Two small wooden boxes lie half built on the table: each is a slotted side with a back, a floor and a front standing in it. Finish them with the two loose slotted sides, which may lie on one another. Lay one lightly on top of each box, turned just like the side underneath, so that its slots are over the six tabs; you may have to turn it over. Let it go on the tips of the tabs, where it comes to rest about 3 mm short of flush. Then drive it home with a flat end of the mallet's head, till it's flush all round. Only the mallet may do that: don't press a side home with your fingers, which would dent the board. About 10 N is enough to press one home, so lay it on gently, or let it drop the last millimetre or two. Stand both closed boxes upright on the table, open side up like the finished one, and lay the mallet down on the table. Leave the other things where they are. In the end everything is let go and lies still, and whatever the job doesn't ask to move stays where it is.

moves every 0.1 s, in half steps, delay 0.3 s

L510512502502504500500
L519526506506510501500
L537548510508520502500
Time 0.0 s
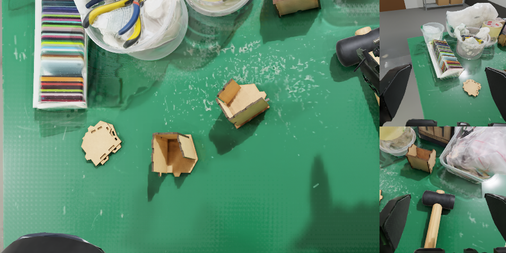C570 R509644291466563570591503542082e524635227 L373623252532526591594501467082e377630176

L544564514507526504500
L542560513505524505500
L546564516505528507500
L551566517504534509500
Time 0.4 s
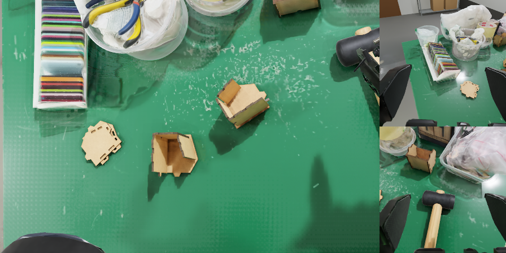C570 R509644291466563570591503542082e524635227 L377627253538521590592502461082e376635176

L544556514505528507500
L546556512502532509500
L550556513502538511500
L557560519501544515500
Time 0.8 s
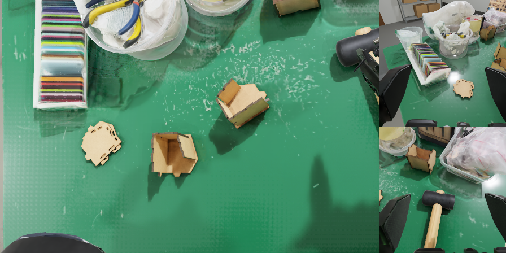C570 R509644291466563570591503542082e524635227 L384636256551517584584507447082e375645179

L555558518501546516500
L551554517501544516485
L550550517500544518485
L546546516500542520491
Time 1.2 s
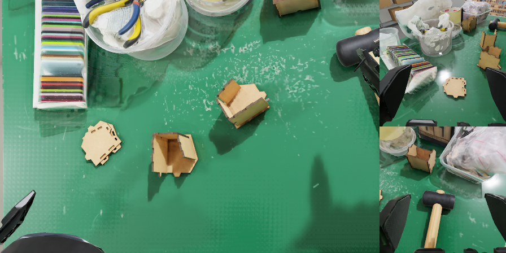C570 R509644291466563570591503542082e524635227 L392645259568519571570513430082e373650184

L544542516501542523500
L536538512501540525500
L532536511503540525500
L527532508502538527500
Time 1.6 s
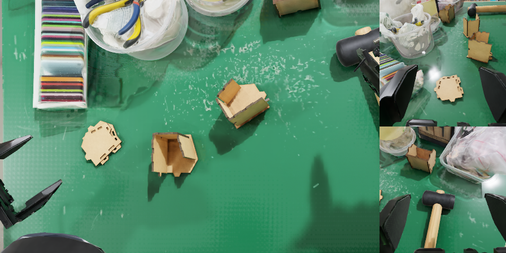C570 R509644291466563570591503542082e524635227 L399653262581526553549520415068e369651193

L523528507502536529500
L520526504501534533500
L516522503501534533500
L512520503501534535500
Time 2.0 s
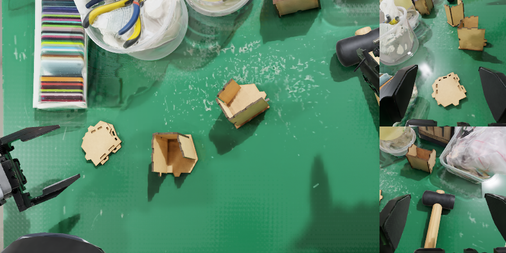C570 R509644291466563570591503542082e524635227 L404659265586538534526526407067e365649202

L510518502501534533500
L508518502501532535500
L506518499501532535500e499436541
L502518498501530535500e504440540
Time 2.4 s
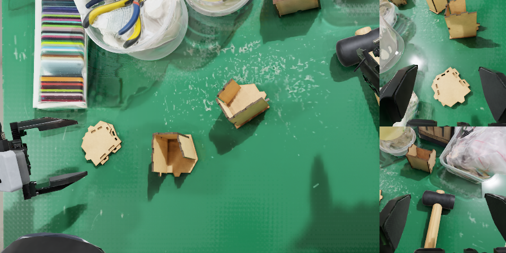C570 R509644291466563570591503542082e524635227 L406662266582555518501530404067e363643211

L503516497499530533500
L505516497498530530500
L499522496496530536500
L495526495496528538500
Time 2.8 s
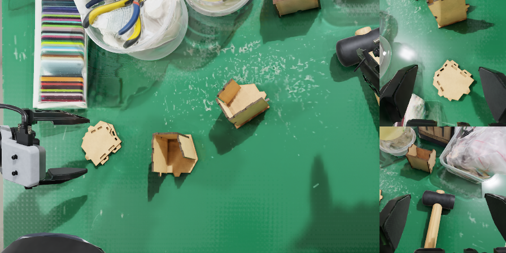C570 R509644291466563570591503542082e524635227 L407664267570571505477530407067e362635219

L493520496499528541500e511500541
L492516498502528539500e512484537
L495514497502528539500
L495516495500528539500
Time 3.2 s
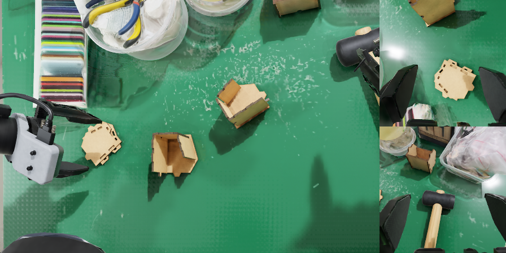C570 R509644291466563570591503542082e524635227 L408667267554584492453522415067e364636228

L495516495502530539500
L495518495500528537500
L495520495501526535500
L495514495500520527500
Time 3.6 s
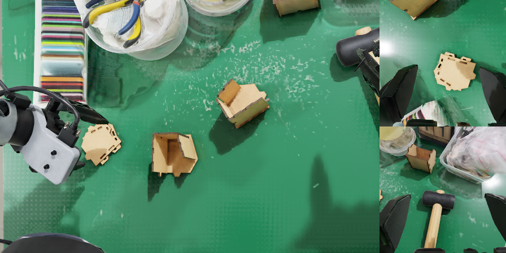C570 R509644291466563570591503542082e524635227 L408667268535593488437514423067e367632234

L495510497502516521500
L496504499502508511500
L500498502503506505500
L502494502
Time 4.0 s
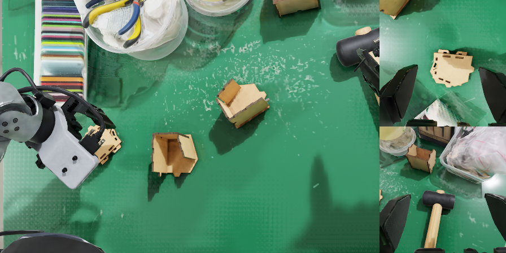C570 R509644291466563570591503542082e524635227 L407670267514598485425500433067e369627238

L501492504506502501500
L503492505506502501500
L501490504506502501500
L501492504
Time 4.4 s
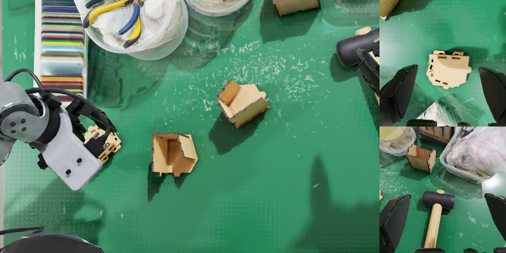C570 R509644291466563570591503542082e524635227 L407671267512598483424498435067e370627239

L502496502
hold
hold
hold
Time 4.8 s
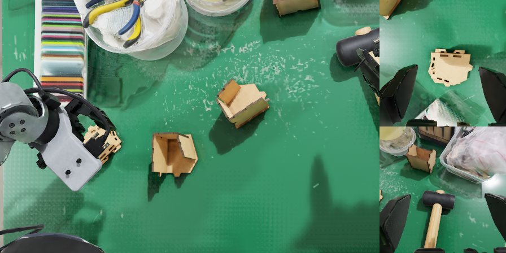C570 R509644291466563570591503542082e524635227 L407670268512598485424499435067e370626239

R490492500502494500500 L498508498
R478486497502490500500 L497516495500502500500
R456472495506476501500 L495532493
R439464491508468502500 L493542492500504500500
R427464486509460504500 L495542493
R422468483511458506500e500484500 L497536495
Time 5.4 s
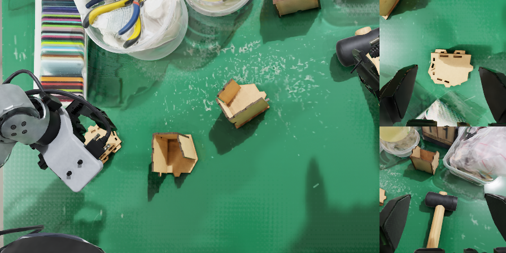C570 R507643291462562569589503545082e523635227 L407671267512598486424500435067e370627239

R426476482512458509485e501494496 L498524498e502492500
R427478480514458511485 L498518498e503488503
R429480478515458516491 L499512496
R434482475515458518500 L498512491494500499500
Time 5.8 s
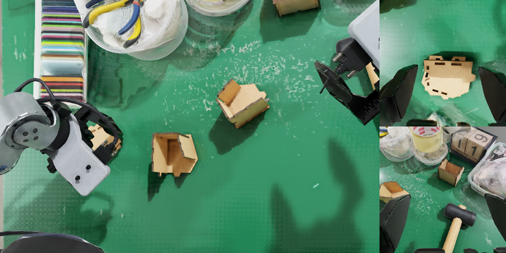C570 R494637288444556561575503566076e523633228 L406678267511598487423500437067e369628238

R440476473514460519500 L499502496496500499479
R445472472512462519500 L501502496496500499479
R448460468511464517500 L501502496496498499488
R448452464511464517500 L501502496496500499492
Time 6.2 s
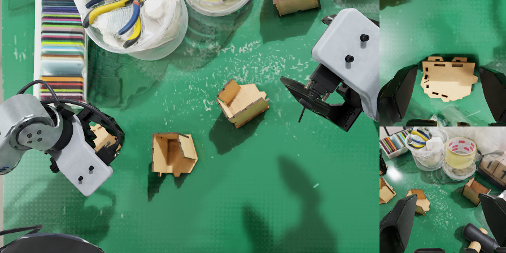C570 R484634285427546551559504581068e523635229 L406679267511599487422500437063e369627238

R453444461507466516500 L501496496496500499492
R455440462504466517500 L503488497497500497492e502484498
R471458473501476513500 L503488497e502482498
R482472480498482508500 L510478500496496491490
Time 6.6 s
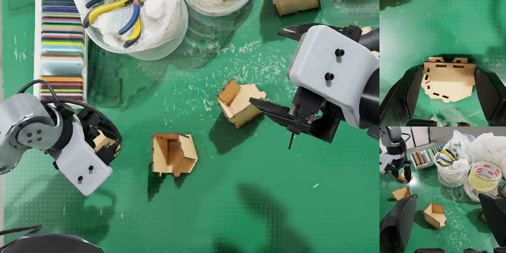C570 R474626279412534535538503593068e522636232 L406679267511598486422500437054e370626238

R485476482497486505500 L516470499491494484490
R488478487499490504500 L532456505488492473490
R495492495 L543450509485490464490
L551450511482488459490
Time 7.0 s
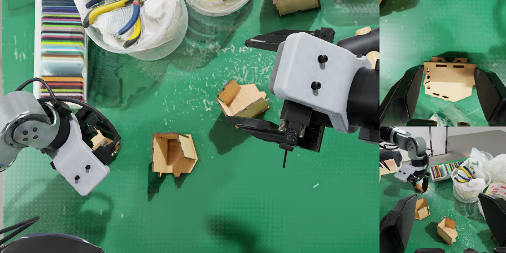C570 R470619275407528525526503596068e521634234 L407676266513598484423500437054e370624239

L553448512483488457490
L553448512481488455490
L551448509481490455490
L551448509479490455490
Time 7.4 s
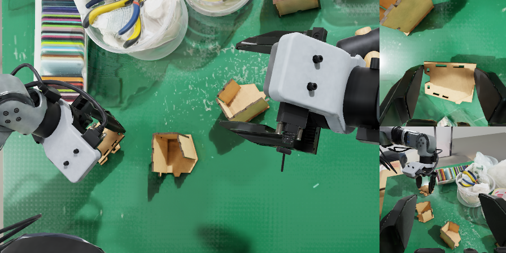C570 R469618274406527522523504597068e521633235 L413669267533592476428508431054e371624240

L551448509479490456490
L549448511479490456490
Re504494491 L549446511479490456490
Re504494491 L547446508479492456490
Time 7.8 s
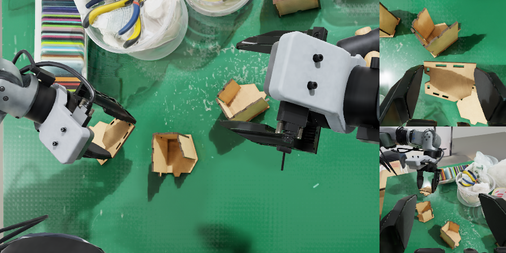C570 R469618274406527521523504597068e521632235 L423661269558575467436516424054e373626243

L547446508479492456490
L545446510477492456490
L543446509476492458490
L541446509474492458490
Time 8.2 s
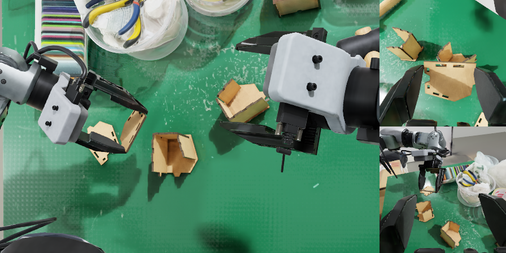C570 R469617274406527521523504597068e521632234 L430655269573557462444519420054e374628246

L541446509474490458490
L539446509474490458490
L539444509476492458490
L537444508476494458490
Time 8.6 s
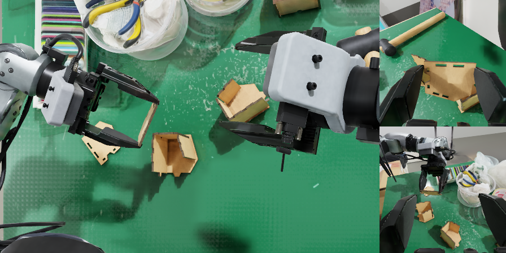C570 R469617274406527521523504597068e521632234 L439647270587528458453517413054e377632248

L535444508476492458490
L533444509476492458490
L531444509476492458490
L531444507477494456490
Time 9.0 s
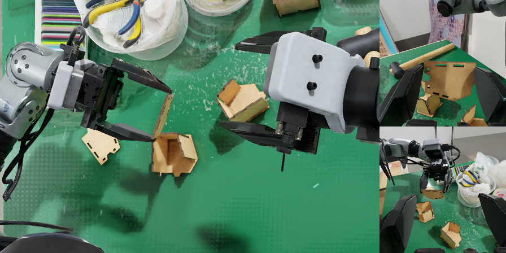C570 R469617274406527521523504597068e521632234 L446640272592501461461512409054e379636250

L529444508477492456490
L529442508479492456490
L527442510479492456490
L525444509481494457490e530550504
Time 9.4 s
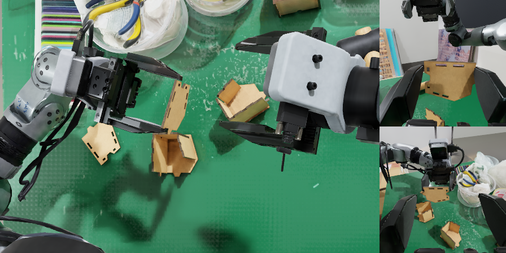C570 R469617274406527521523504597068e521632234 L451634273591477466467506406054e381640251

L521448509484494462490e530552502
L513456507490494471490
L509462504496494479490
L508470500496496481490
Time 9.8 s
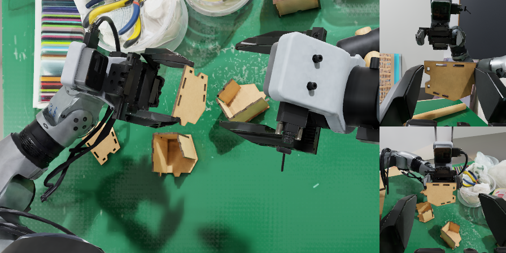C570 R469617274406527521523504597068e521632234 L457626275582447477472498404054e385647253

L508472500496496481490
L506474499496498483490e521528496
L504478499497498485490e521526496
L504478499499498487490
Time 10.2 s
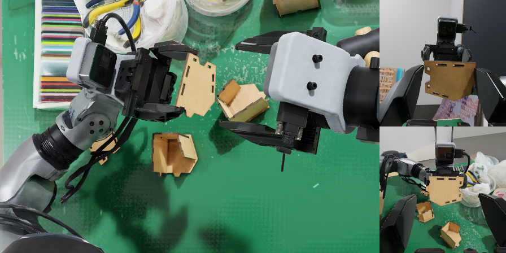C570 R469617274406527521523504597068e521632234 L459622276576438483475496403054e390653253

Re504494493 L506478501499496487490
Re504494493 L504484499500498490490
L500490498501498494490
L497492497
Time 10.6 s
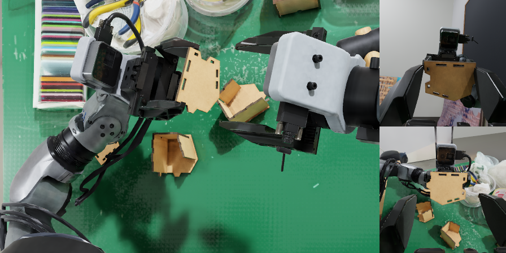C570 R469617274406527521523504597068e521632234 L460619277571431486475494403054e392656252

L499492496
L499492494
L499492494
L499494494
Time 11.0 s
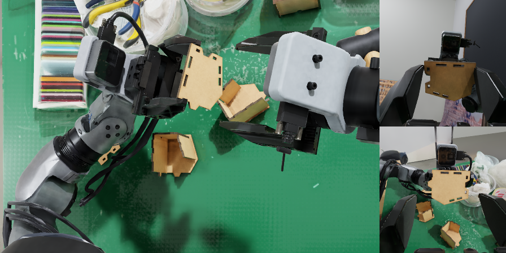C570 R469618274406527521523504597068e522631233 L461618277570429488476493403054e394657253

L499496496
hold
hold
hold
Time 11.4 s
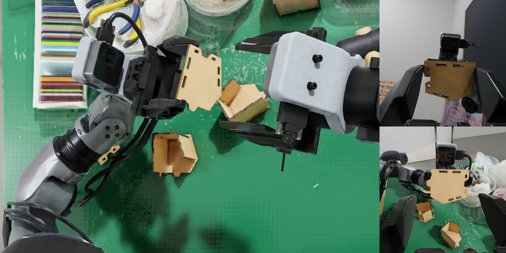C570 R469617274406527521523504597068e522631233 L461618277569429487476494403054e394657253

hold
R498502500
R496504501
R491508502
R487512503498500500500
R483514504
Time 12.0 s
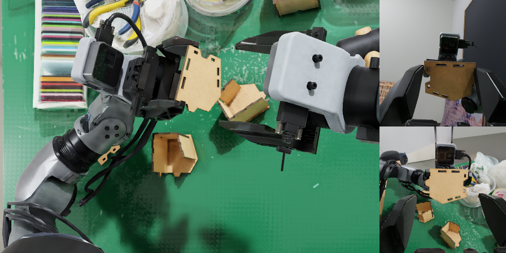C570 R469617274406527522524504597068e522631233 L461618277569429487476494403054e394657252

R481516504
R479516504
R481516504498500498500
R485510501
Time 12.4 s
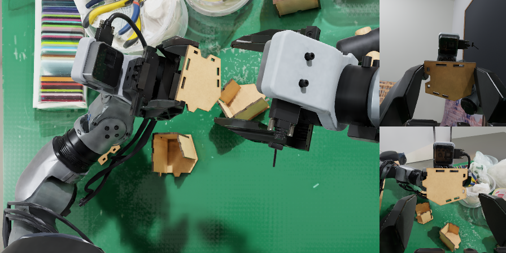C570 R467619275406527522524504597068e521632234 L460618277569429487476494403054e394657252

R487510501
R485510501
R488510499
R488510499
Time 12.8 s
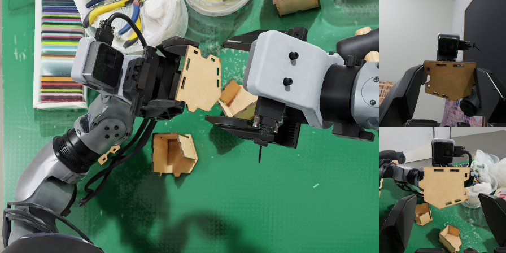C570 R465621276407528523525505597068e520633235 L460618277569429487476494403054e394657252

R485510501
R488508499
R492506498
R494504499
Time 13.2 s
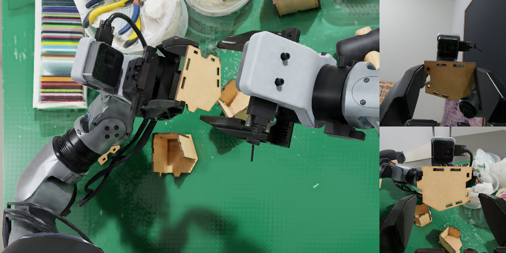C570 R463623277407528523525505597068e520634236 L460618277569429487476495403054e394657253

R494504499
R494502499
R497500497500500500479
R497500497500500500479
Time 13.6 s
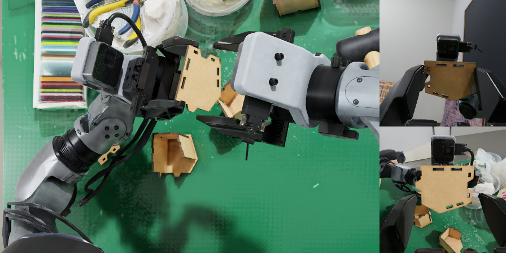C570 R462623277407528523525505597068e520635237 L460618277569429487476495403054e394656253

R497500497500498500487
R498500500500500500492
R500502500500500500492
R500502500500500500492
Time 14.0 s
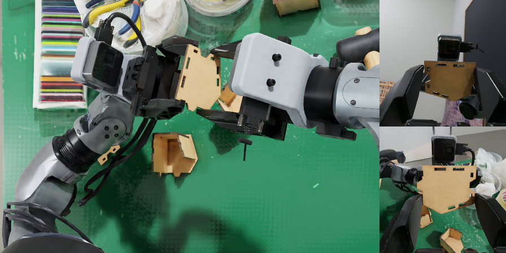C570 R461623277407528522525505597054e520635237 L460618277569429487476494403054e394656252

hold
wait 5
L502500500500500500514
L502500500500500500514
L500502500500500500510
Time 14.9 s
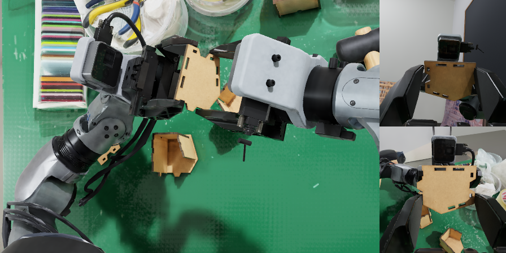C570 R461623277407528522525505597054e519635237 L460617277569429487476495403054e394656253

L499502504
L499502504
L499502504
hold
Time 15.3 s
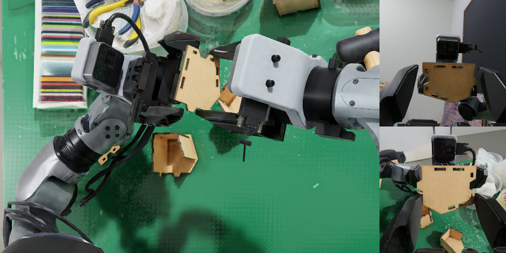C570 R461624277407528522524505597054e519635237 L461617276569429486475495403066e394656253

L498502502
L489508504
L480516506
R503500497 L459524520497498503500
R503502495500498498490 L442526532494496507500
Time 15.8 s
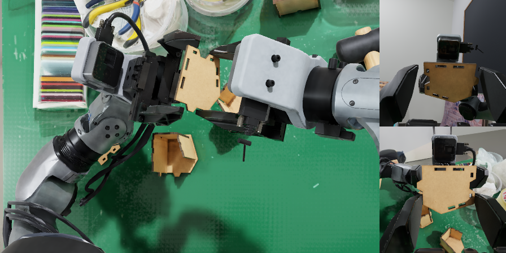C570 R461624277407528522524505597054e520635237 L460618277569429486476495403066e393656252

R505500497 L451516528495496505500e481512484
R500512492499494496490 L450512532492496507500e483510484
R494528489496492491490 L445510537493494513500
R493538484494490489490 L435512545494492519500
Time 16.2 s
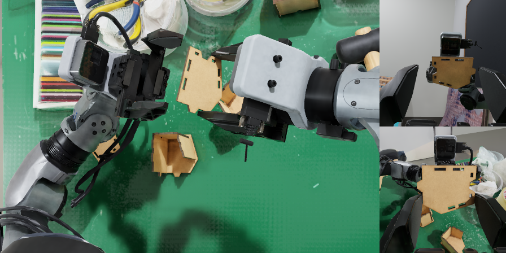C570 R462624276407528522524506597054e520636237 L454622280572432488478494403066e389656251

R486550481494486482490 L432518540491490521500
R482560478493484478490 L427518535489488522500
R484556480494484478490 L435514527491490521500e471488483
R484558480495484474490 L437520517489488524500e467492474
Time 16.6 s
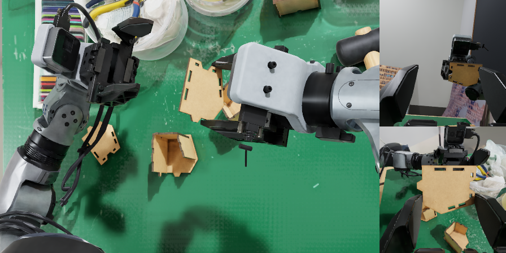C570 R461629274407533516519507598054e520636236 L444625286579439493483488402066e385655248

R481560482495484468490 L432530510489486530500
R480562481494484462490 L429538495490482537500
R483562482494486460490 L440538483490484537500
R489558483494490460490 L453538473488484536500
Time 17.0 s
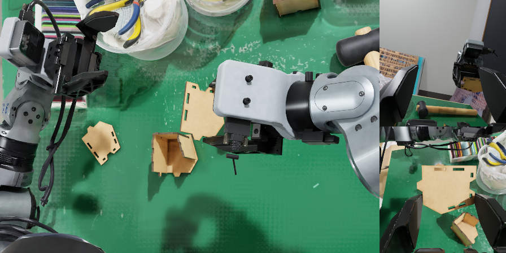C570 R457639270413548505510508599054e519635238 L431630291589454505495479402066e377651243

R491552486496492462490 L457536470488484536500
R492544488497496465490 L465536466486486534500
R494540490499498465490 L469534465486486534500
R496534491499498467490 L473532463485486532500e478458442
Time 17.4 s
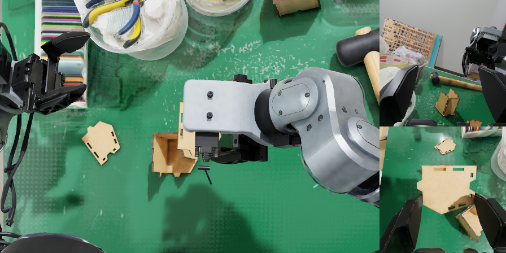C570 R454648267426567497503508600054e516631242 L421639288596478518511473404066e368645234

R495532493501500469490 L475530464487484532500e484450443
R497528495500500471490 L481526467486486534500
R497526495502502474490e475476521 L482520469490488537500
R499524496504502474490e473472519 L486520472491488533500
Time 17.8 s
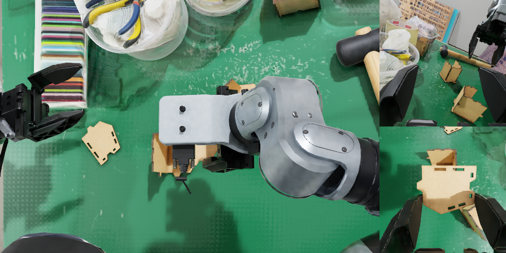C570 R453653265440580496502507600054e512628248 L414648281596503528527466410066e364635224

R499526487500500473490 L489522475491488533500
R498524491500502473490 L490520481494488529500
R497522493502502474490 L481532482488484528500
R499516494500504480490 L477542483485484533500e504488472
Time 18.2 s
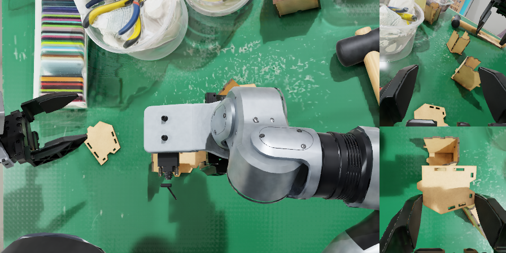C570 R452657265454589498502503600054e507624252 L412654274590531531540469414066e366619218

R502514492497504485490 L476550478481488539500
R501510494495502493490 L476556478479488540500
R499504496 L476552480481490539500
L479542485486492536500
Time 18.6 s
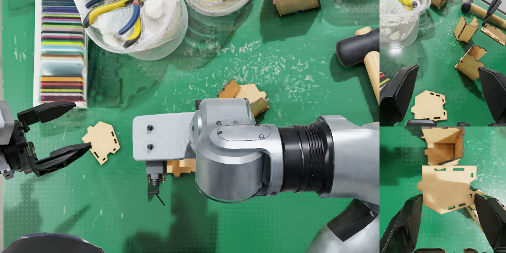C570 R452660264464593501503500600054e503621254 L410656272582544535550474417066e370610217

R496498501e504478491 L478538487488492534500
R496498501e506472489 L481530492491494533500
L481528494493494533500
R499504496 L482526496495496532500e491512504
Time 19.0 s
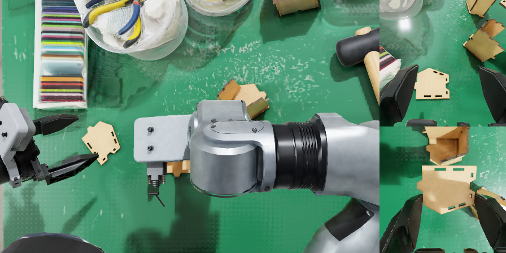C570 R452661264467594500504502600054e502619254 L408663269570563534558478421066e370610214

L482522498495496532500e487520505
R500496502 L486518499495498523500
Re505472487 L482520498494496525500
Re505468485 L484518501498498528500
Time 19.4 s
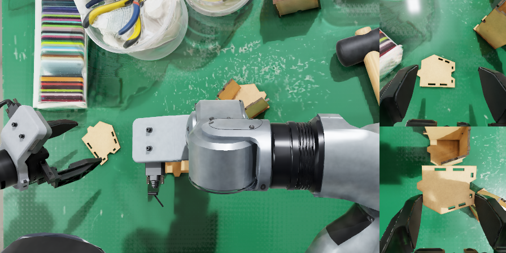C570 R452661263467594499504503600054e503616253 L407667268556576533562488422066e369611214

L485512501499498522500e484532515
R501506496 L489506504501498516500e481542514
L487506501499498514500
L484510499497496514500
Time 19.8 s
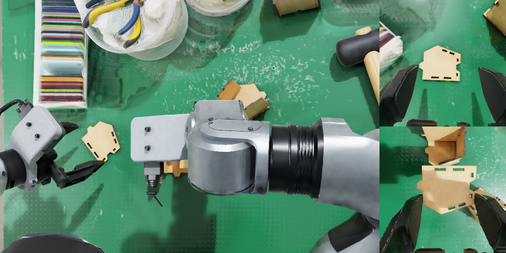C570 R451660263467594499504502600054e503613252 L405670268545584531563495423066e367615216

Re502486492 L487500503500498508500e495516505
Re501488494 L493500505e497510503
L493500503
L493500503
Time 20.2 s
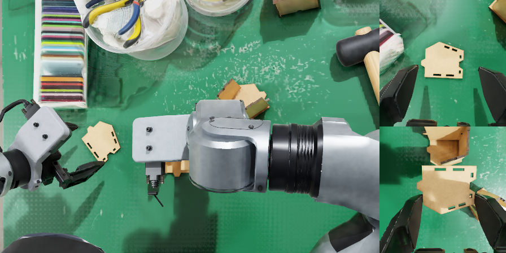C570 R452661263466594499504502600054e503613252 L404671267540586531563498423066e365620218

L497500503
hold
Le498508502
Le496510501
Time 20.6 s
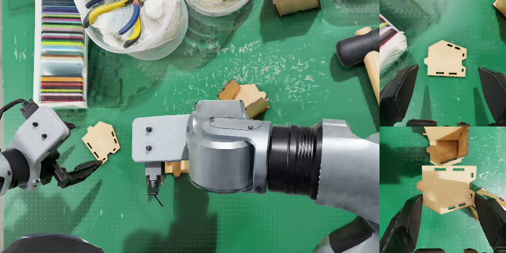C570 R452660263466594499504502600054e503612251 L403671268538587531564500423066e365620218

hold
L499494504
hold
L498504498
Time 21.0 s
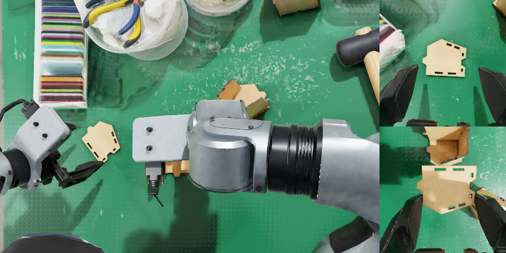C570 R452661263466594499504502600054e503612251 L403671268539587531564498423066e365621219

L499504496
hold
hold
hold
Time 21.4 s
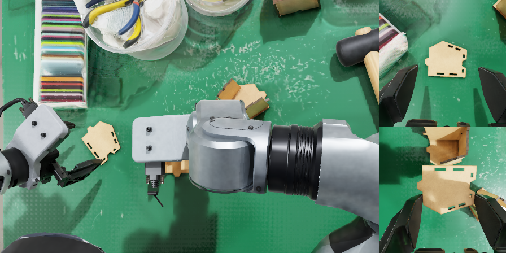C570 R452660263466594499504502600054e503612251 L403670268539587531564499423066e365621219

hold
hold
R489502502 L498510498
R481504502 L497518497500502500500
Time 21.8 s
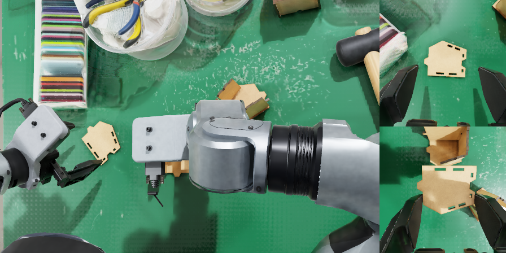C570 R452660264466594499504502600054e503612251 L403670268539587531564499423066e364622219

R461506502500500498490 L495532497500504500500
R449508501 L493542496500506502500
R447510501 L495540495
R454512502500502500490e456490515 L497536497
R471514502e472492508 L498524498
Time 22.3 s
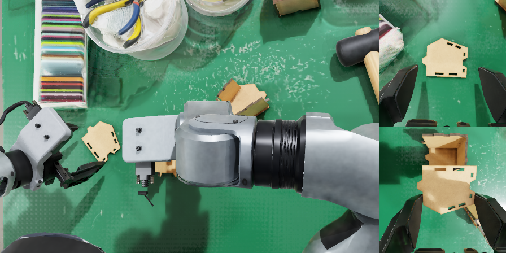C570 R447661264467594500503501600054e499612253 L403674267540586531563498423066e364625219

R480516500 L498518498500500502500
R490516500 L499512496
R494512499 L498512491
R498506500 L498512489
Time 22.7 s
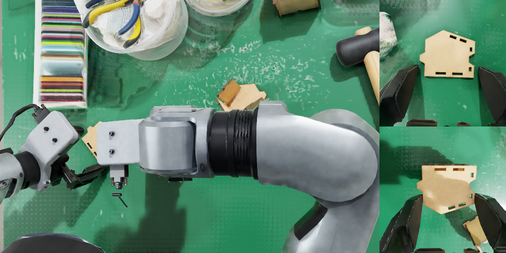C570 R440663264467594501503500600054e492611256 L402679268540586531562499422066e363629218

R498504500 L498510489
L498510489494500501479
L498510489494500501479
L498510489494500501488
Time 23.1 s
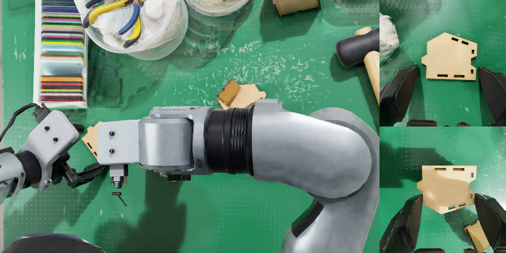C570 R439665264467594501503501600054e491611257 L402679268540586532563500422066e363629218

L498510491496500501492
L498508491496500501492
L498508491496500501492
R500500500500500500514 L500506492
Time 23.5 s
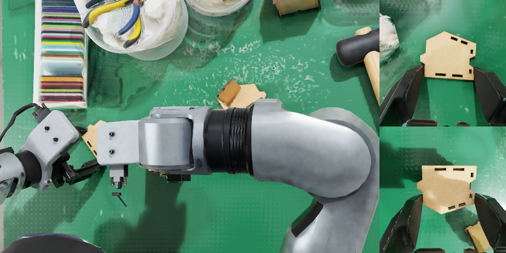C570 R439665264467594500503501600054e491612257 L402679268540586532562500422054e363629218

R500498500500500500514 L500502492
R500488498500500500510 L502492492494502499490
R502478498 L503480497495502497490
R506464499506500510500 L514464503495506485490
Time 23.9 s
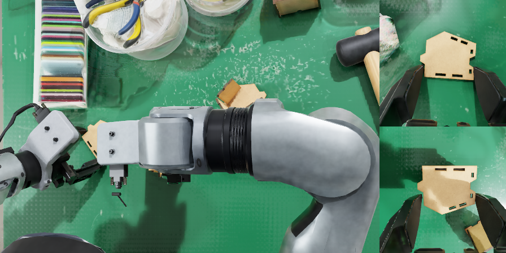C570 R439665264467594500503501600061e491611257 L402679268540586532562500422054e363629218

R512456501510502519500 L524452513498508473490
R519452498518500529500 L533446517496510462490
R519454496521498533500 L535446520496512460490
R523450499525496536500 L535456516489512457490e498532526
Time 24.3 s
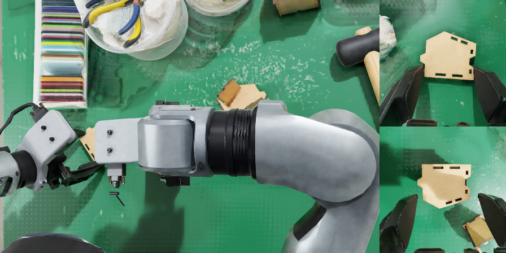C570 R440660265463593503505498600066e495610254 L404675267546585527560493420054e363627219

R522444501529494537500 L534466512485512456490
R524434513534494534500 L526472512484510462490
R524426522532492530500 L526470512485510464490
R516440520526492520500 L520474511491508476490
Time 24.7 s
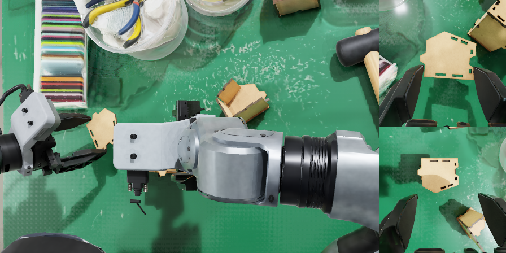C570 R446652265445582515508488599066e508611245 L411666271569570520549476416054e363630223

R514440528527492518500 L518476510491506476490
R514438532527490518500 L520472511491508474490
R515440536527492516500 L522472513491506474490
R510438539531490517500 L524468513490508471490
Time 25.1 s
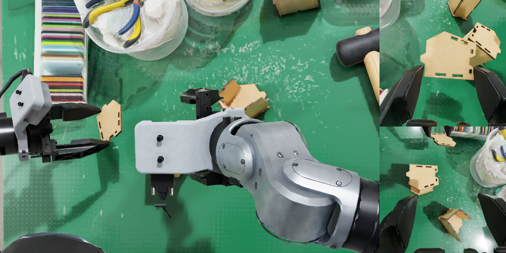C570 R449643268434571524509475596066e517612235 L415662272580559512540463416054e364635228

R506438540535490520500 L530464515489508465490
R504442540540488521500 L535458516488510461490
R499448533542488522500 L535456516487508458490
R494454525544488522500 L536452514487508458490
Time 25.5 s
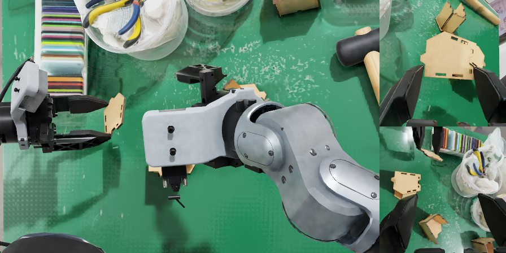C570 R451633274426560531507461592066e519613231 L419658274589545505529451418054e366639232

R491458523544488522500 L536448512485508454490
R490464518543488520500 L536444512487508454490
R490466516541488519500 L534442512487506454490
R494476511532492513500 L535438510489504455490
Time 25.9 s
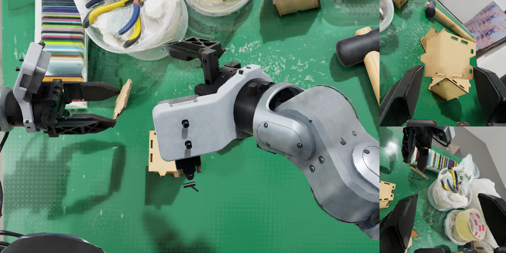C570 R451626279417541537508442581066e520614228 L425652277597523498513438422054e370643238

R494482507523494509500 L535434508492502453490
R497490503511498505500 L534428505492502451490
R500496502 L532428505493502449490e533538517
L527426506496502452490e537540516
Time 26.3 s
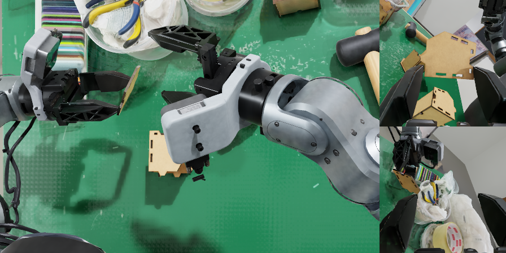C570 R449621282411525539510427568066e521616229 L431645280600498495495430429054e374648242

L524432503497502456490
L514444501499500467490
L513452499500500471490
L511454498501500476490
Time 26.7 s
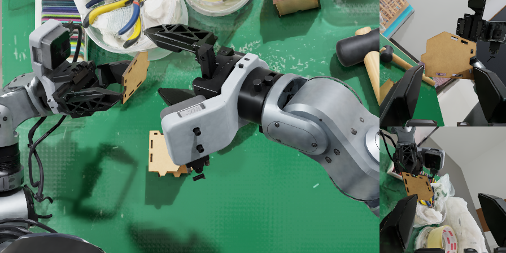C570 R449620282411522539510425565066e521616229 L438635281595468496474430434054e380655245

L511456496503502478490
L509460496502502480490e533520509
L510464494504502480490e537522508
L506474493505502489490
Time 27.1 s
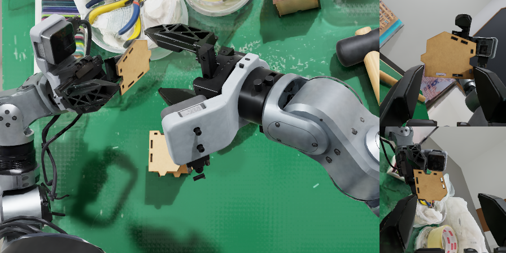C570 R449620282411522539510425565066e521616229 L440631282591458499467431435054e383658245

L503478495506500493490
L508476493504502491490
L510474492505502487490
L506476493505502489490e523510505
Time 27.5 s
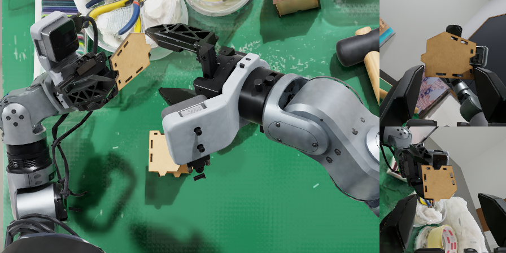C570 R449620282411522540510425565066e521616229 L441627283586450500461434436054e388662246

L502480492506502493490e519506506
L502486492
L501488494
L504488493
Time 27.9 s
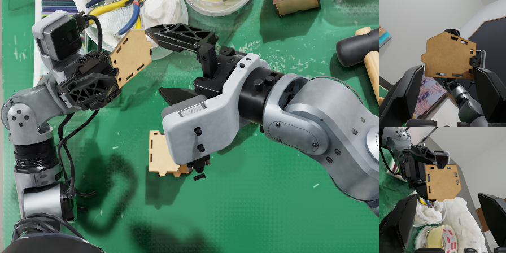C570 R449620282411522540510425565066e521616229 L442625283584445500458436436054e390663246

L506488493
L504492493
L503494497
L500496498
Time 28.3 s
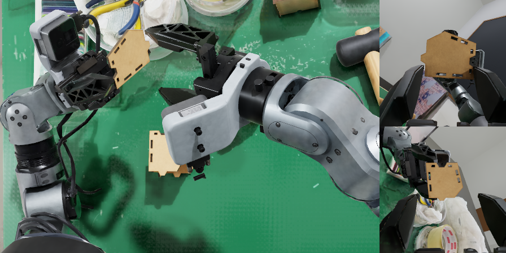C570 R449620282411522540510425565066e521616229 L441625282584445499458436435054e391663247

hold
hold
hold
hold
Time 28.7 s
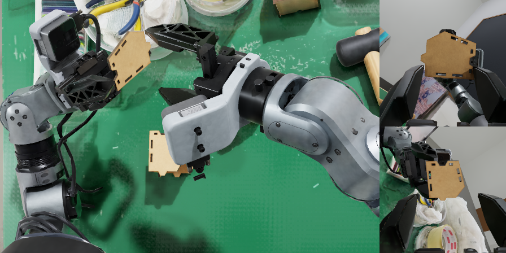C570 R449620282411522540510425565066e521616229 L442624282584445498457437435054e391663247

R498500502
R495500503502500500500
R490504506
R486506509504498501500
R483508511
R483506513
R483504513504500501500
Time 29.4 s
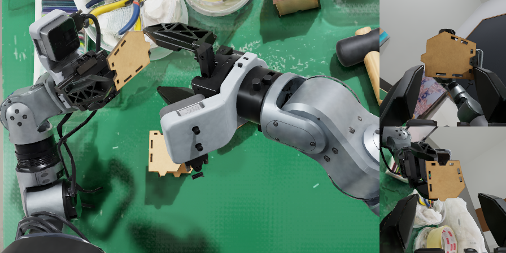C570 R448621283411521539510424565066e520617230 L442624282583445498457437435054e391663247

R483504513
R490502508
R490500508
R488500508
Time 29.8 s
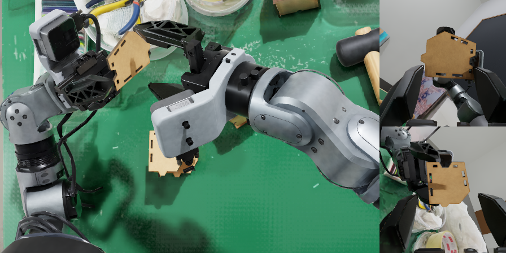C570 R445622285410520539510424564066e520618233 L442624282583445498457437435054e391663247

R488500508
R488500508
R488500508
R489500506
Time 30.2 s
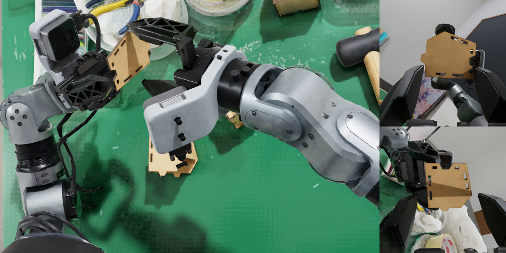C570 R443623286410520539510423563066e519619236 L442624282583445498457437435054e391663247

R493500505
R495498503
R498496502
R498496502502500500476
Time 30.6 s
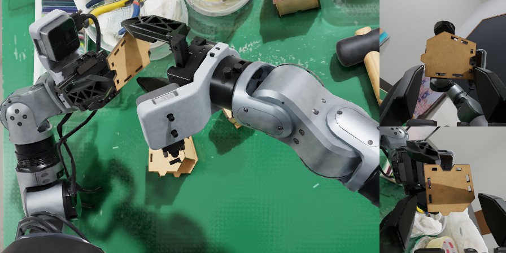C570 R441623287410520539510423563066e518619238 L442624282583445498457437435054e391663247

R498496500502500500476
R498496500502500500485
R496498499502500500492
R496498499502500500493
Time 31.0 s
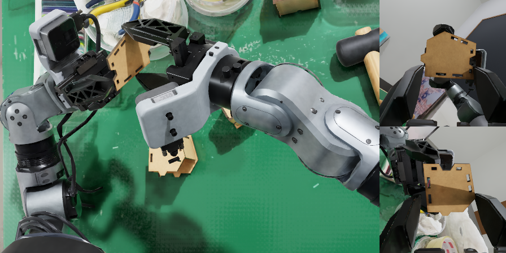C570 R441623287410520540511423563051e518619238 L442624282583445498457437435054e391663247

R498498500500500500493
hold
hold
hold
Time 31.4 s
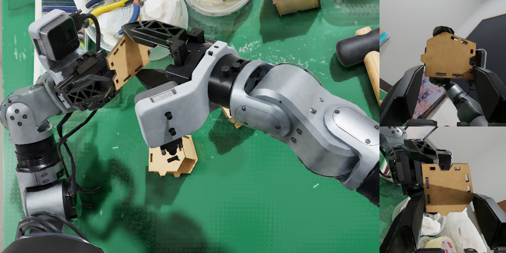C570 R441623287410520540511423563050e518619238 L442624282583445498457438435054e391663247

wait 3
L500500498500500500514
L500500498500500500514
L500500498500500500510
hold
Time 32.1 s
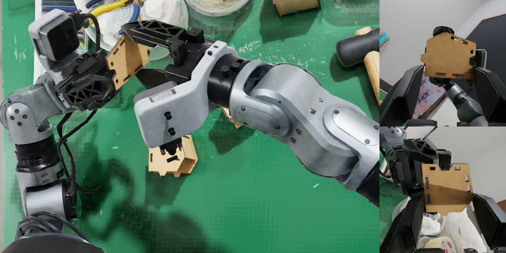C570 R441623287411520540511423563050e518619238 L442624282583445498457437435057e391663247

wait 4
L489502506
L479504510
R507502497 L461510520499498506500
R511504496500500498490 L452516524500494510500
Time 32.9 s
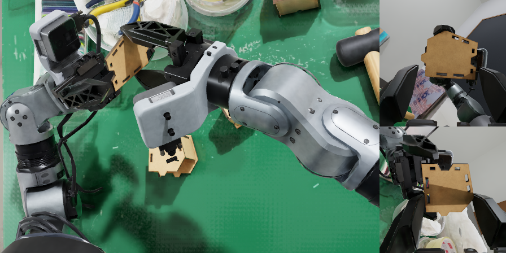C570 R441623287410520539511423563050e518619238 L442624281583445498457438435066e391663247

R526524495496500489490 L445520525502490521500e465470501
R538544494494500482490 L446524521503486525500
R549562498491502476490 L451518518502486527500
R553572501488502471490 L458516515501486525500
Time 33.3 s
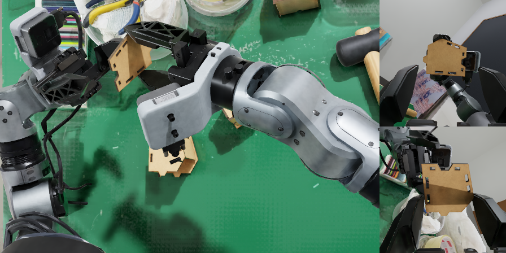C570 R442623287411521540510423563050e518619237 L435625284585447499460437434066e387659247

R544562504489502473490 L471512510500490518500
R547562508486502468490 L473514511500488518500
R553566510483502464490 L471514510502488519500
R557566512480502461490 L471514512500488518500
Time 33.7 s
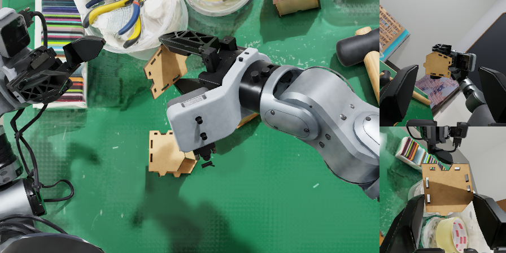C570 R451633286415536538499426567050e520618232 L426628287592460506476433430066e381654246

R555562512478502460490 L473514512500488518500
R546554512476502460490 L475510511501490515500
R541552509476500460490 L475510511501490515500
R537546508476500460490 L477508509501490513500
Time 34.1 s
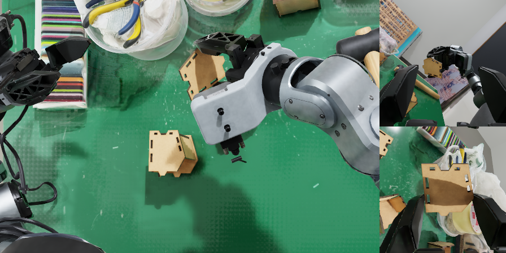C570 R459643287424557533483435574050e520618233 L421630288594469512486432428066e377652244

R536544506476500460490 L479508510501490513500
R532540505478502460490 L479508510501490513500
R528538504478502460490 L477510509499490512500
R526534504480500461490 L477508509499490512500
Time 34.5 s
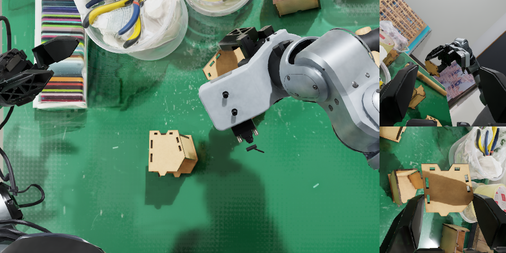C570 R464649287439576522468451581050e518619238 L417631289596475516494432427066e375649243

R524530503482500461490 L479506510500490510500
R524528501484502462490 L484506509500492510500
R522528501486502462490 L486504507500494508500
R520526500488502461490 L490502506501496506500
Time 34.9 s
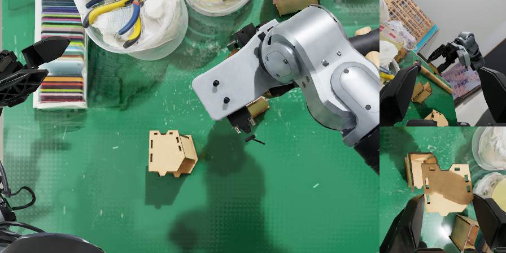C570 R467654287457589511457469585050e514618243 L414632290596481520502432427066e374648242

R520524502488502461490 L493502505
R518518504492502470490 L495502505
R518518504492502470490 L495500505
R518518502493502466490e468478517 L495500505
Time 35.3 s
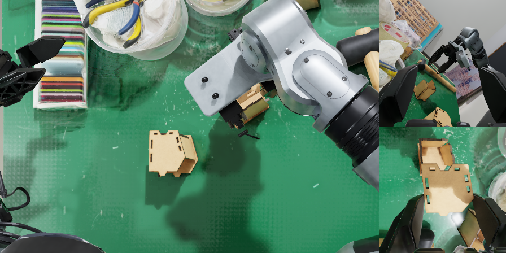C570 R469657287474596504451483586050e510617248 L413633291596484521504432427066e373647242

R512516503495502468490e466474515 L495500503
R516516499494504472490
R513516499495504485490
R508508500498504491490
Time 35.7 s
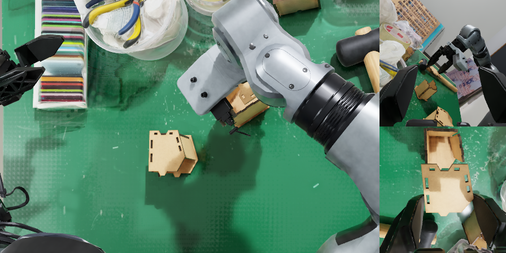C570 R470659287494600501448497585050e504615251 L413633291596485522506432427066e373646242

R507502504
R505500503
R505500503
R503500503
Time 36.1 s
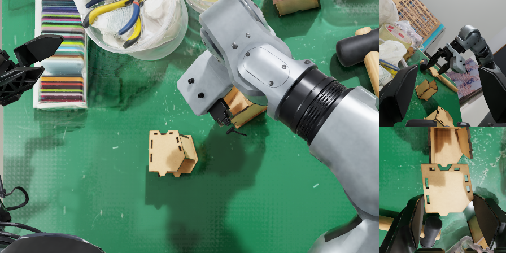C570 R471661286499600498449502586050e502613252 L413633291596485522506432427066e373646242

R503500503
R503500503
hold
hold
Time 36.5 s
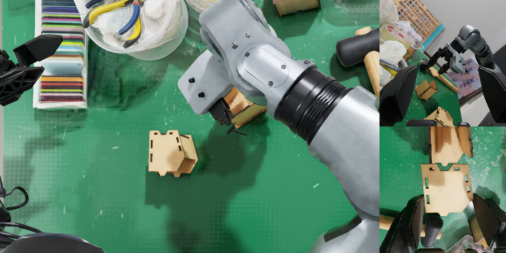C570 R471661287500600498450502587050e502613252 L413633291596485522506432427066e373646242

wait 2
R491502496
R481502492
R467506483
R457508474
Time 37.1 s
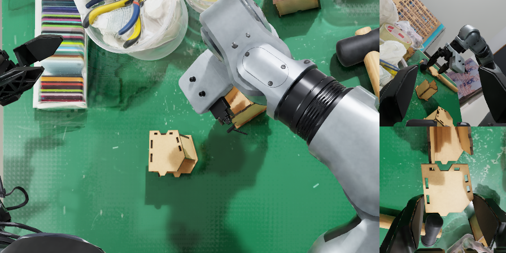C570 R472661287501600498450502587050e502613252 L413633291596485522506432427066e373646242

R458512475e479478502
R466514478e482478500
R483520484
R494524489
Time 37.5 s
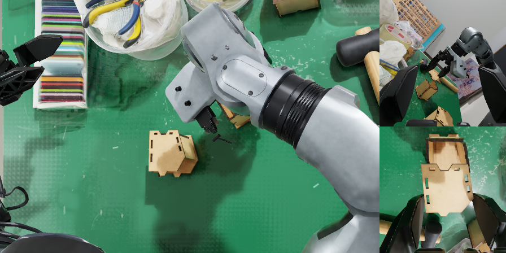C570 R466662285502600499450502586050e500613253 L413633291596485522506432427066e373646242

R497514493
R499512494
R499508494e498490498
R499506496e499490496
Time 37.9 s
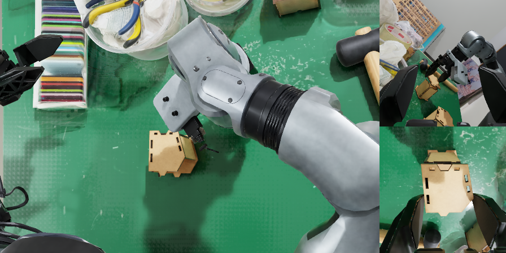C570 R463664283501600499450501587050e497610254 L413633291596485522506432427066e373646242

R499506494498498502518
R499506496498500502518
R500502498500500502513
hold
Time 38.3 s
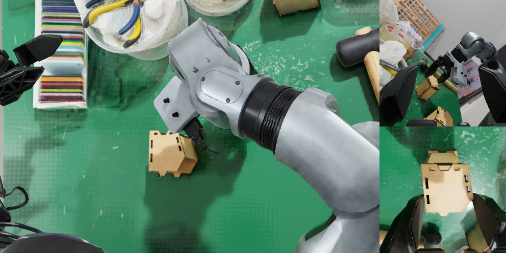C570 R463665283502600499450502587052e497609254 L413633291596485522506432427066e373646242

hold
hold
hold
R500494500
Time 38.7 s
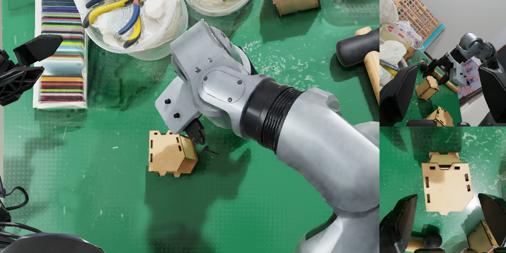C570 R463665282501600498450502587067e497609254 L413633291596485522506432427066e373646242

R500490500
R506480501500502502500
R510474502501506504500
R523472505504518509500
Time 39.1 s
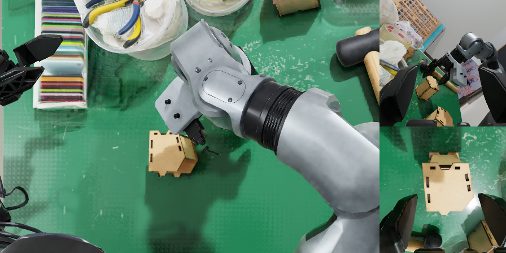C570 R463664282501600499450501586067e498609253 L413633291596485522506432427066e373646242

R534474505507526514500e533482468
R544482504508534518500e543486462
R549494502508536518500
R553504503506538520500
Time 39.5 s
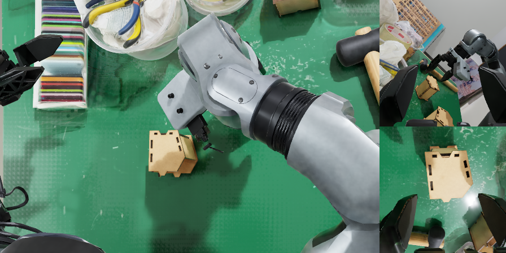C570 R467660283496600501458497590067e501608250 L413633291596485522506432427066e373646242

R550506505506538520500
R548510506506538520500
R543512507508538518500
R541514509506538518469
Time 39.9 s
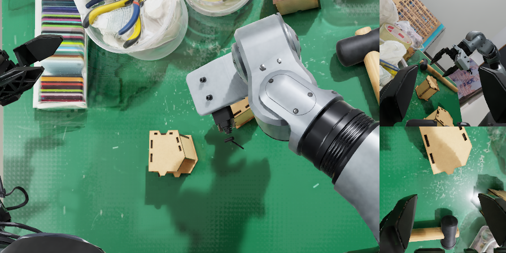C570 R476658284485598510480488597067e509607243 L413633291596485522506432427066e373646242

R539514509506538520469
R537514508506538520481
R537512508508540520500
R531512507506538520500
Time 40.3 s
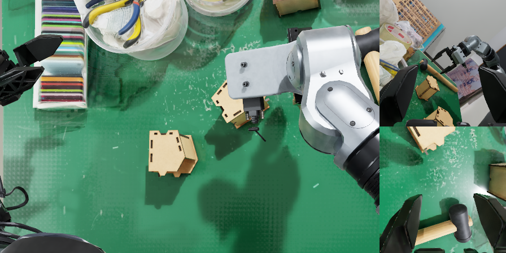C570 R483660285478596518502482598048e514609237 L413633291596485522506432427066e373646242

R531512507506540520500
R527512508506538520500
R527510506506540520500
R523510505506540520500
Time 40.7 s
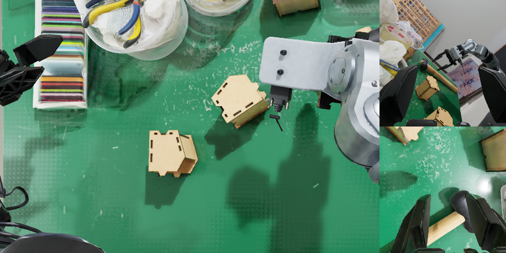C570 R490662287471591530531480593037e518611232 L413633291596485522506432427066e373646242

R523510505506540520500
R521510505504538519500
R521510505504538519500
R522510503504540519500
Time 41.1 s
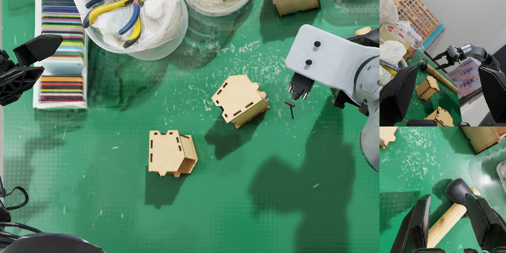C570 R495663288470587540552480583037e520612228 L413633291596485522506432427066e373646242

R522512503504542519500
R520510500504540519500
R516512499504538521500
R516510501504538519500
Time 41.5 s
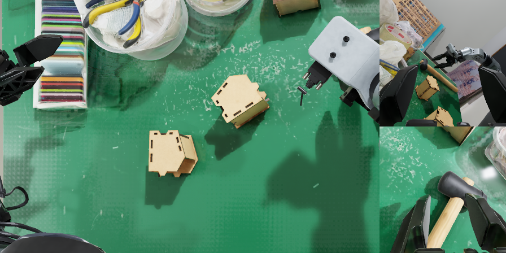C570 R499664289471582550572484567037e521613225 L413633291596485522506432427066e373646242

R514510501504536519500
R508508500503526515500
R510508500503526515500
R510508500505528515500
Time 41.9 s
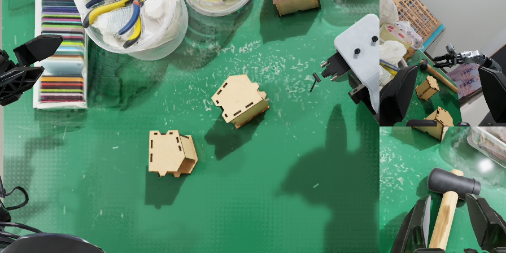C570 R502665290476576561589492545037e521614221 L413633291596485522506432427066e373646242

R511508498503526515500
R507508497502520511500
R502506498499510506500
R500506498499506504500
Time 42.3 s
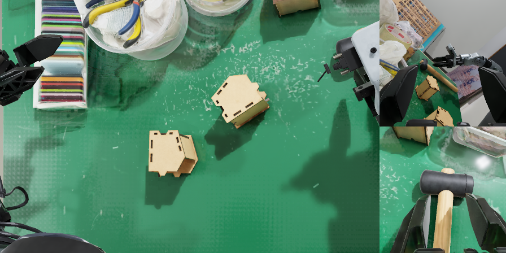C570 R504666290480573566595497532037e522614220 L413633291596485522506432427066e373646242

R500506498
R500506498
R501506496
R501506496
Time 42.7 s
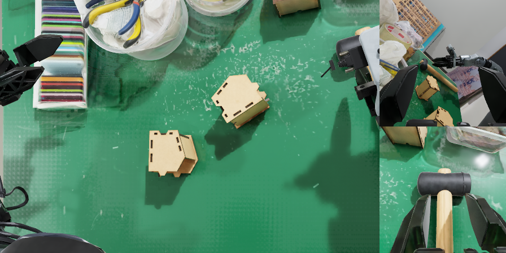C570 R505666291482571568597501525037e522614219 L413633291596485522506432427066e373646242

R498504498
hold
hold
hold
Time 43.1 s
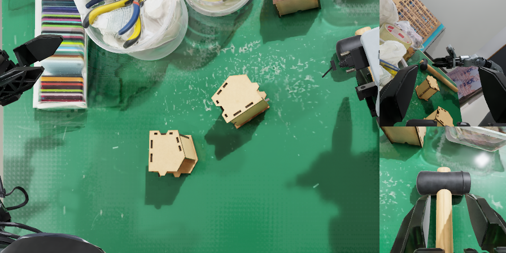C570 R505667290482571568597501525037e522614219 L413633291596485522506432427066e373646242

hold
R498508502
R498516502
R496534501
R498548500
R498546502
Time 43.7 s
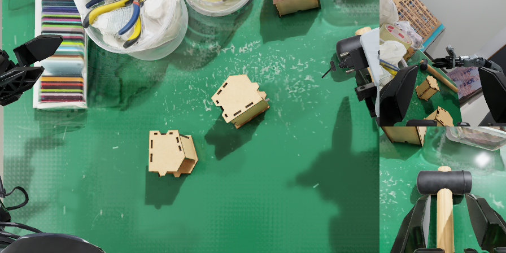C570 R505667290482571568597501525037e522614219 L413633291596485522506432427066e373646242

R500538502
R502524502
R506518501
R508508502
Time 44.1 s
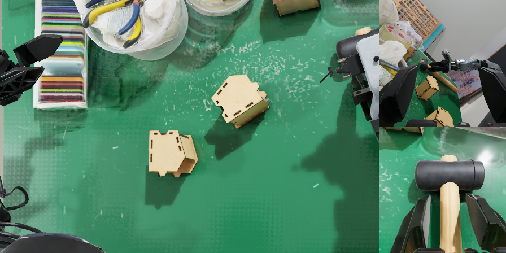C570 R504674290481572567597503525037e522615222 L413633291596485522506432427066e373646242

R506506499
R504502499
R504502499
R504502499498498498463
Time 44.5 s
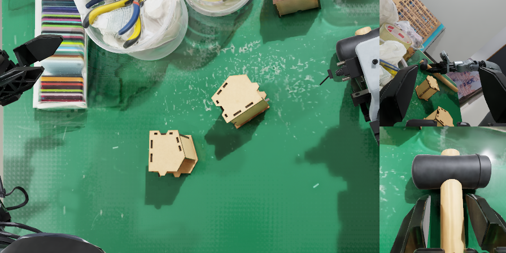C570 R504677291481571568597502525037e522616224 L413633291596485522506432427066e373646242

R504502499498498498463
R504504499498500498477
R502502498498500498480
R502502498498500498480
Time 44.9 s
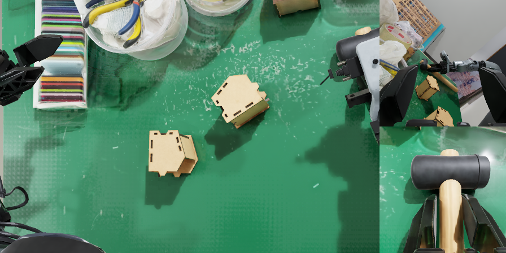C570 R504677291481571568597502525021e522616224 L413633291596485522506432427066e373646242

R500502498498500498480
R500498498
R502494498
R495478497502498498490
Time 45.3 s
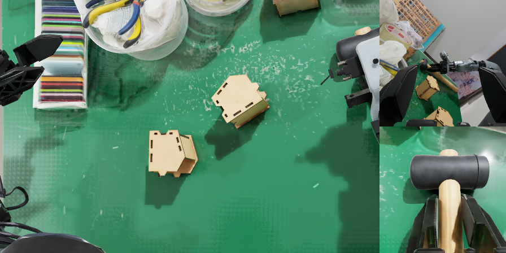C570 R504677291481571567597502526021e522616224 L413633291596485522506432427066e373646242

R484462497504498499490
R454442494515490495490
R426428494524484493490
R404426487531476490490
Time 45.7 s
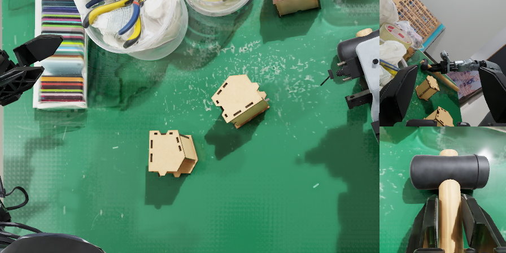C570 R504676290483573566597500525021e522615223 L413633291596485522506432427066e373646242

R393426485534472487490
R399434486534472487490
R409442486531472488490
R435460490524478491490
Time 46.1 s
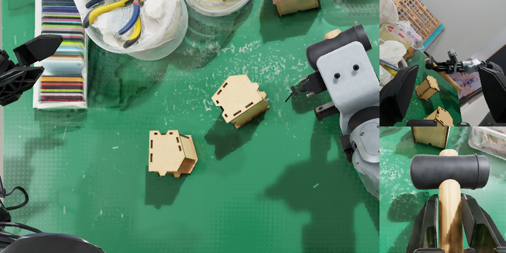C570 R493666288481565573594491533021e522614219 L413633291596485522506432427066e373646242

R437460490526476493490
R432460491528472492490
R424458490532464493490
R427464488533462491490
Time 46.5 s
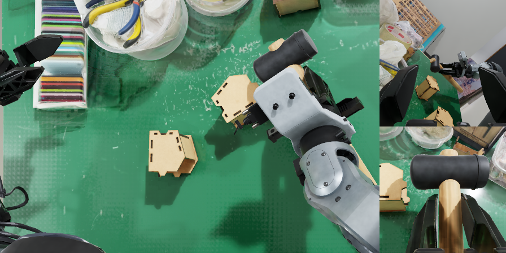C570 R479658285474555579586476545021e522614220 L413633291596485522506432427066e373646242

R437468488532464493490
R442474485530464492490
R448480485532464495490
R449484483532462495490
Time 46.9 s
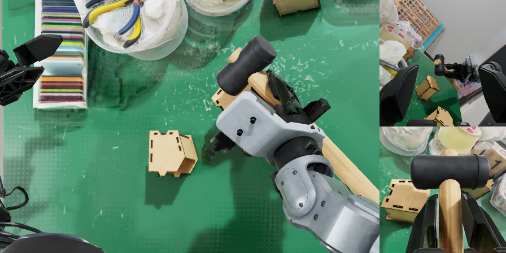C570 R469654283462545581575464555021e521614222 L413633291596485522506432427066e373646242

R451486481532462493490
R451484481534462493490
R457486480534466493490
R459488481536468494490
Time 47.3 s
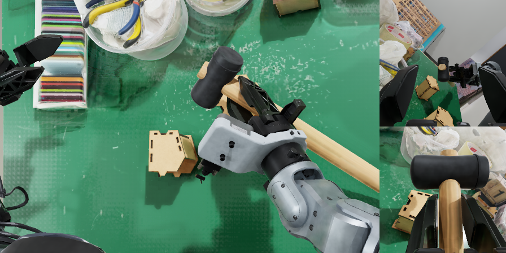C570 R462652281449534579561450561021e521615225 L413633291596485522506432427066e373646242

R465488482539470492490
R463490482539470490490
R467490481539472490490
R469492481537472490490e501518515
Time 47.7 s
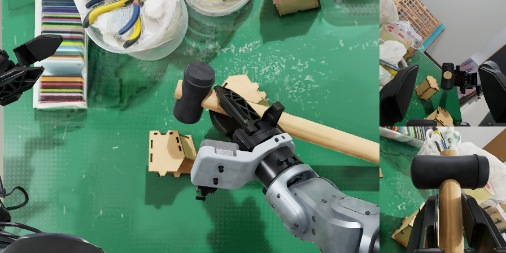C570 R455651278435522572544433560021e521616228 L413633291596485522506432427066e373646242

R474492480537474488490
R469486481541474489490
R467482481544476487490
R473490482539478488490
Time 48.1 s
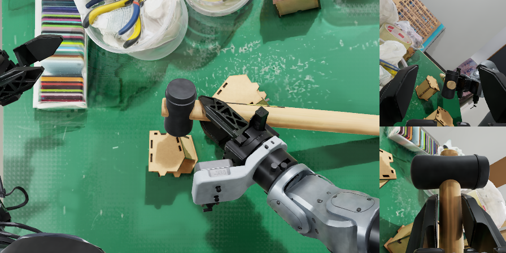C570 R451652276427515567531421552021e520619231 L413633291596485522506432427066e373646242

R479494483537480488490
R480496481536480487490
R480498481534482487490
R481496482532484486490
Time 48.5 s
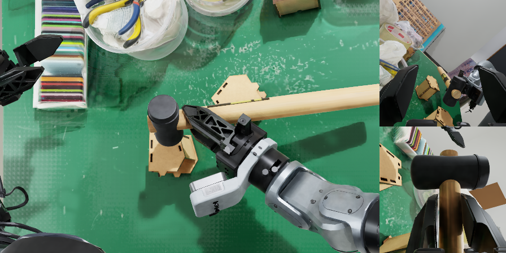C570 R447651274419506559518408535021e520621234 L413633291596485522506432427066e373646242

R485496486523488491490
R486498487523488491490
R483498484525486489490
R486496487521488490490
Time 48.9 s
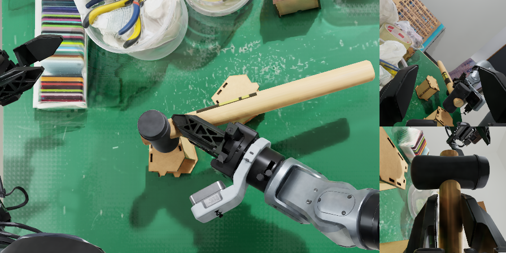C570 R444651272414503551506402516021e519622237 L413633291596485522506432427066e373646242

R490496488516490493490
R492496490511492496490
R494496490509494498490
R493496492
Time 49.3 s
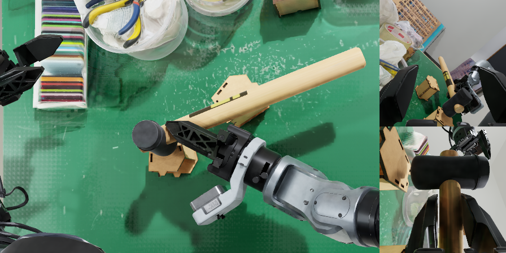C570 R442651271411503546500400505021e519623238 L413633291596485522506432427066e373646242

R495496493
R495496493
R495496493
R495496493
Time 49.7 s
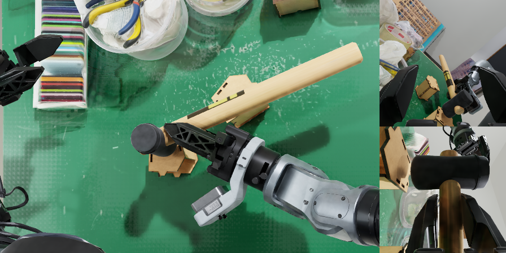C570 R442652271411502545498400501021e518623238 L413633291596485522506432427066e373646242

R497496495
hold
hold
hold
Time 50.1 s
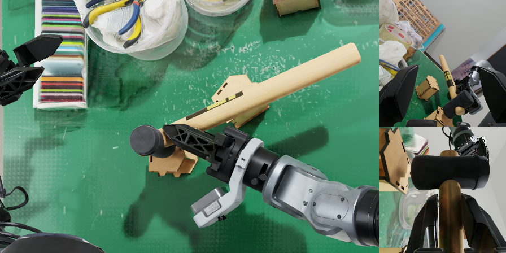C570 R441651270410502544499400501021e518623238 L413633291596485522506432427066e373646242

hold
R496506501
R490512500
R491512502
R499514504
R503514505
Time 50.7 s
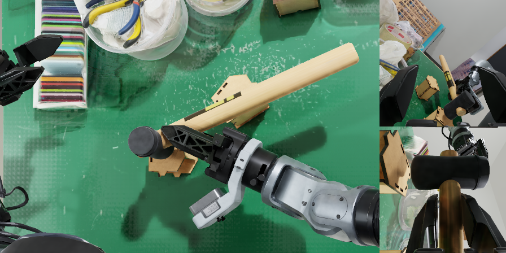C570 R441651270410502543499400502021e518623238 L413633291596485522506432427066e373646242

R503520505498502498490
R505520505497502495490
R507522506493504492490
R509528506492504490490
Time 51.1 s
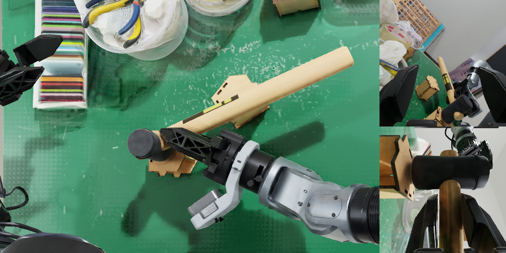C570 R440654269410502543499400502021e517625240 L413633291596485522506432427066e373646242

R509534506490506488490
R511540506488506487490
R512544509487506485490
R513548507485508484490
R515552507483508482490
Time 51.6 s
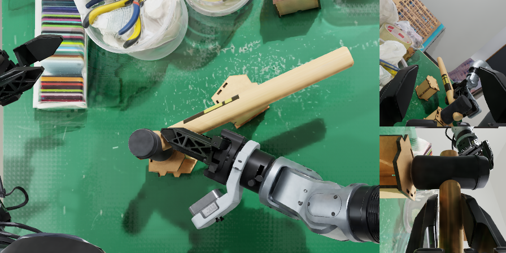C570 R440654270410502543499400502021e517625241 L413633291596485522506432427066e373646242

R516558510482508480490
R517564508480508479490
R519568508478510477490
R500500500500500500490
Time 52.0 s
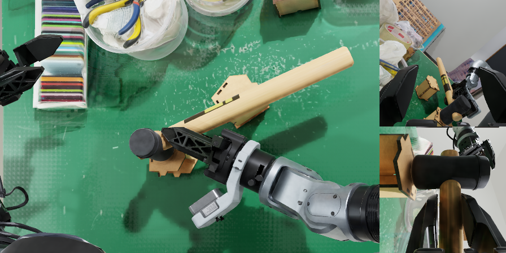C570 R440655270410502544499400502021e517626241 L413633291596485522506432427066e373646242

R500500500
R502502500
R504506501
R503496503
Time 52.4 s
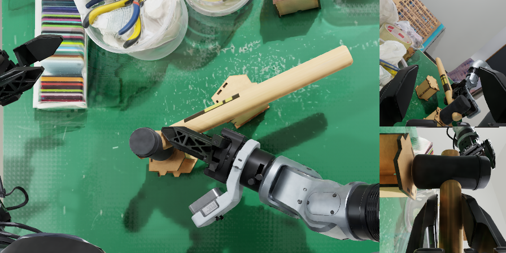C570 R440655270410502544499400502021e517626241 L413633291596485522506432427066e373646242

R503484503
R502476502
R500470500
R498480500
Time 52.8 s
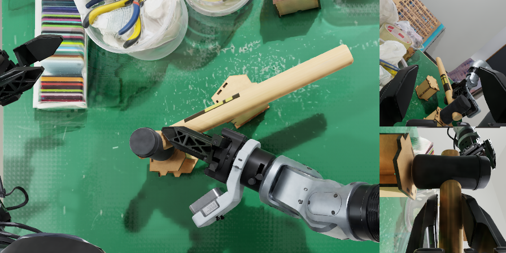C570 R440654270410504544496400503021e517624240 L413633291596485522506432427066e373646242

R500490500
hold
hold
R501500504
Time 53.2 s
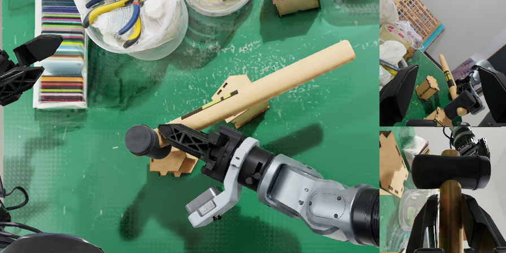C570 R440651270410504544497400503021e518622238 L413633291596485522506432427066e373646242

R501500504
R501500504
hold
hold
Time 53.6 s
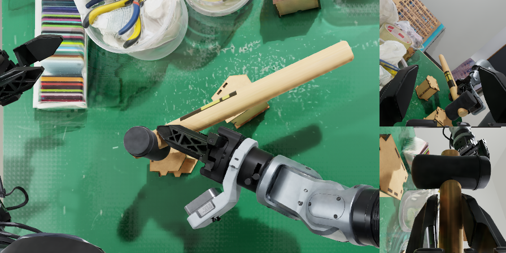C570 R440650270410504544497400503021e518622238 L413633291596485522506432427066e373646242

hold
hold
hold
hold
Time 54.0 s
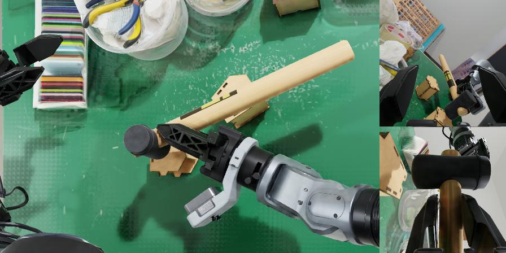C570 R440650270410504544497400503021e518622238 L413633291596485522506432427066e373646242

R509498504
R519496508
R537490518502502500490
R548486525502504502490
R553488530503506503490
R551492528501506504490
R545496526501506504490
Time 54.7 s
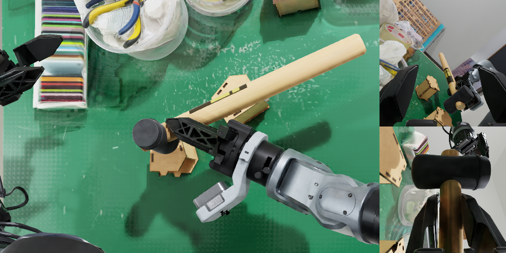C570 R444650272411504545497400503021e519620235 L413633291596485522506432427066e373646242

R542498523503508505490
R537502520502508502490
R535506518502508500490
R530506515
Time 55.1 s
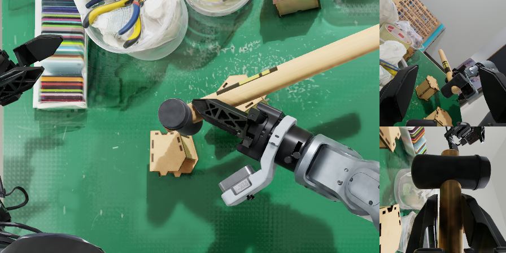C570 R453648277412502548499400502021e521619231 L413633291596485522506432427066e373646242

R528508512500504498490
R526506512500504498490
R526506512500506498490
R522506511
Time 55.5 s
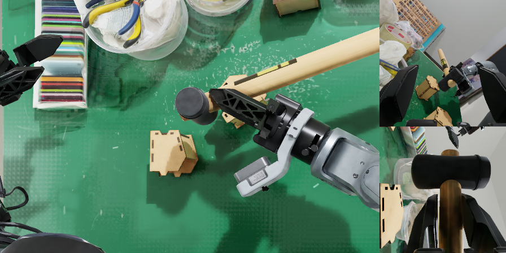C570 R458649280414501551500400501021e521619230 L413633291596485522506432427066e373646242

R522506511
R517504508500504498490
R515504507
R515504507
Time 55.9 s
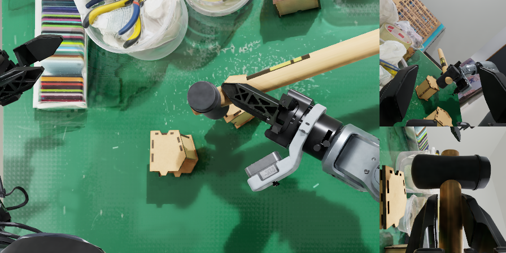C570 R461650281415501553499400501021e521618229 L413633291596485522506432427066e373646242

R515504505
R513504505500504498490
R509504504
R507502504
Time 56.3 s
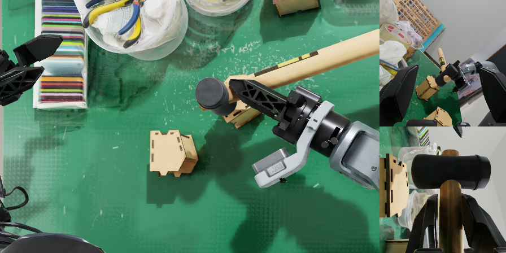C570 R464651283416502554498400501021e521618229 L413633291596485522506432427066e373646242

R507502504
R505500503
R505500503
R505500503
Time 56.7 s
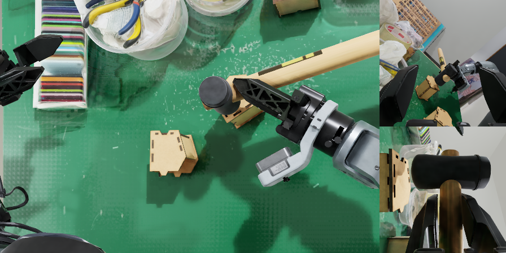C570 R464651283416502554498400501021e521618229 L413633291596485522506432427066e373646242

R505500503
R503500503
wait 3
R497506503500500502490
R492512507499500504490
R492512507
R497512505
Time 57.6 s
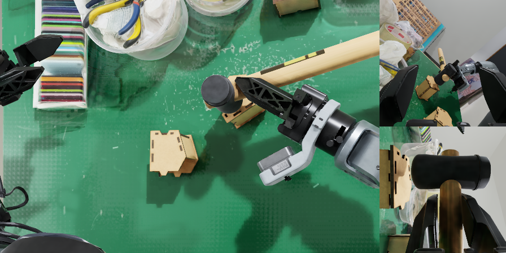C570 R465651283416502555498400501021e521619229 L413633291596485522506432427066e373646242

R499512504
R500516500
R500518498497500497490
R501520496495500495490
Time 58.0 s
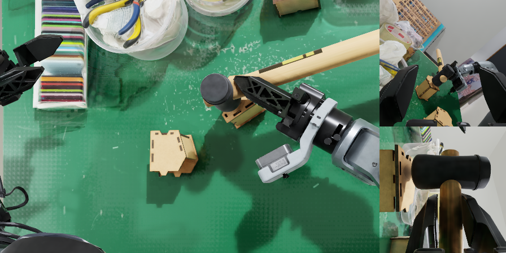C570 R464653284416502555499400501021e521620231 L413633291596485522506432427066e373646242

R501524496493500492490
R501530496492500490490
R501534494490500488490
R501540494490500488490
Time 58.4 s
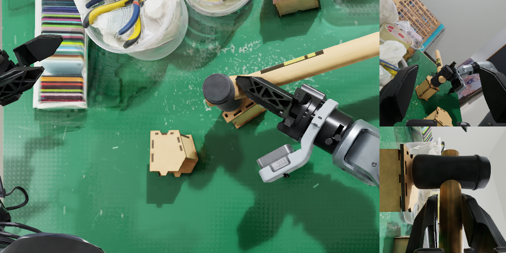C570 R464654284417501555500400501021e521620232 L413633291596485522506432427066e373646242

R504544493489498485490
R504548491487498485490
R504552491485500482490
R504556491483500482490
R506562489482500480490
R507566487480500477490
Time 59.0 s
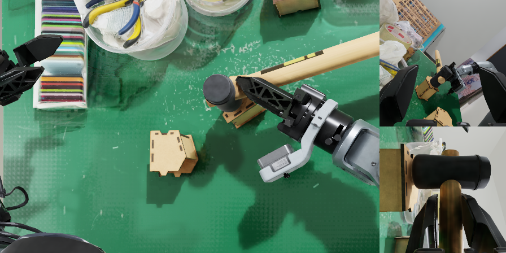C570 R464655284416501555499400501021e521621232 L413633291596485522506432427066e373646242

R507572487478500477490
R507578485477500474490
R500500500500500500490
R500500500
R498504498
R500508498
R500498498
R500486498
R498478498
R495470497
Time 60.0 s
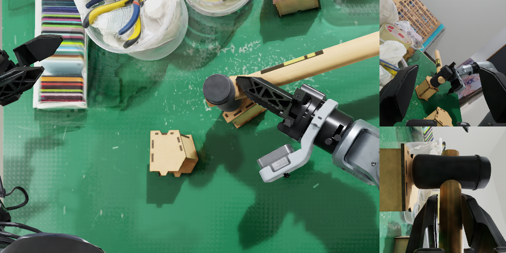C570 R464655284417501555499400501021e521620232 L413633291596485522506432427066e373646242

R493478496
R494488499
R494496499
R496496499
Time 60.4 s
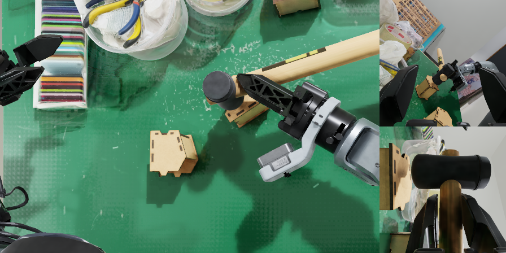C570 R465652284417504556497400502021e521619229 L413633291596485522506432427066e373646242

R496496499
R496496499
R496496499
R496498499
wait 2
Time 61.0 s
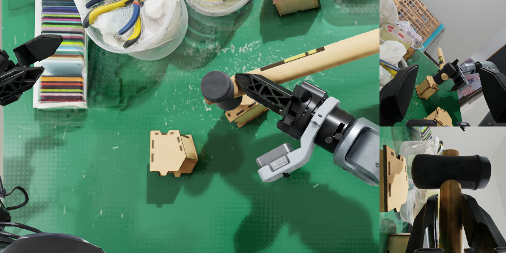C570 R465651284417504556497400502021e521618229 L413633291596485522506432427066e373646242

hold
R505500503495502503490 L503502497503502503500
R509500504493506505490 L505504495509504504500
R520500511483512511490 L512510490518510512500
R533500517479520514490 L517516487524512520500
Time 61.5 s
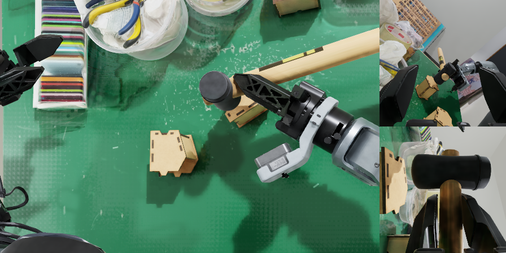C570 R464651284417503555498400502021e521618229 L413633291596485522506432427066e373646242

R539504517471524518490 L521520486529516525500
R545506520467528519490 L522518484533518528500
R545510518465526521490 L522520484533520528500
R545510518465526521490 L522522482533520528500
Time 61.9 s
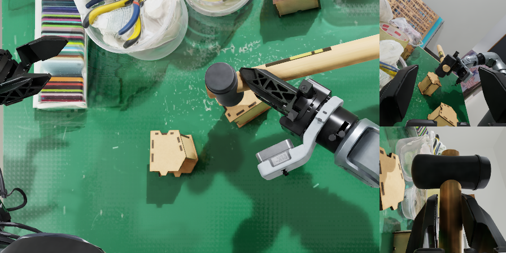C570 R467650286421503561505401511021e521618228 L415634289598489515505440420066e373646242

R549514519466526517490 L520522482533520528500
R551516517464528515490 L520520482533522528500
R554522516464528513490 L518520483531522527500e499478504
R556524516463528512490 L518520483531524527500e499476504
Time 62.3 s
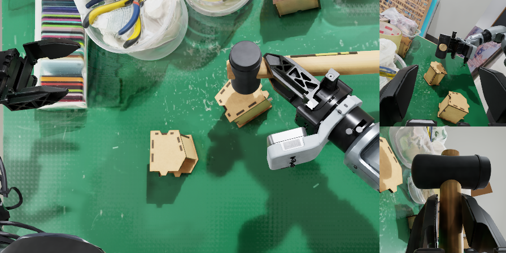C570 R475651289431508572520407530021e522617225 L419637286600503500502460408066e374644244

R554530514463526510490 L518522483529524527500
R559534513462528506490 L521520480528528522500
R555536510462528504490 L516522481527526524500
R558538508462528504490 L516522481526528522500
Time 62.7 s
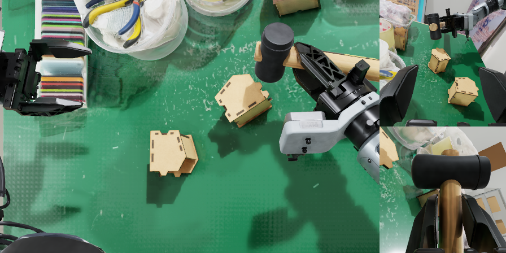C570 R483655292443520579532417545021e522616222 L422639283597521489494478403066e374640245

R550538505464528506490 L518522481526530522500
R545534502465526509490 L516522481526530522500
R543532501466528513490 L514526483524528522500
R535528499466526517490 L512526482524528520500
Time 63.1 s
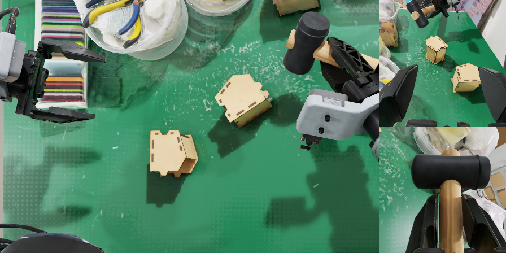C570 R491661293454537581542429556021e522616220 L424642280590538480480494402066e374633245

R531522499468526517490 L512522482524528520500
R527520498469524520490 L512520484526530520500
R525518497469524520490 L509520486528530522500
R521518496471522522490 L509522486528530522500
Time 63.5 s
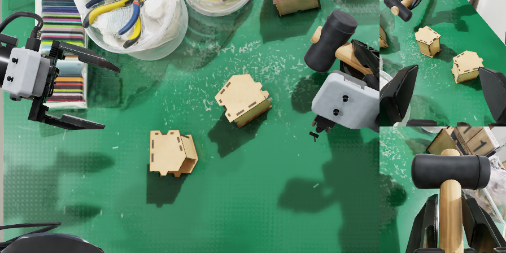C570 R497666293463550578557446562021e522616220 L427645277581552472464506407066e375628246

R523514499471522520490 L509522486528528522500
R521514498471520522490 L511520488528528522500
R518512500471520522490 L511516488530530521500
R519514498470522524490 L510516490530530521500
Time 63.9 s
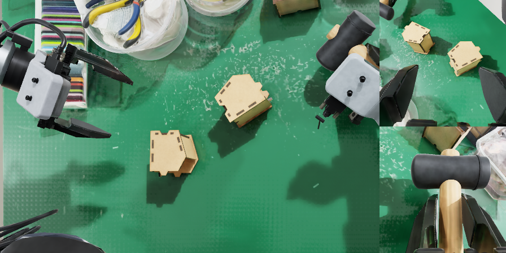C570 R500669292466558574570463561021e522615220 L428647275570564468449514415066e376624247

R519512498472520525490 L508516490532530521500
R518510500473520523490 L508514490532528521500e512474503
R516506501480514518490 L510514490533528519500e510472500
R512504501485512513490 L508516490530528521500
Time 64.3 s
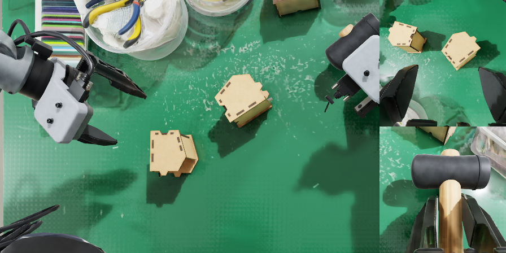C570 R503672291466567565582487556021e522615222 L430650272553579469431520431066e378622248

R510500502492506507490 L506520491528528520500
R505498503 L508516492530528521500
R503496505 L510514494532526521500
R503496505 L510514494532526521500
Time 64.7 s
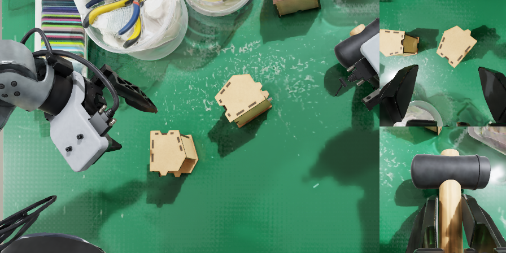C570 R505673291464571560586500551021e522616223 L431652269538589476417522448066e380618248

R503496505 L508514493533526519500e513468497
R503496505 L508514493533526519500e515466495
R502498502 L506516493532526521500
L506520493530524523500
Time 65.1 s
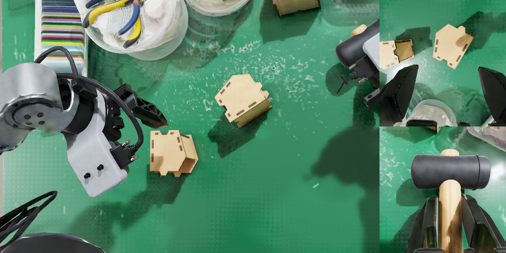C570 R505673291464572560586501551021e522616223 L433654268526596487409520464066e381615249

L507514495532522521500
L507512497533522519500
L504508501524514513500
L504508501522514513500e519474496
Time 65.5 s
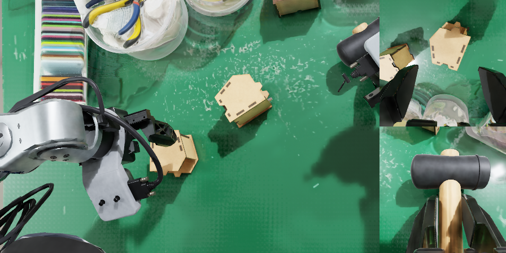C570 R505673291464571560586501550021e522616224 L434656265513599502402513483066e384610248

L506508499525516516500e524470495
L506508499523516515500
L504510501516510512500
L503504507509504504500
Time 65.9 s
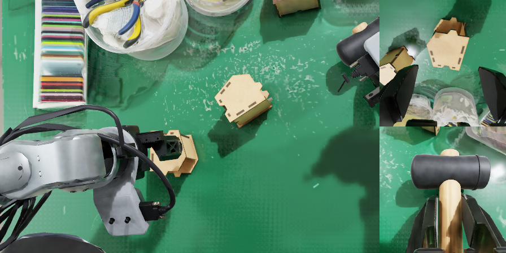C570 R505672291464571561586501551021e522616224 L435657264505599516400506496066e386607247

L503502507506502501500
L502500509
L500498508
L502498509
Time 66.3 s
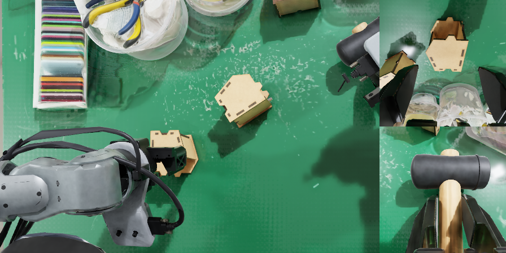C570 R505672291464571561586501551021e522616224 L435658263500597523400500503066e389604247

L502498509
L503500507
L501500504
hold
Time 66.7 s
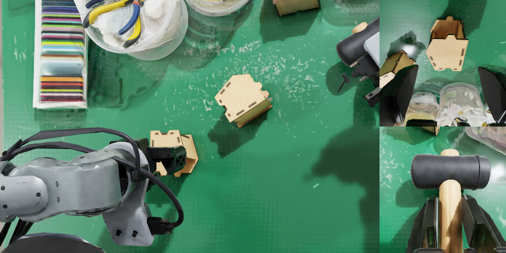C570 R505672291464571561586501551021e522616224 L436658263501597524400500504066e389604247

hold
hold
R500506500 L500510500
R500512500 L500518498
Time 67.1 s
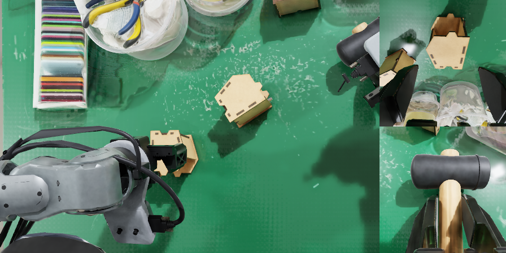C570 R505672291464571561586501551021e522616224 L436658264501597525400500503066e389604247

R500520500502500502490 L501534496
R502526500 L501542496500504500500
R503518503 L500534498
R503510503 L500528498
R505506503 L500526498
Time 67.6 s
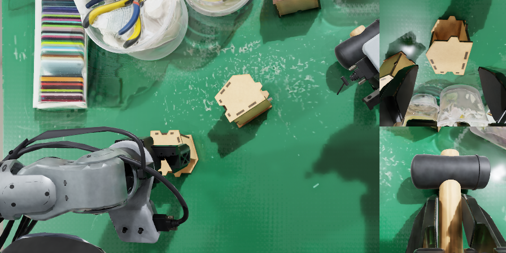C570 R505676291463571560586501551021e522616224 L436663264501597524400500503066e390606249

R503506503 L498520498
R503506503 L498512498
R504506501 L498508498
R504506501 L498506498
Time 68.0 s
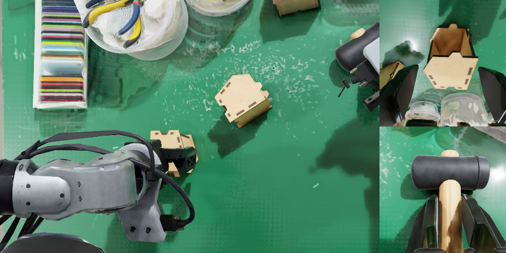C570 R505677291463570561586501552021e522617225 L436667264501597524400500504066e391607250

R504506501 L498504498
R504504501498502500522 L498502498500502502474
R504502501498502500522 L501502496500502502474
R502496498498502500518 L501502496500502502484
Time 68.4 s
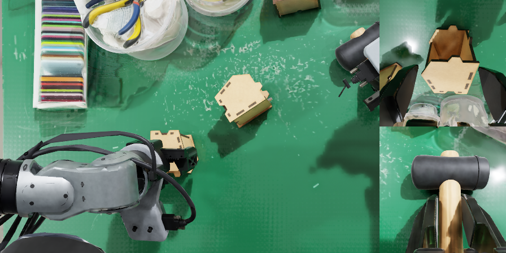C570 R505677291462570561586501552021e522617225 L436668264501597525400500504066e391608251

R503490497 L498500498500500500490
R503486497 L498500498500500500490
R500484498 L498500498500500500490
R501486496
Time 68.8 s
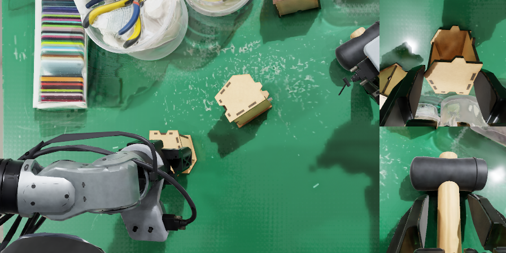C570 R505676292463570561586500551041e522617225 L436668264501597525400500504051e391608251

R501492496
R501498496
hold
hold
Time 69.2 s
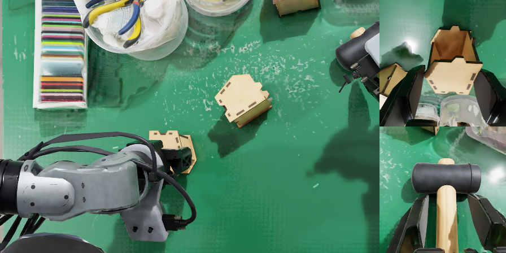C570 R505673292463570562586500551041e522616224 L436668264501597525400500504051e391608251

R495482497501496496500 L500492500
R490464498506490493500 L500484500
R482458498514482485500 L502474498494496499490
R476466499517478477500 L504466499487490495490
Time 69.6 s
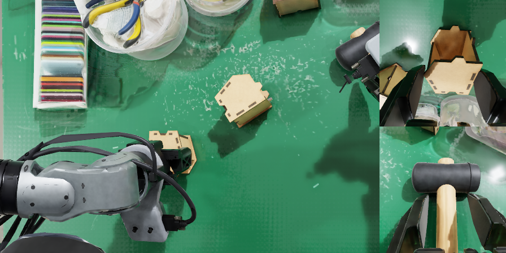C570 R505673292463570561586500551041e522616224 L436668264501597525400500504051e391607251

R472470498522476472500 L503468497477482491490
R471472500527476471500 L503472495470478487490
R473472500531478472500 L504476493467476485490
R471472502535480473500 L504480491463474484490
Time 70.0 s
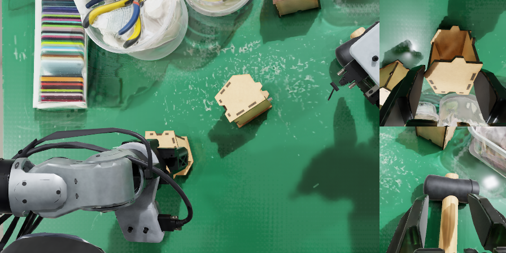C570 R502666292463568563580489559041e522615220 L436665263501598521400500502051e390607250

R473472500535482473500 L504482491463474482490
R474474498537482473500 L502482492462476479490
R476478497535484471500 L499484494462478479490
R477480495535486471500 L499484494462480479490
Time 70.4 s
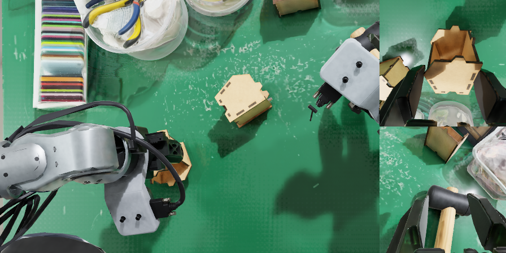C570 R498662292466562571569466563041e522614217 L435661262506600502401506486051e387608249

R479486493533488470500 L499488494462480477490
R481488492535490471500 L499488496462480477490
R484490490533490468500 L499490496462480477490
R486490491533492468500 L498492498462482475490
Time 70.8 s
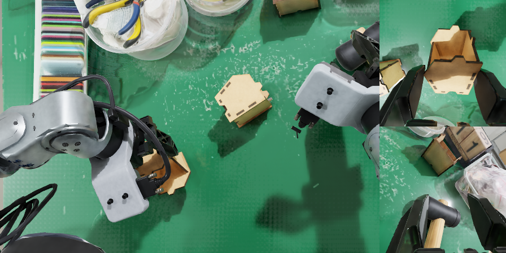C570 R494657291470549582555439557041e522614214 L434660261519596478406512469051e384613249

R488492491532492466526 L497494497462480475490
R490494490530492466526 L497496497462480475490e489516495
R488496487530492466515 L497496497464478476490e489514495
R488496487530490466500 L496500499462476475490
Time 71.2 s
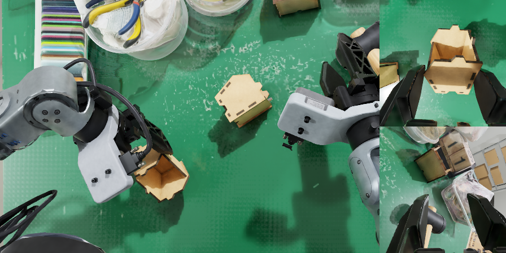C570 R492654291474536589539419544051e522614213 L433661260534585460412514455051e381617249

R488498487528490465500 L498502500464474476490
R490496490528488463500 L500502502466474476490
R488498489527488463500 L500502502468472477490
R488498487527486463500 L502504502471470475490
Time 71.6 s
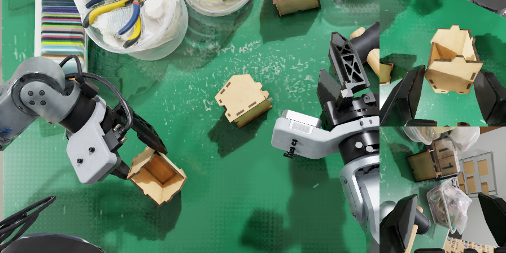C570 R491653289475526593522408532066e522614214 L432662259547572450419513443051e378621248

R488500487527486463500 L503504503473468476490
R489500485527484463500 L503504505475466476490
R488500487524482464500 L505506505476464476490
R489498485524482464500 L505506503476464476490
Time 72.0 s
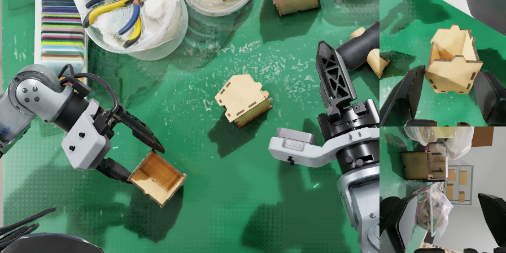C570 R489652288473516595500401517066e522615216 L431664258564556446431509428051e375626246

R488500487524480464500 L508508502478464477490
R490502488523480462500 L507508504480462479490
R488504487522478464500 L505510503483466482490
R488504487520476463500 L505512503487472485490
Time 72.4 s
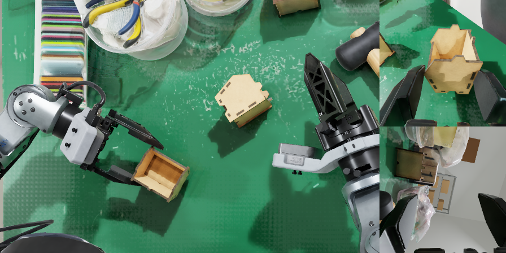C570 R488651286466507594476403499066e522615217 L431668258582538456452504413051e372630243

R488506487520474465500 L505514503492482488490
R489506485518474465500 L503514505495490493490
R489508485518472465500 L501510506499496496490
R489510485515472467500 L501506506
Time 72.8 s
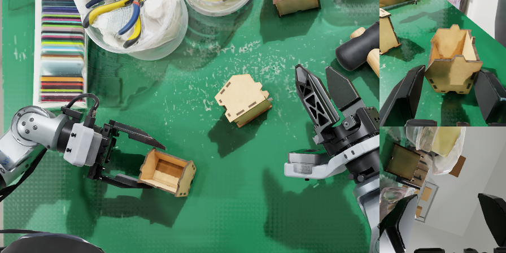C570 R487651285456503590459410484066e522616218 L432671258590529467466499406051e370633240

R490510488515470467500 L499504506
R488508487513470468500 L499504506
R488508487513468468500 L499504506498496500520
R488508489513468468500 L499504504498494500520
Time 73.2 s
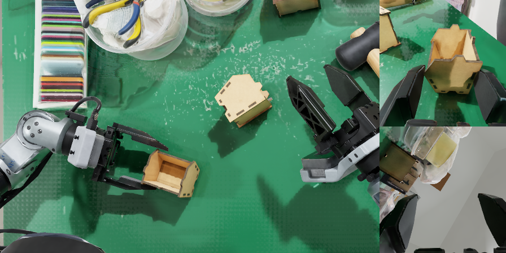C570 R485651284441504581446424464066e522616218 L432672258591526468466500406051e370634241

R488510489513466468500 L500500502498496500514
R486510491513466470500 L497496503
R486510491512464472500 L491488504
R488510491510464472500 L484480507
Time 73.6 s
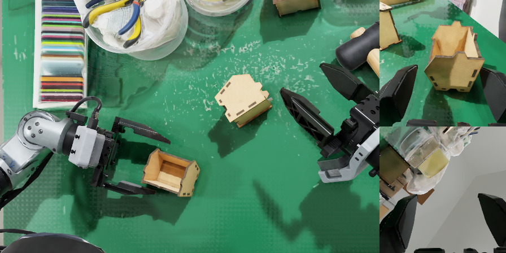C570 R483651283428509569441439447066e522616218 L432673259592526470469499405069e370634240

R488510491510464472500 L475464511
R487512493510464472500 L473452512
R487512493510464473500 L473438512
R489510495510464473500 L477432509
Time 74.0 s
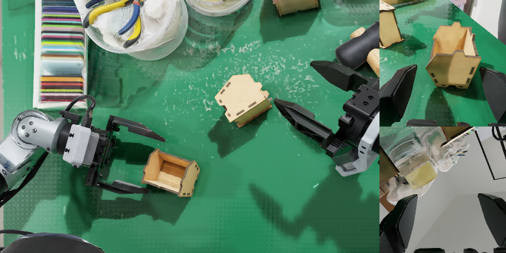C570 R480652282418516556444451432066e522616220 L430671259591527469469498405069e369633239

R489508495510464473500 L484440507
R488508497510462473500 L489454504
R488510497510462473500 L496474501
R488510497512464474500 L498486502
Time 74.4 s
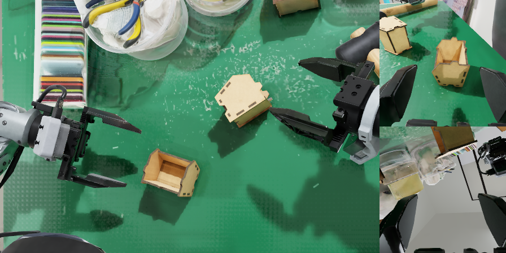C570 R478653281411526538455465418066e522617224 L425662261592527470470499405069e368629236

R488508499512464474500e496514528 L502492502
R488506499512464474500e494514529 L502494502
R487500503514464474500 L502494502
R484496507516462475500 L502494502
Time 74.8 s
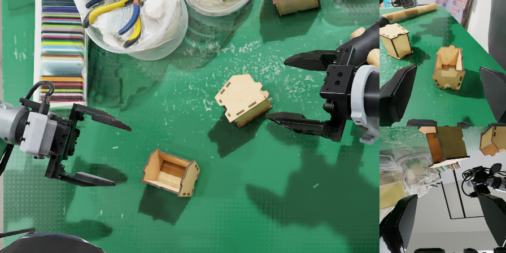C570 R475654280409538519471476408066e521618229 L424658261592527470469498405069e367627235

R487502505514464474500 L502494502
R487506503512464474500
R489506504514466472500
R487506503514466472500
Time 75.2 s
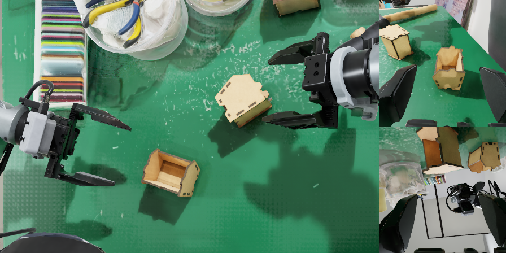C570 R472655280413550501490486402066e519619235 L424657261592526470469498405069e367627235

R489506506514468472500
R489510504512468472500
R491514504511468470500
R491516502511470470500
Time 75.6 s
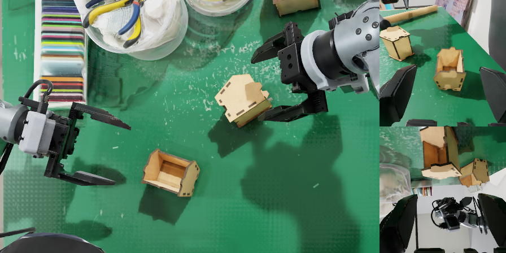C570 R468655281423563488511494401066e515618242 L424657262592526470469499405069e367627235

R493516505511472468500
R495514505510476472500
R499510506509482477500
R499508506511486480500
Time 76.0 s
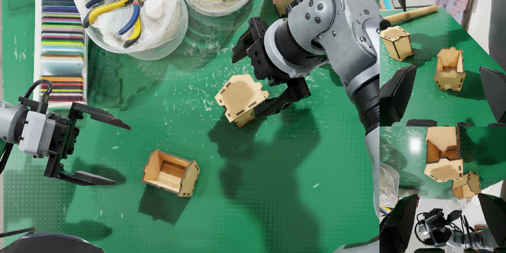C570 R464655282438576480530499405066e508612247 L424657262592526470469499405069e367627235

R496506507511484478500
R496506507511486480500
R501506506508490483500
R501502506507492485500
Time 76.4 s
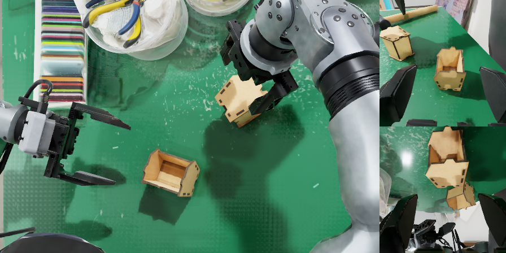C570 R462657282452585478542500409066e502608250 L424657262592526470469499405069e367627235

R501502506506494491500
R503500507505498495500
R507498508
R507498506
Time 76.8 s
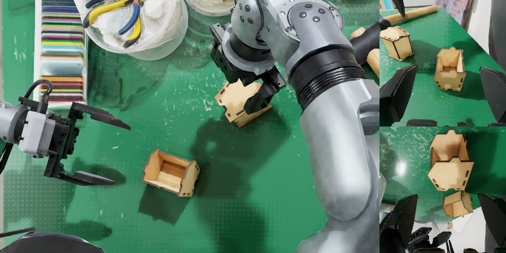C570 R461657282461589477549499413066e497605251 L424657262592526470469499405069e367627235

R505498505
R505498505
R503498505
R502498502
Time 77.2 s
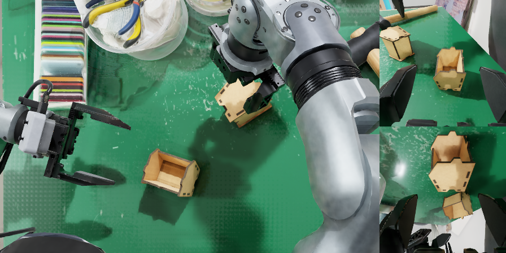C570 R461658282462590478550500413066e497605251 L424657262592526470469499405069e367627235

hold
hold
hold
hold
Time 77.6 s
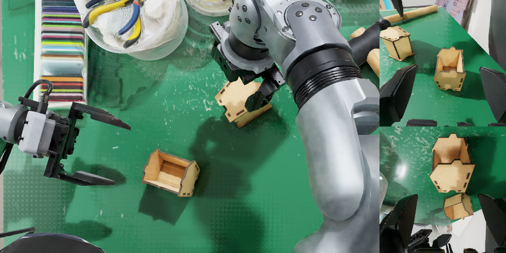C570 R462657283463590479549501413066e496605251 L424657262592526470469499405069e367627235

R500510498
R499518496
R499534494
R498544491
R500544492
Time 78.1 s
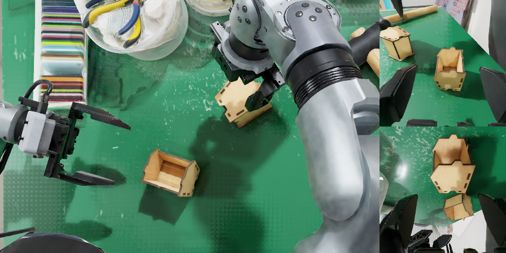C570 R462658283463590480549501413066e496605251 L424657262592526470469499405069e367627235

R501540494
R501528496
R500518498
R500510498
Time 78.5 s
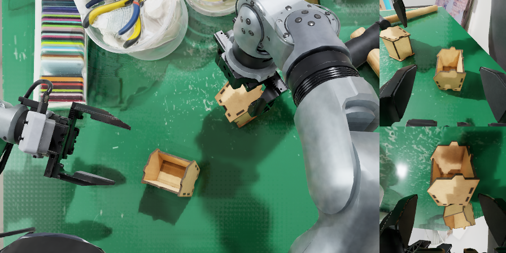C570 R461664282463591480549501413066e496606252 L424657262592526470469499405069e367627235

R500506498
R500504498498498500474
R500504498498498500474
R500504498498500500484
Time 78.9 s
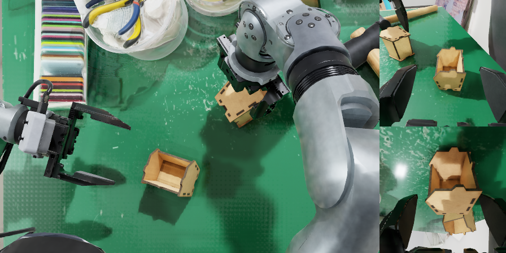C570 R461667282463591480549501413066e495607253 L424657262592526470469499405069e367627235

R502502500498500500490
R502502498498500500490
R502502500500500500490
hold
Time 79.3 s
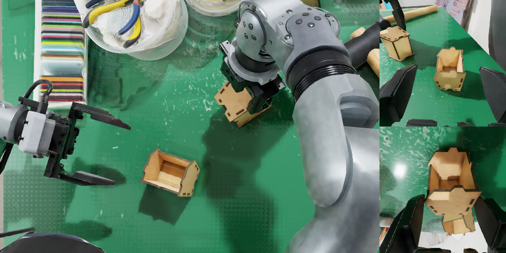C570 R461667282463590479550501413051e495607253 L424657262592526470469499405069e367627235

hold
R500494498
R500488498
R500476500495504505490
R498466502494508511490
R494464507491516523490
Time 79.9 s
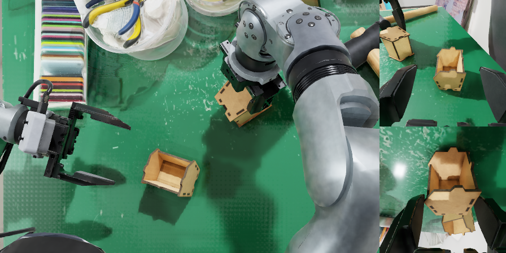C570 R462667282463591479550500413051e495607253 L424657262592526470469499405069e367627235

R494470507487520530490
R492474508484522535490
R490472510486522538490
R490472510486524538490
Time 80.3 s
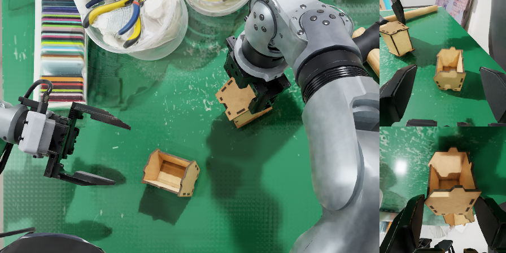C570 R463664282456587476544497410051e497607252 L424657262592526470469499405069e367627235

R490472510484526537490
R490472510484526535490
R490472510482528535490
R492472510483528533490
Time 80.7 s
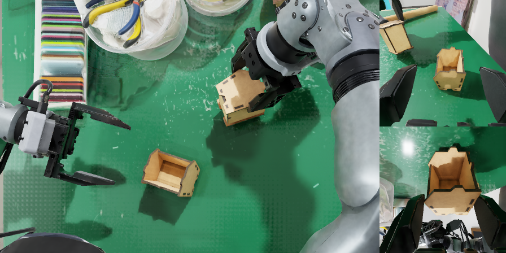C570 R463662282435572475529493405051e502612252 L424657262592526470469499405069e367627235

R490474508483528533490
R490474506481528533490
R490476506481530533490
R490476506479530532490
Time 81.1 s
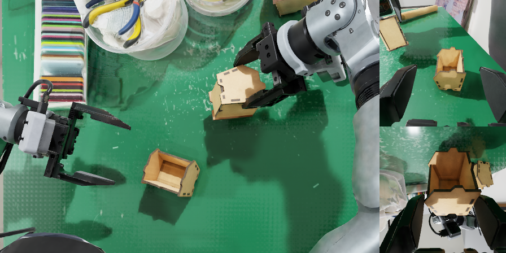C570 R462660283421558479515486402051e505615251 L424657262592526470469499405069e367627235

R490476506479530532490
R490476506479530530490
R490476506479530530490
R491478504477530530490
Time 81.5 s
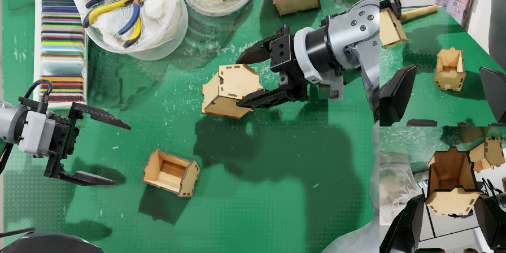C570 R462658284410542488500474403051e508617249 L424657262592526470469499405069e367627235

R491478504477530530490
R493478505477530530490
R491478504476530527490
R491480504476530527490
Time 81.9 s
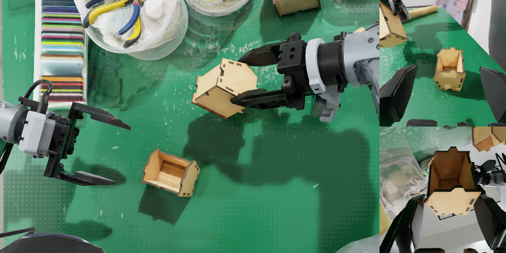C570 R462657284404527501487459409051e512618246 L424657262592526470469499405069e367627235

R491480502474528527490
R493482503473528529490
R493482503473528529490
R493484503474528527490
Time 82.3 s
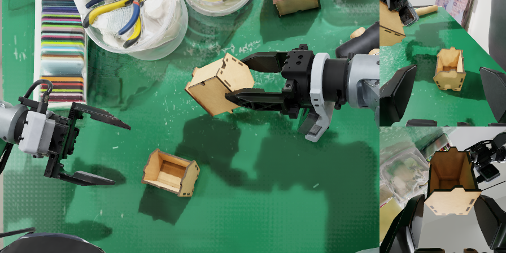C570 R462655285402515516478444420051e514618243 L424657262592526470469499405069e367627235

R493482503474528527490
R493484503472526527490
R494484501472526527490
R494486501470526526490
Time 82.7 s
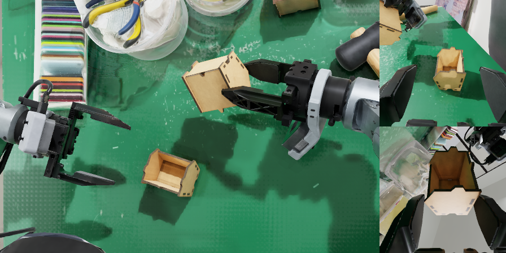C570 R461655285406505533474426438051e517619239 L424657262592526470469499405069e367627235

R496488501470526526490
R496488501470524526490
R496490499468524526490
R497490497468522526490
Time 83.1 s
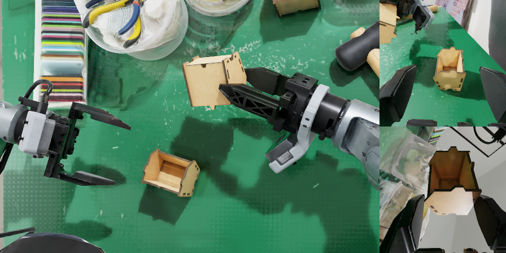C570 R461654285412501547477412458051e518619237 L424657262592526470469499405069e367627235

R497492497467522528490
R497494497465520527490
R497496497466520525490
R497496495466518525490
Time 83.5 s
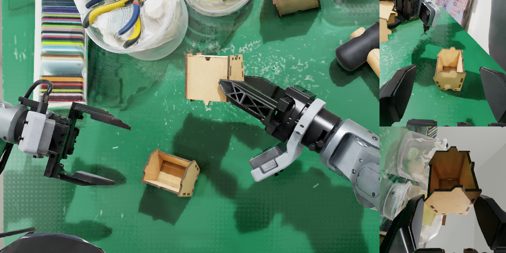C570 R461654285418500558483404476051e519619235 L424657262592526470469499405069e367627235

R495498493463518527490
R497500495463518527490
R497500493463516527490
R497502493463514527490e507504485
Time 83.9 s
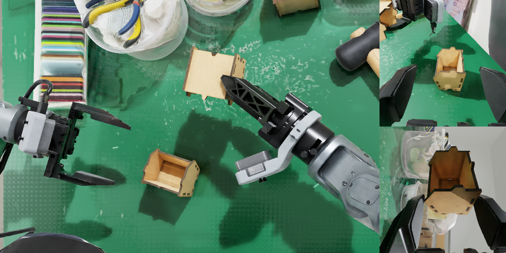C570 R461655284427503568497400501051e520619234 L424657262592526470469499405069e367627235

R498502491461514526490
R493500492463512527490
R492494492465512527490
R494502490463512527490
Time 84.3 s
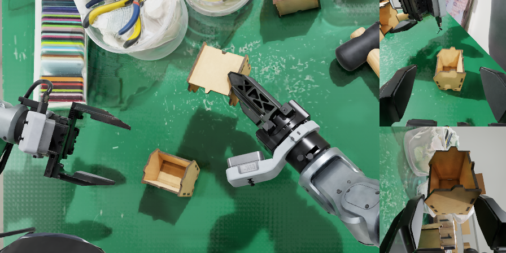C570 R462657284434510575512404524051e520619232 L424657262592526470469499405069e367627235

R496502491463512527490
R496506489463512527490
R496506489463512529490
R496506489463510529490
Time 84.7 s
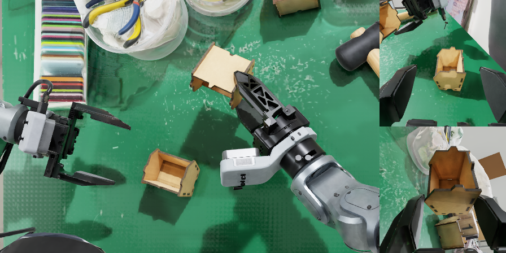C570 R462658283438518577528414542051e521619231 L424657262592526470469499405069e367627235

R498506489463510529490
R498506489463510529490
R498508491463510529490
R498508491463510529490
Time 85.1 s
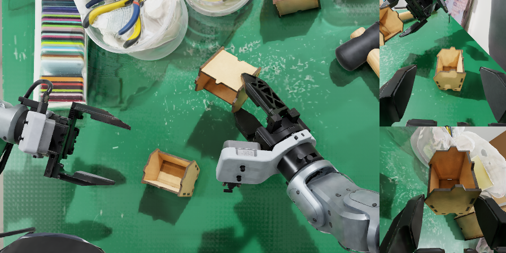C570 R462660282441525577542428555051e521619230 L424657262592526470469499405069e367627235

R500508492463510529490
R502510492465512529490
R500512492465512529490
R500514490465512529490
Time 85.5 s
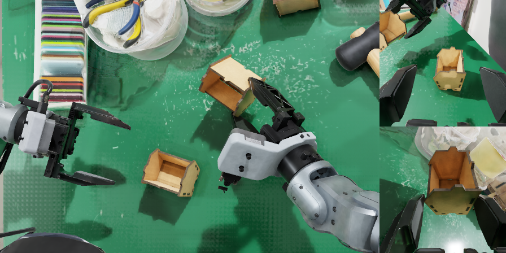C570 R463663280442533574555449566051e521618228 L424657262592526470469499405069e367627235

R502514490465512527490
R502508492475508521490
R501508494475508519490
R502510492474508523490
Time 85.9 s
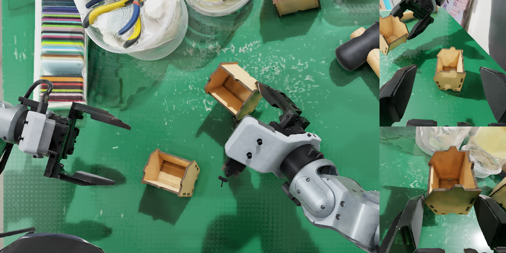C570 R463665279441539571567473570051e522618228 L424657262592526470469499405069e367627235

R501508494480508518490
R501504494485506513490
R499502496488504510490
R499500496492502508490
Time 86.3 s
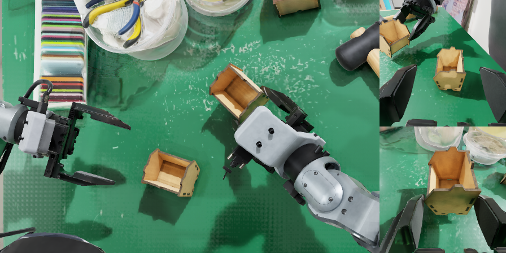C570 R464668278440542568573494568051e522618227 L424657262592526470469499405069e367627235

R497498497497502505490
R497496497
R497498497
R495498495
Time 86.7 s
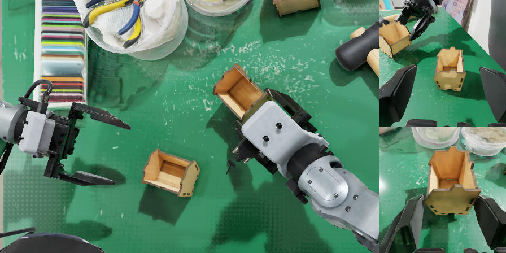C570 R465668278440544567574500567051e522618227 L424657262592526470469499405069e367627235

R495498495
R495498497
R495498497
hold
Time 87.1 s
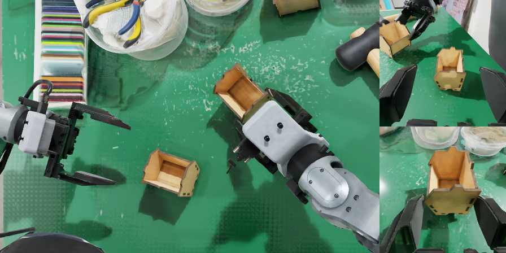C570 R465668278440543567575500567051e522618227 L424657262592526470469499405069e367627235

hold
hold
hold
hold
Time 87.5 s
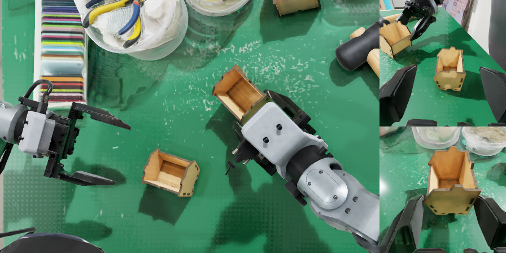C570 R464668278440543567575501566051e522618227 L424657262592526470469499405069e367627235

hold
R500504500
R500508500
R502514500
R506518501501502496490
R506518499
R504514501
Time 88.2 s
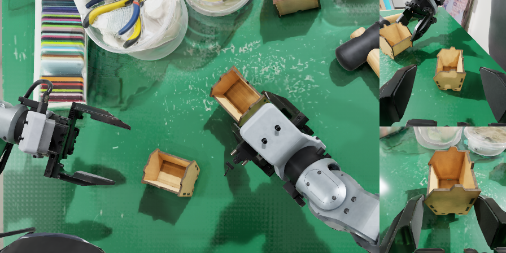C570 R464669277439543567574502567051e522619228 L424657262592526470469499405069e367627235

R504510501
R504508501
R506504501
R504504501
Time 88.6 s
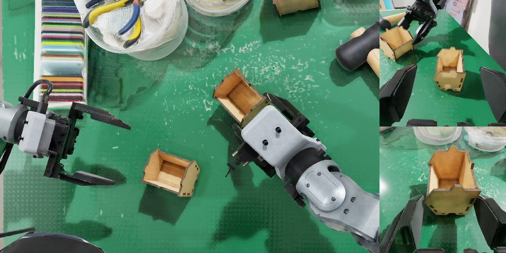C570 R464671277440543567575501567051e522620229 L424657262592526470469499405069e367627235

R504502501500500498520
R504502499500500498520
R510492494500500498515
R515482489
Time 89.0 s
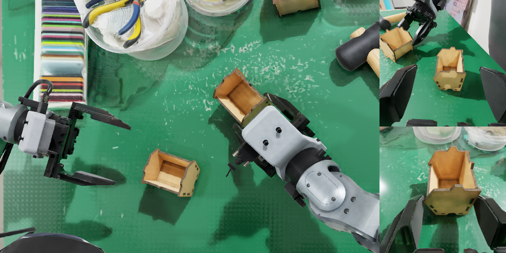C570 R464671277440543567575501566053e522620229 L424657262592526470469499405069e367627235

R517462479
R514452472
R514440472
R508436473496496501500
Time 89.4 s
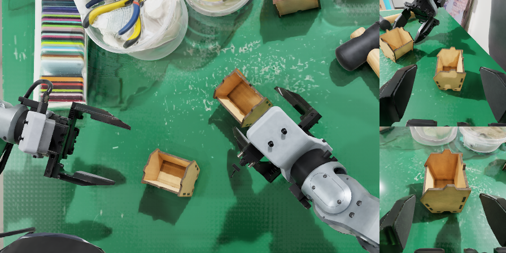C570 R466669277441543568575499566070e522618225 L424657262592526470469499405069e367627235

R503450478496496501500
R500466482493496503500
R497486487493498503500
R499496494
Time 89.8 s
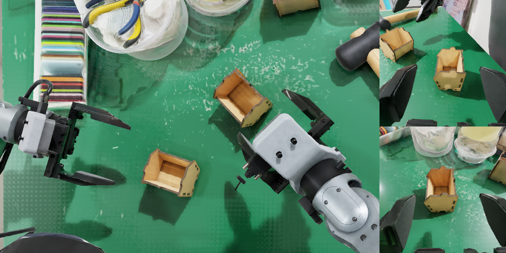C570 R470657274441542569576498565070e522614211 L424657262592526470469499405069e367627235

R497502497
hold
hold
hold
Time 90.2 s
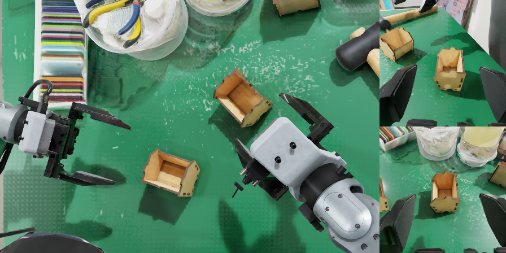C570 R469654272440542568575499567070e520613206 L424657262592526470469499405069e367627235

hold
hold
hold
hold
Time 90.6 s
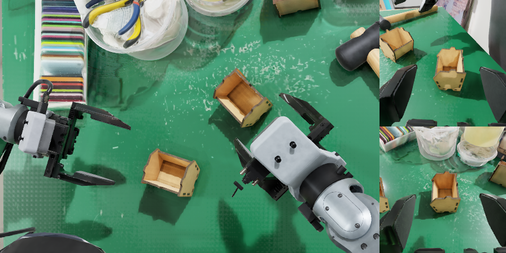C570 R469654272440543568575500566070e520613206 L424657262592526470469499405069e367627235

hold
hold
hold
hold
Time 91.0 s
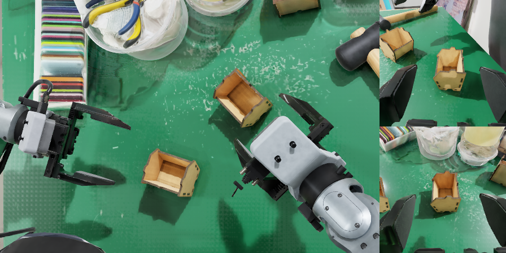C570 R469654272440543567575500566070e520613206 L424657262592526470469499405069e367627235

hold
hold
hold
hold
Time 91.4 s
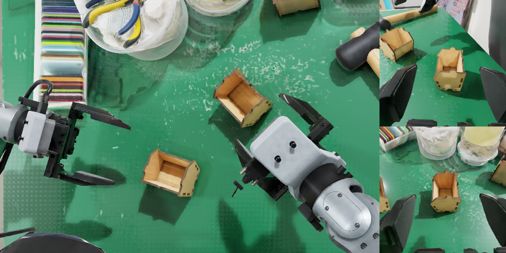C570 R469654272440543567575500566070e520613206 L424657262592526470469499405069e367627235

done
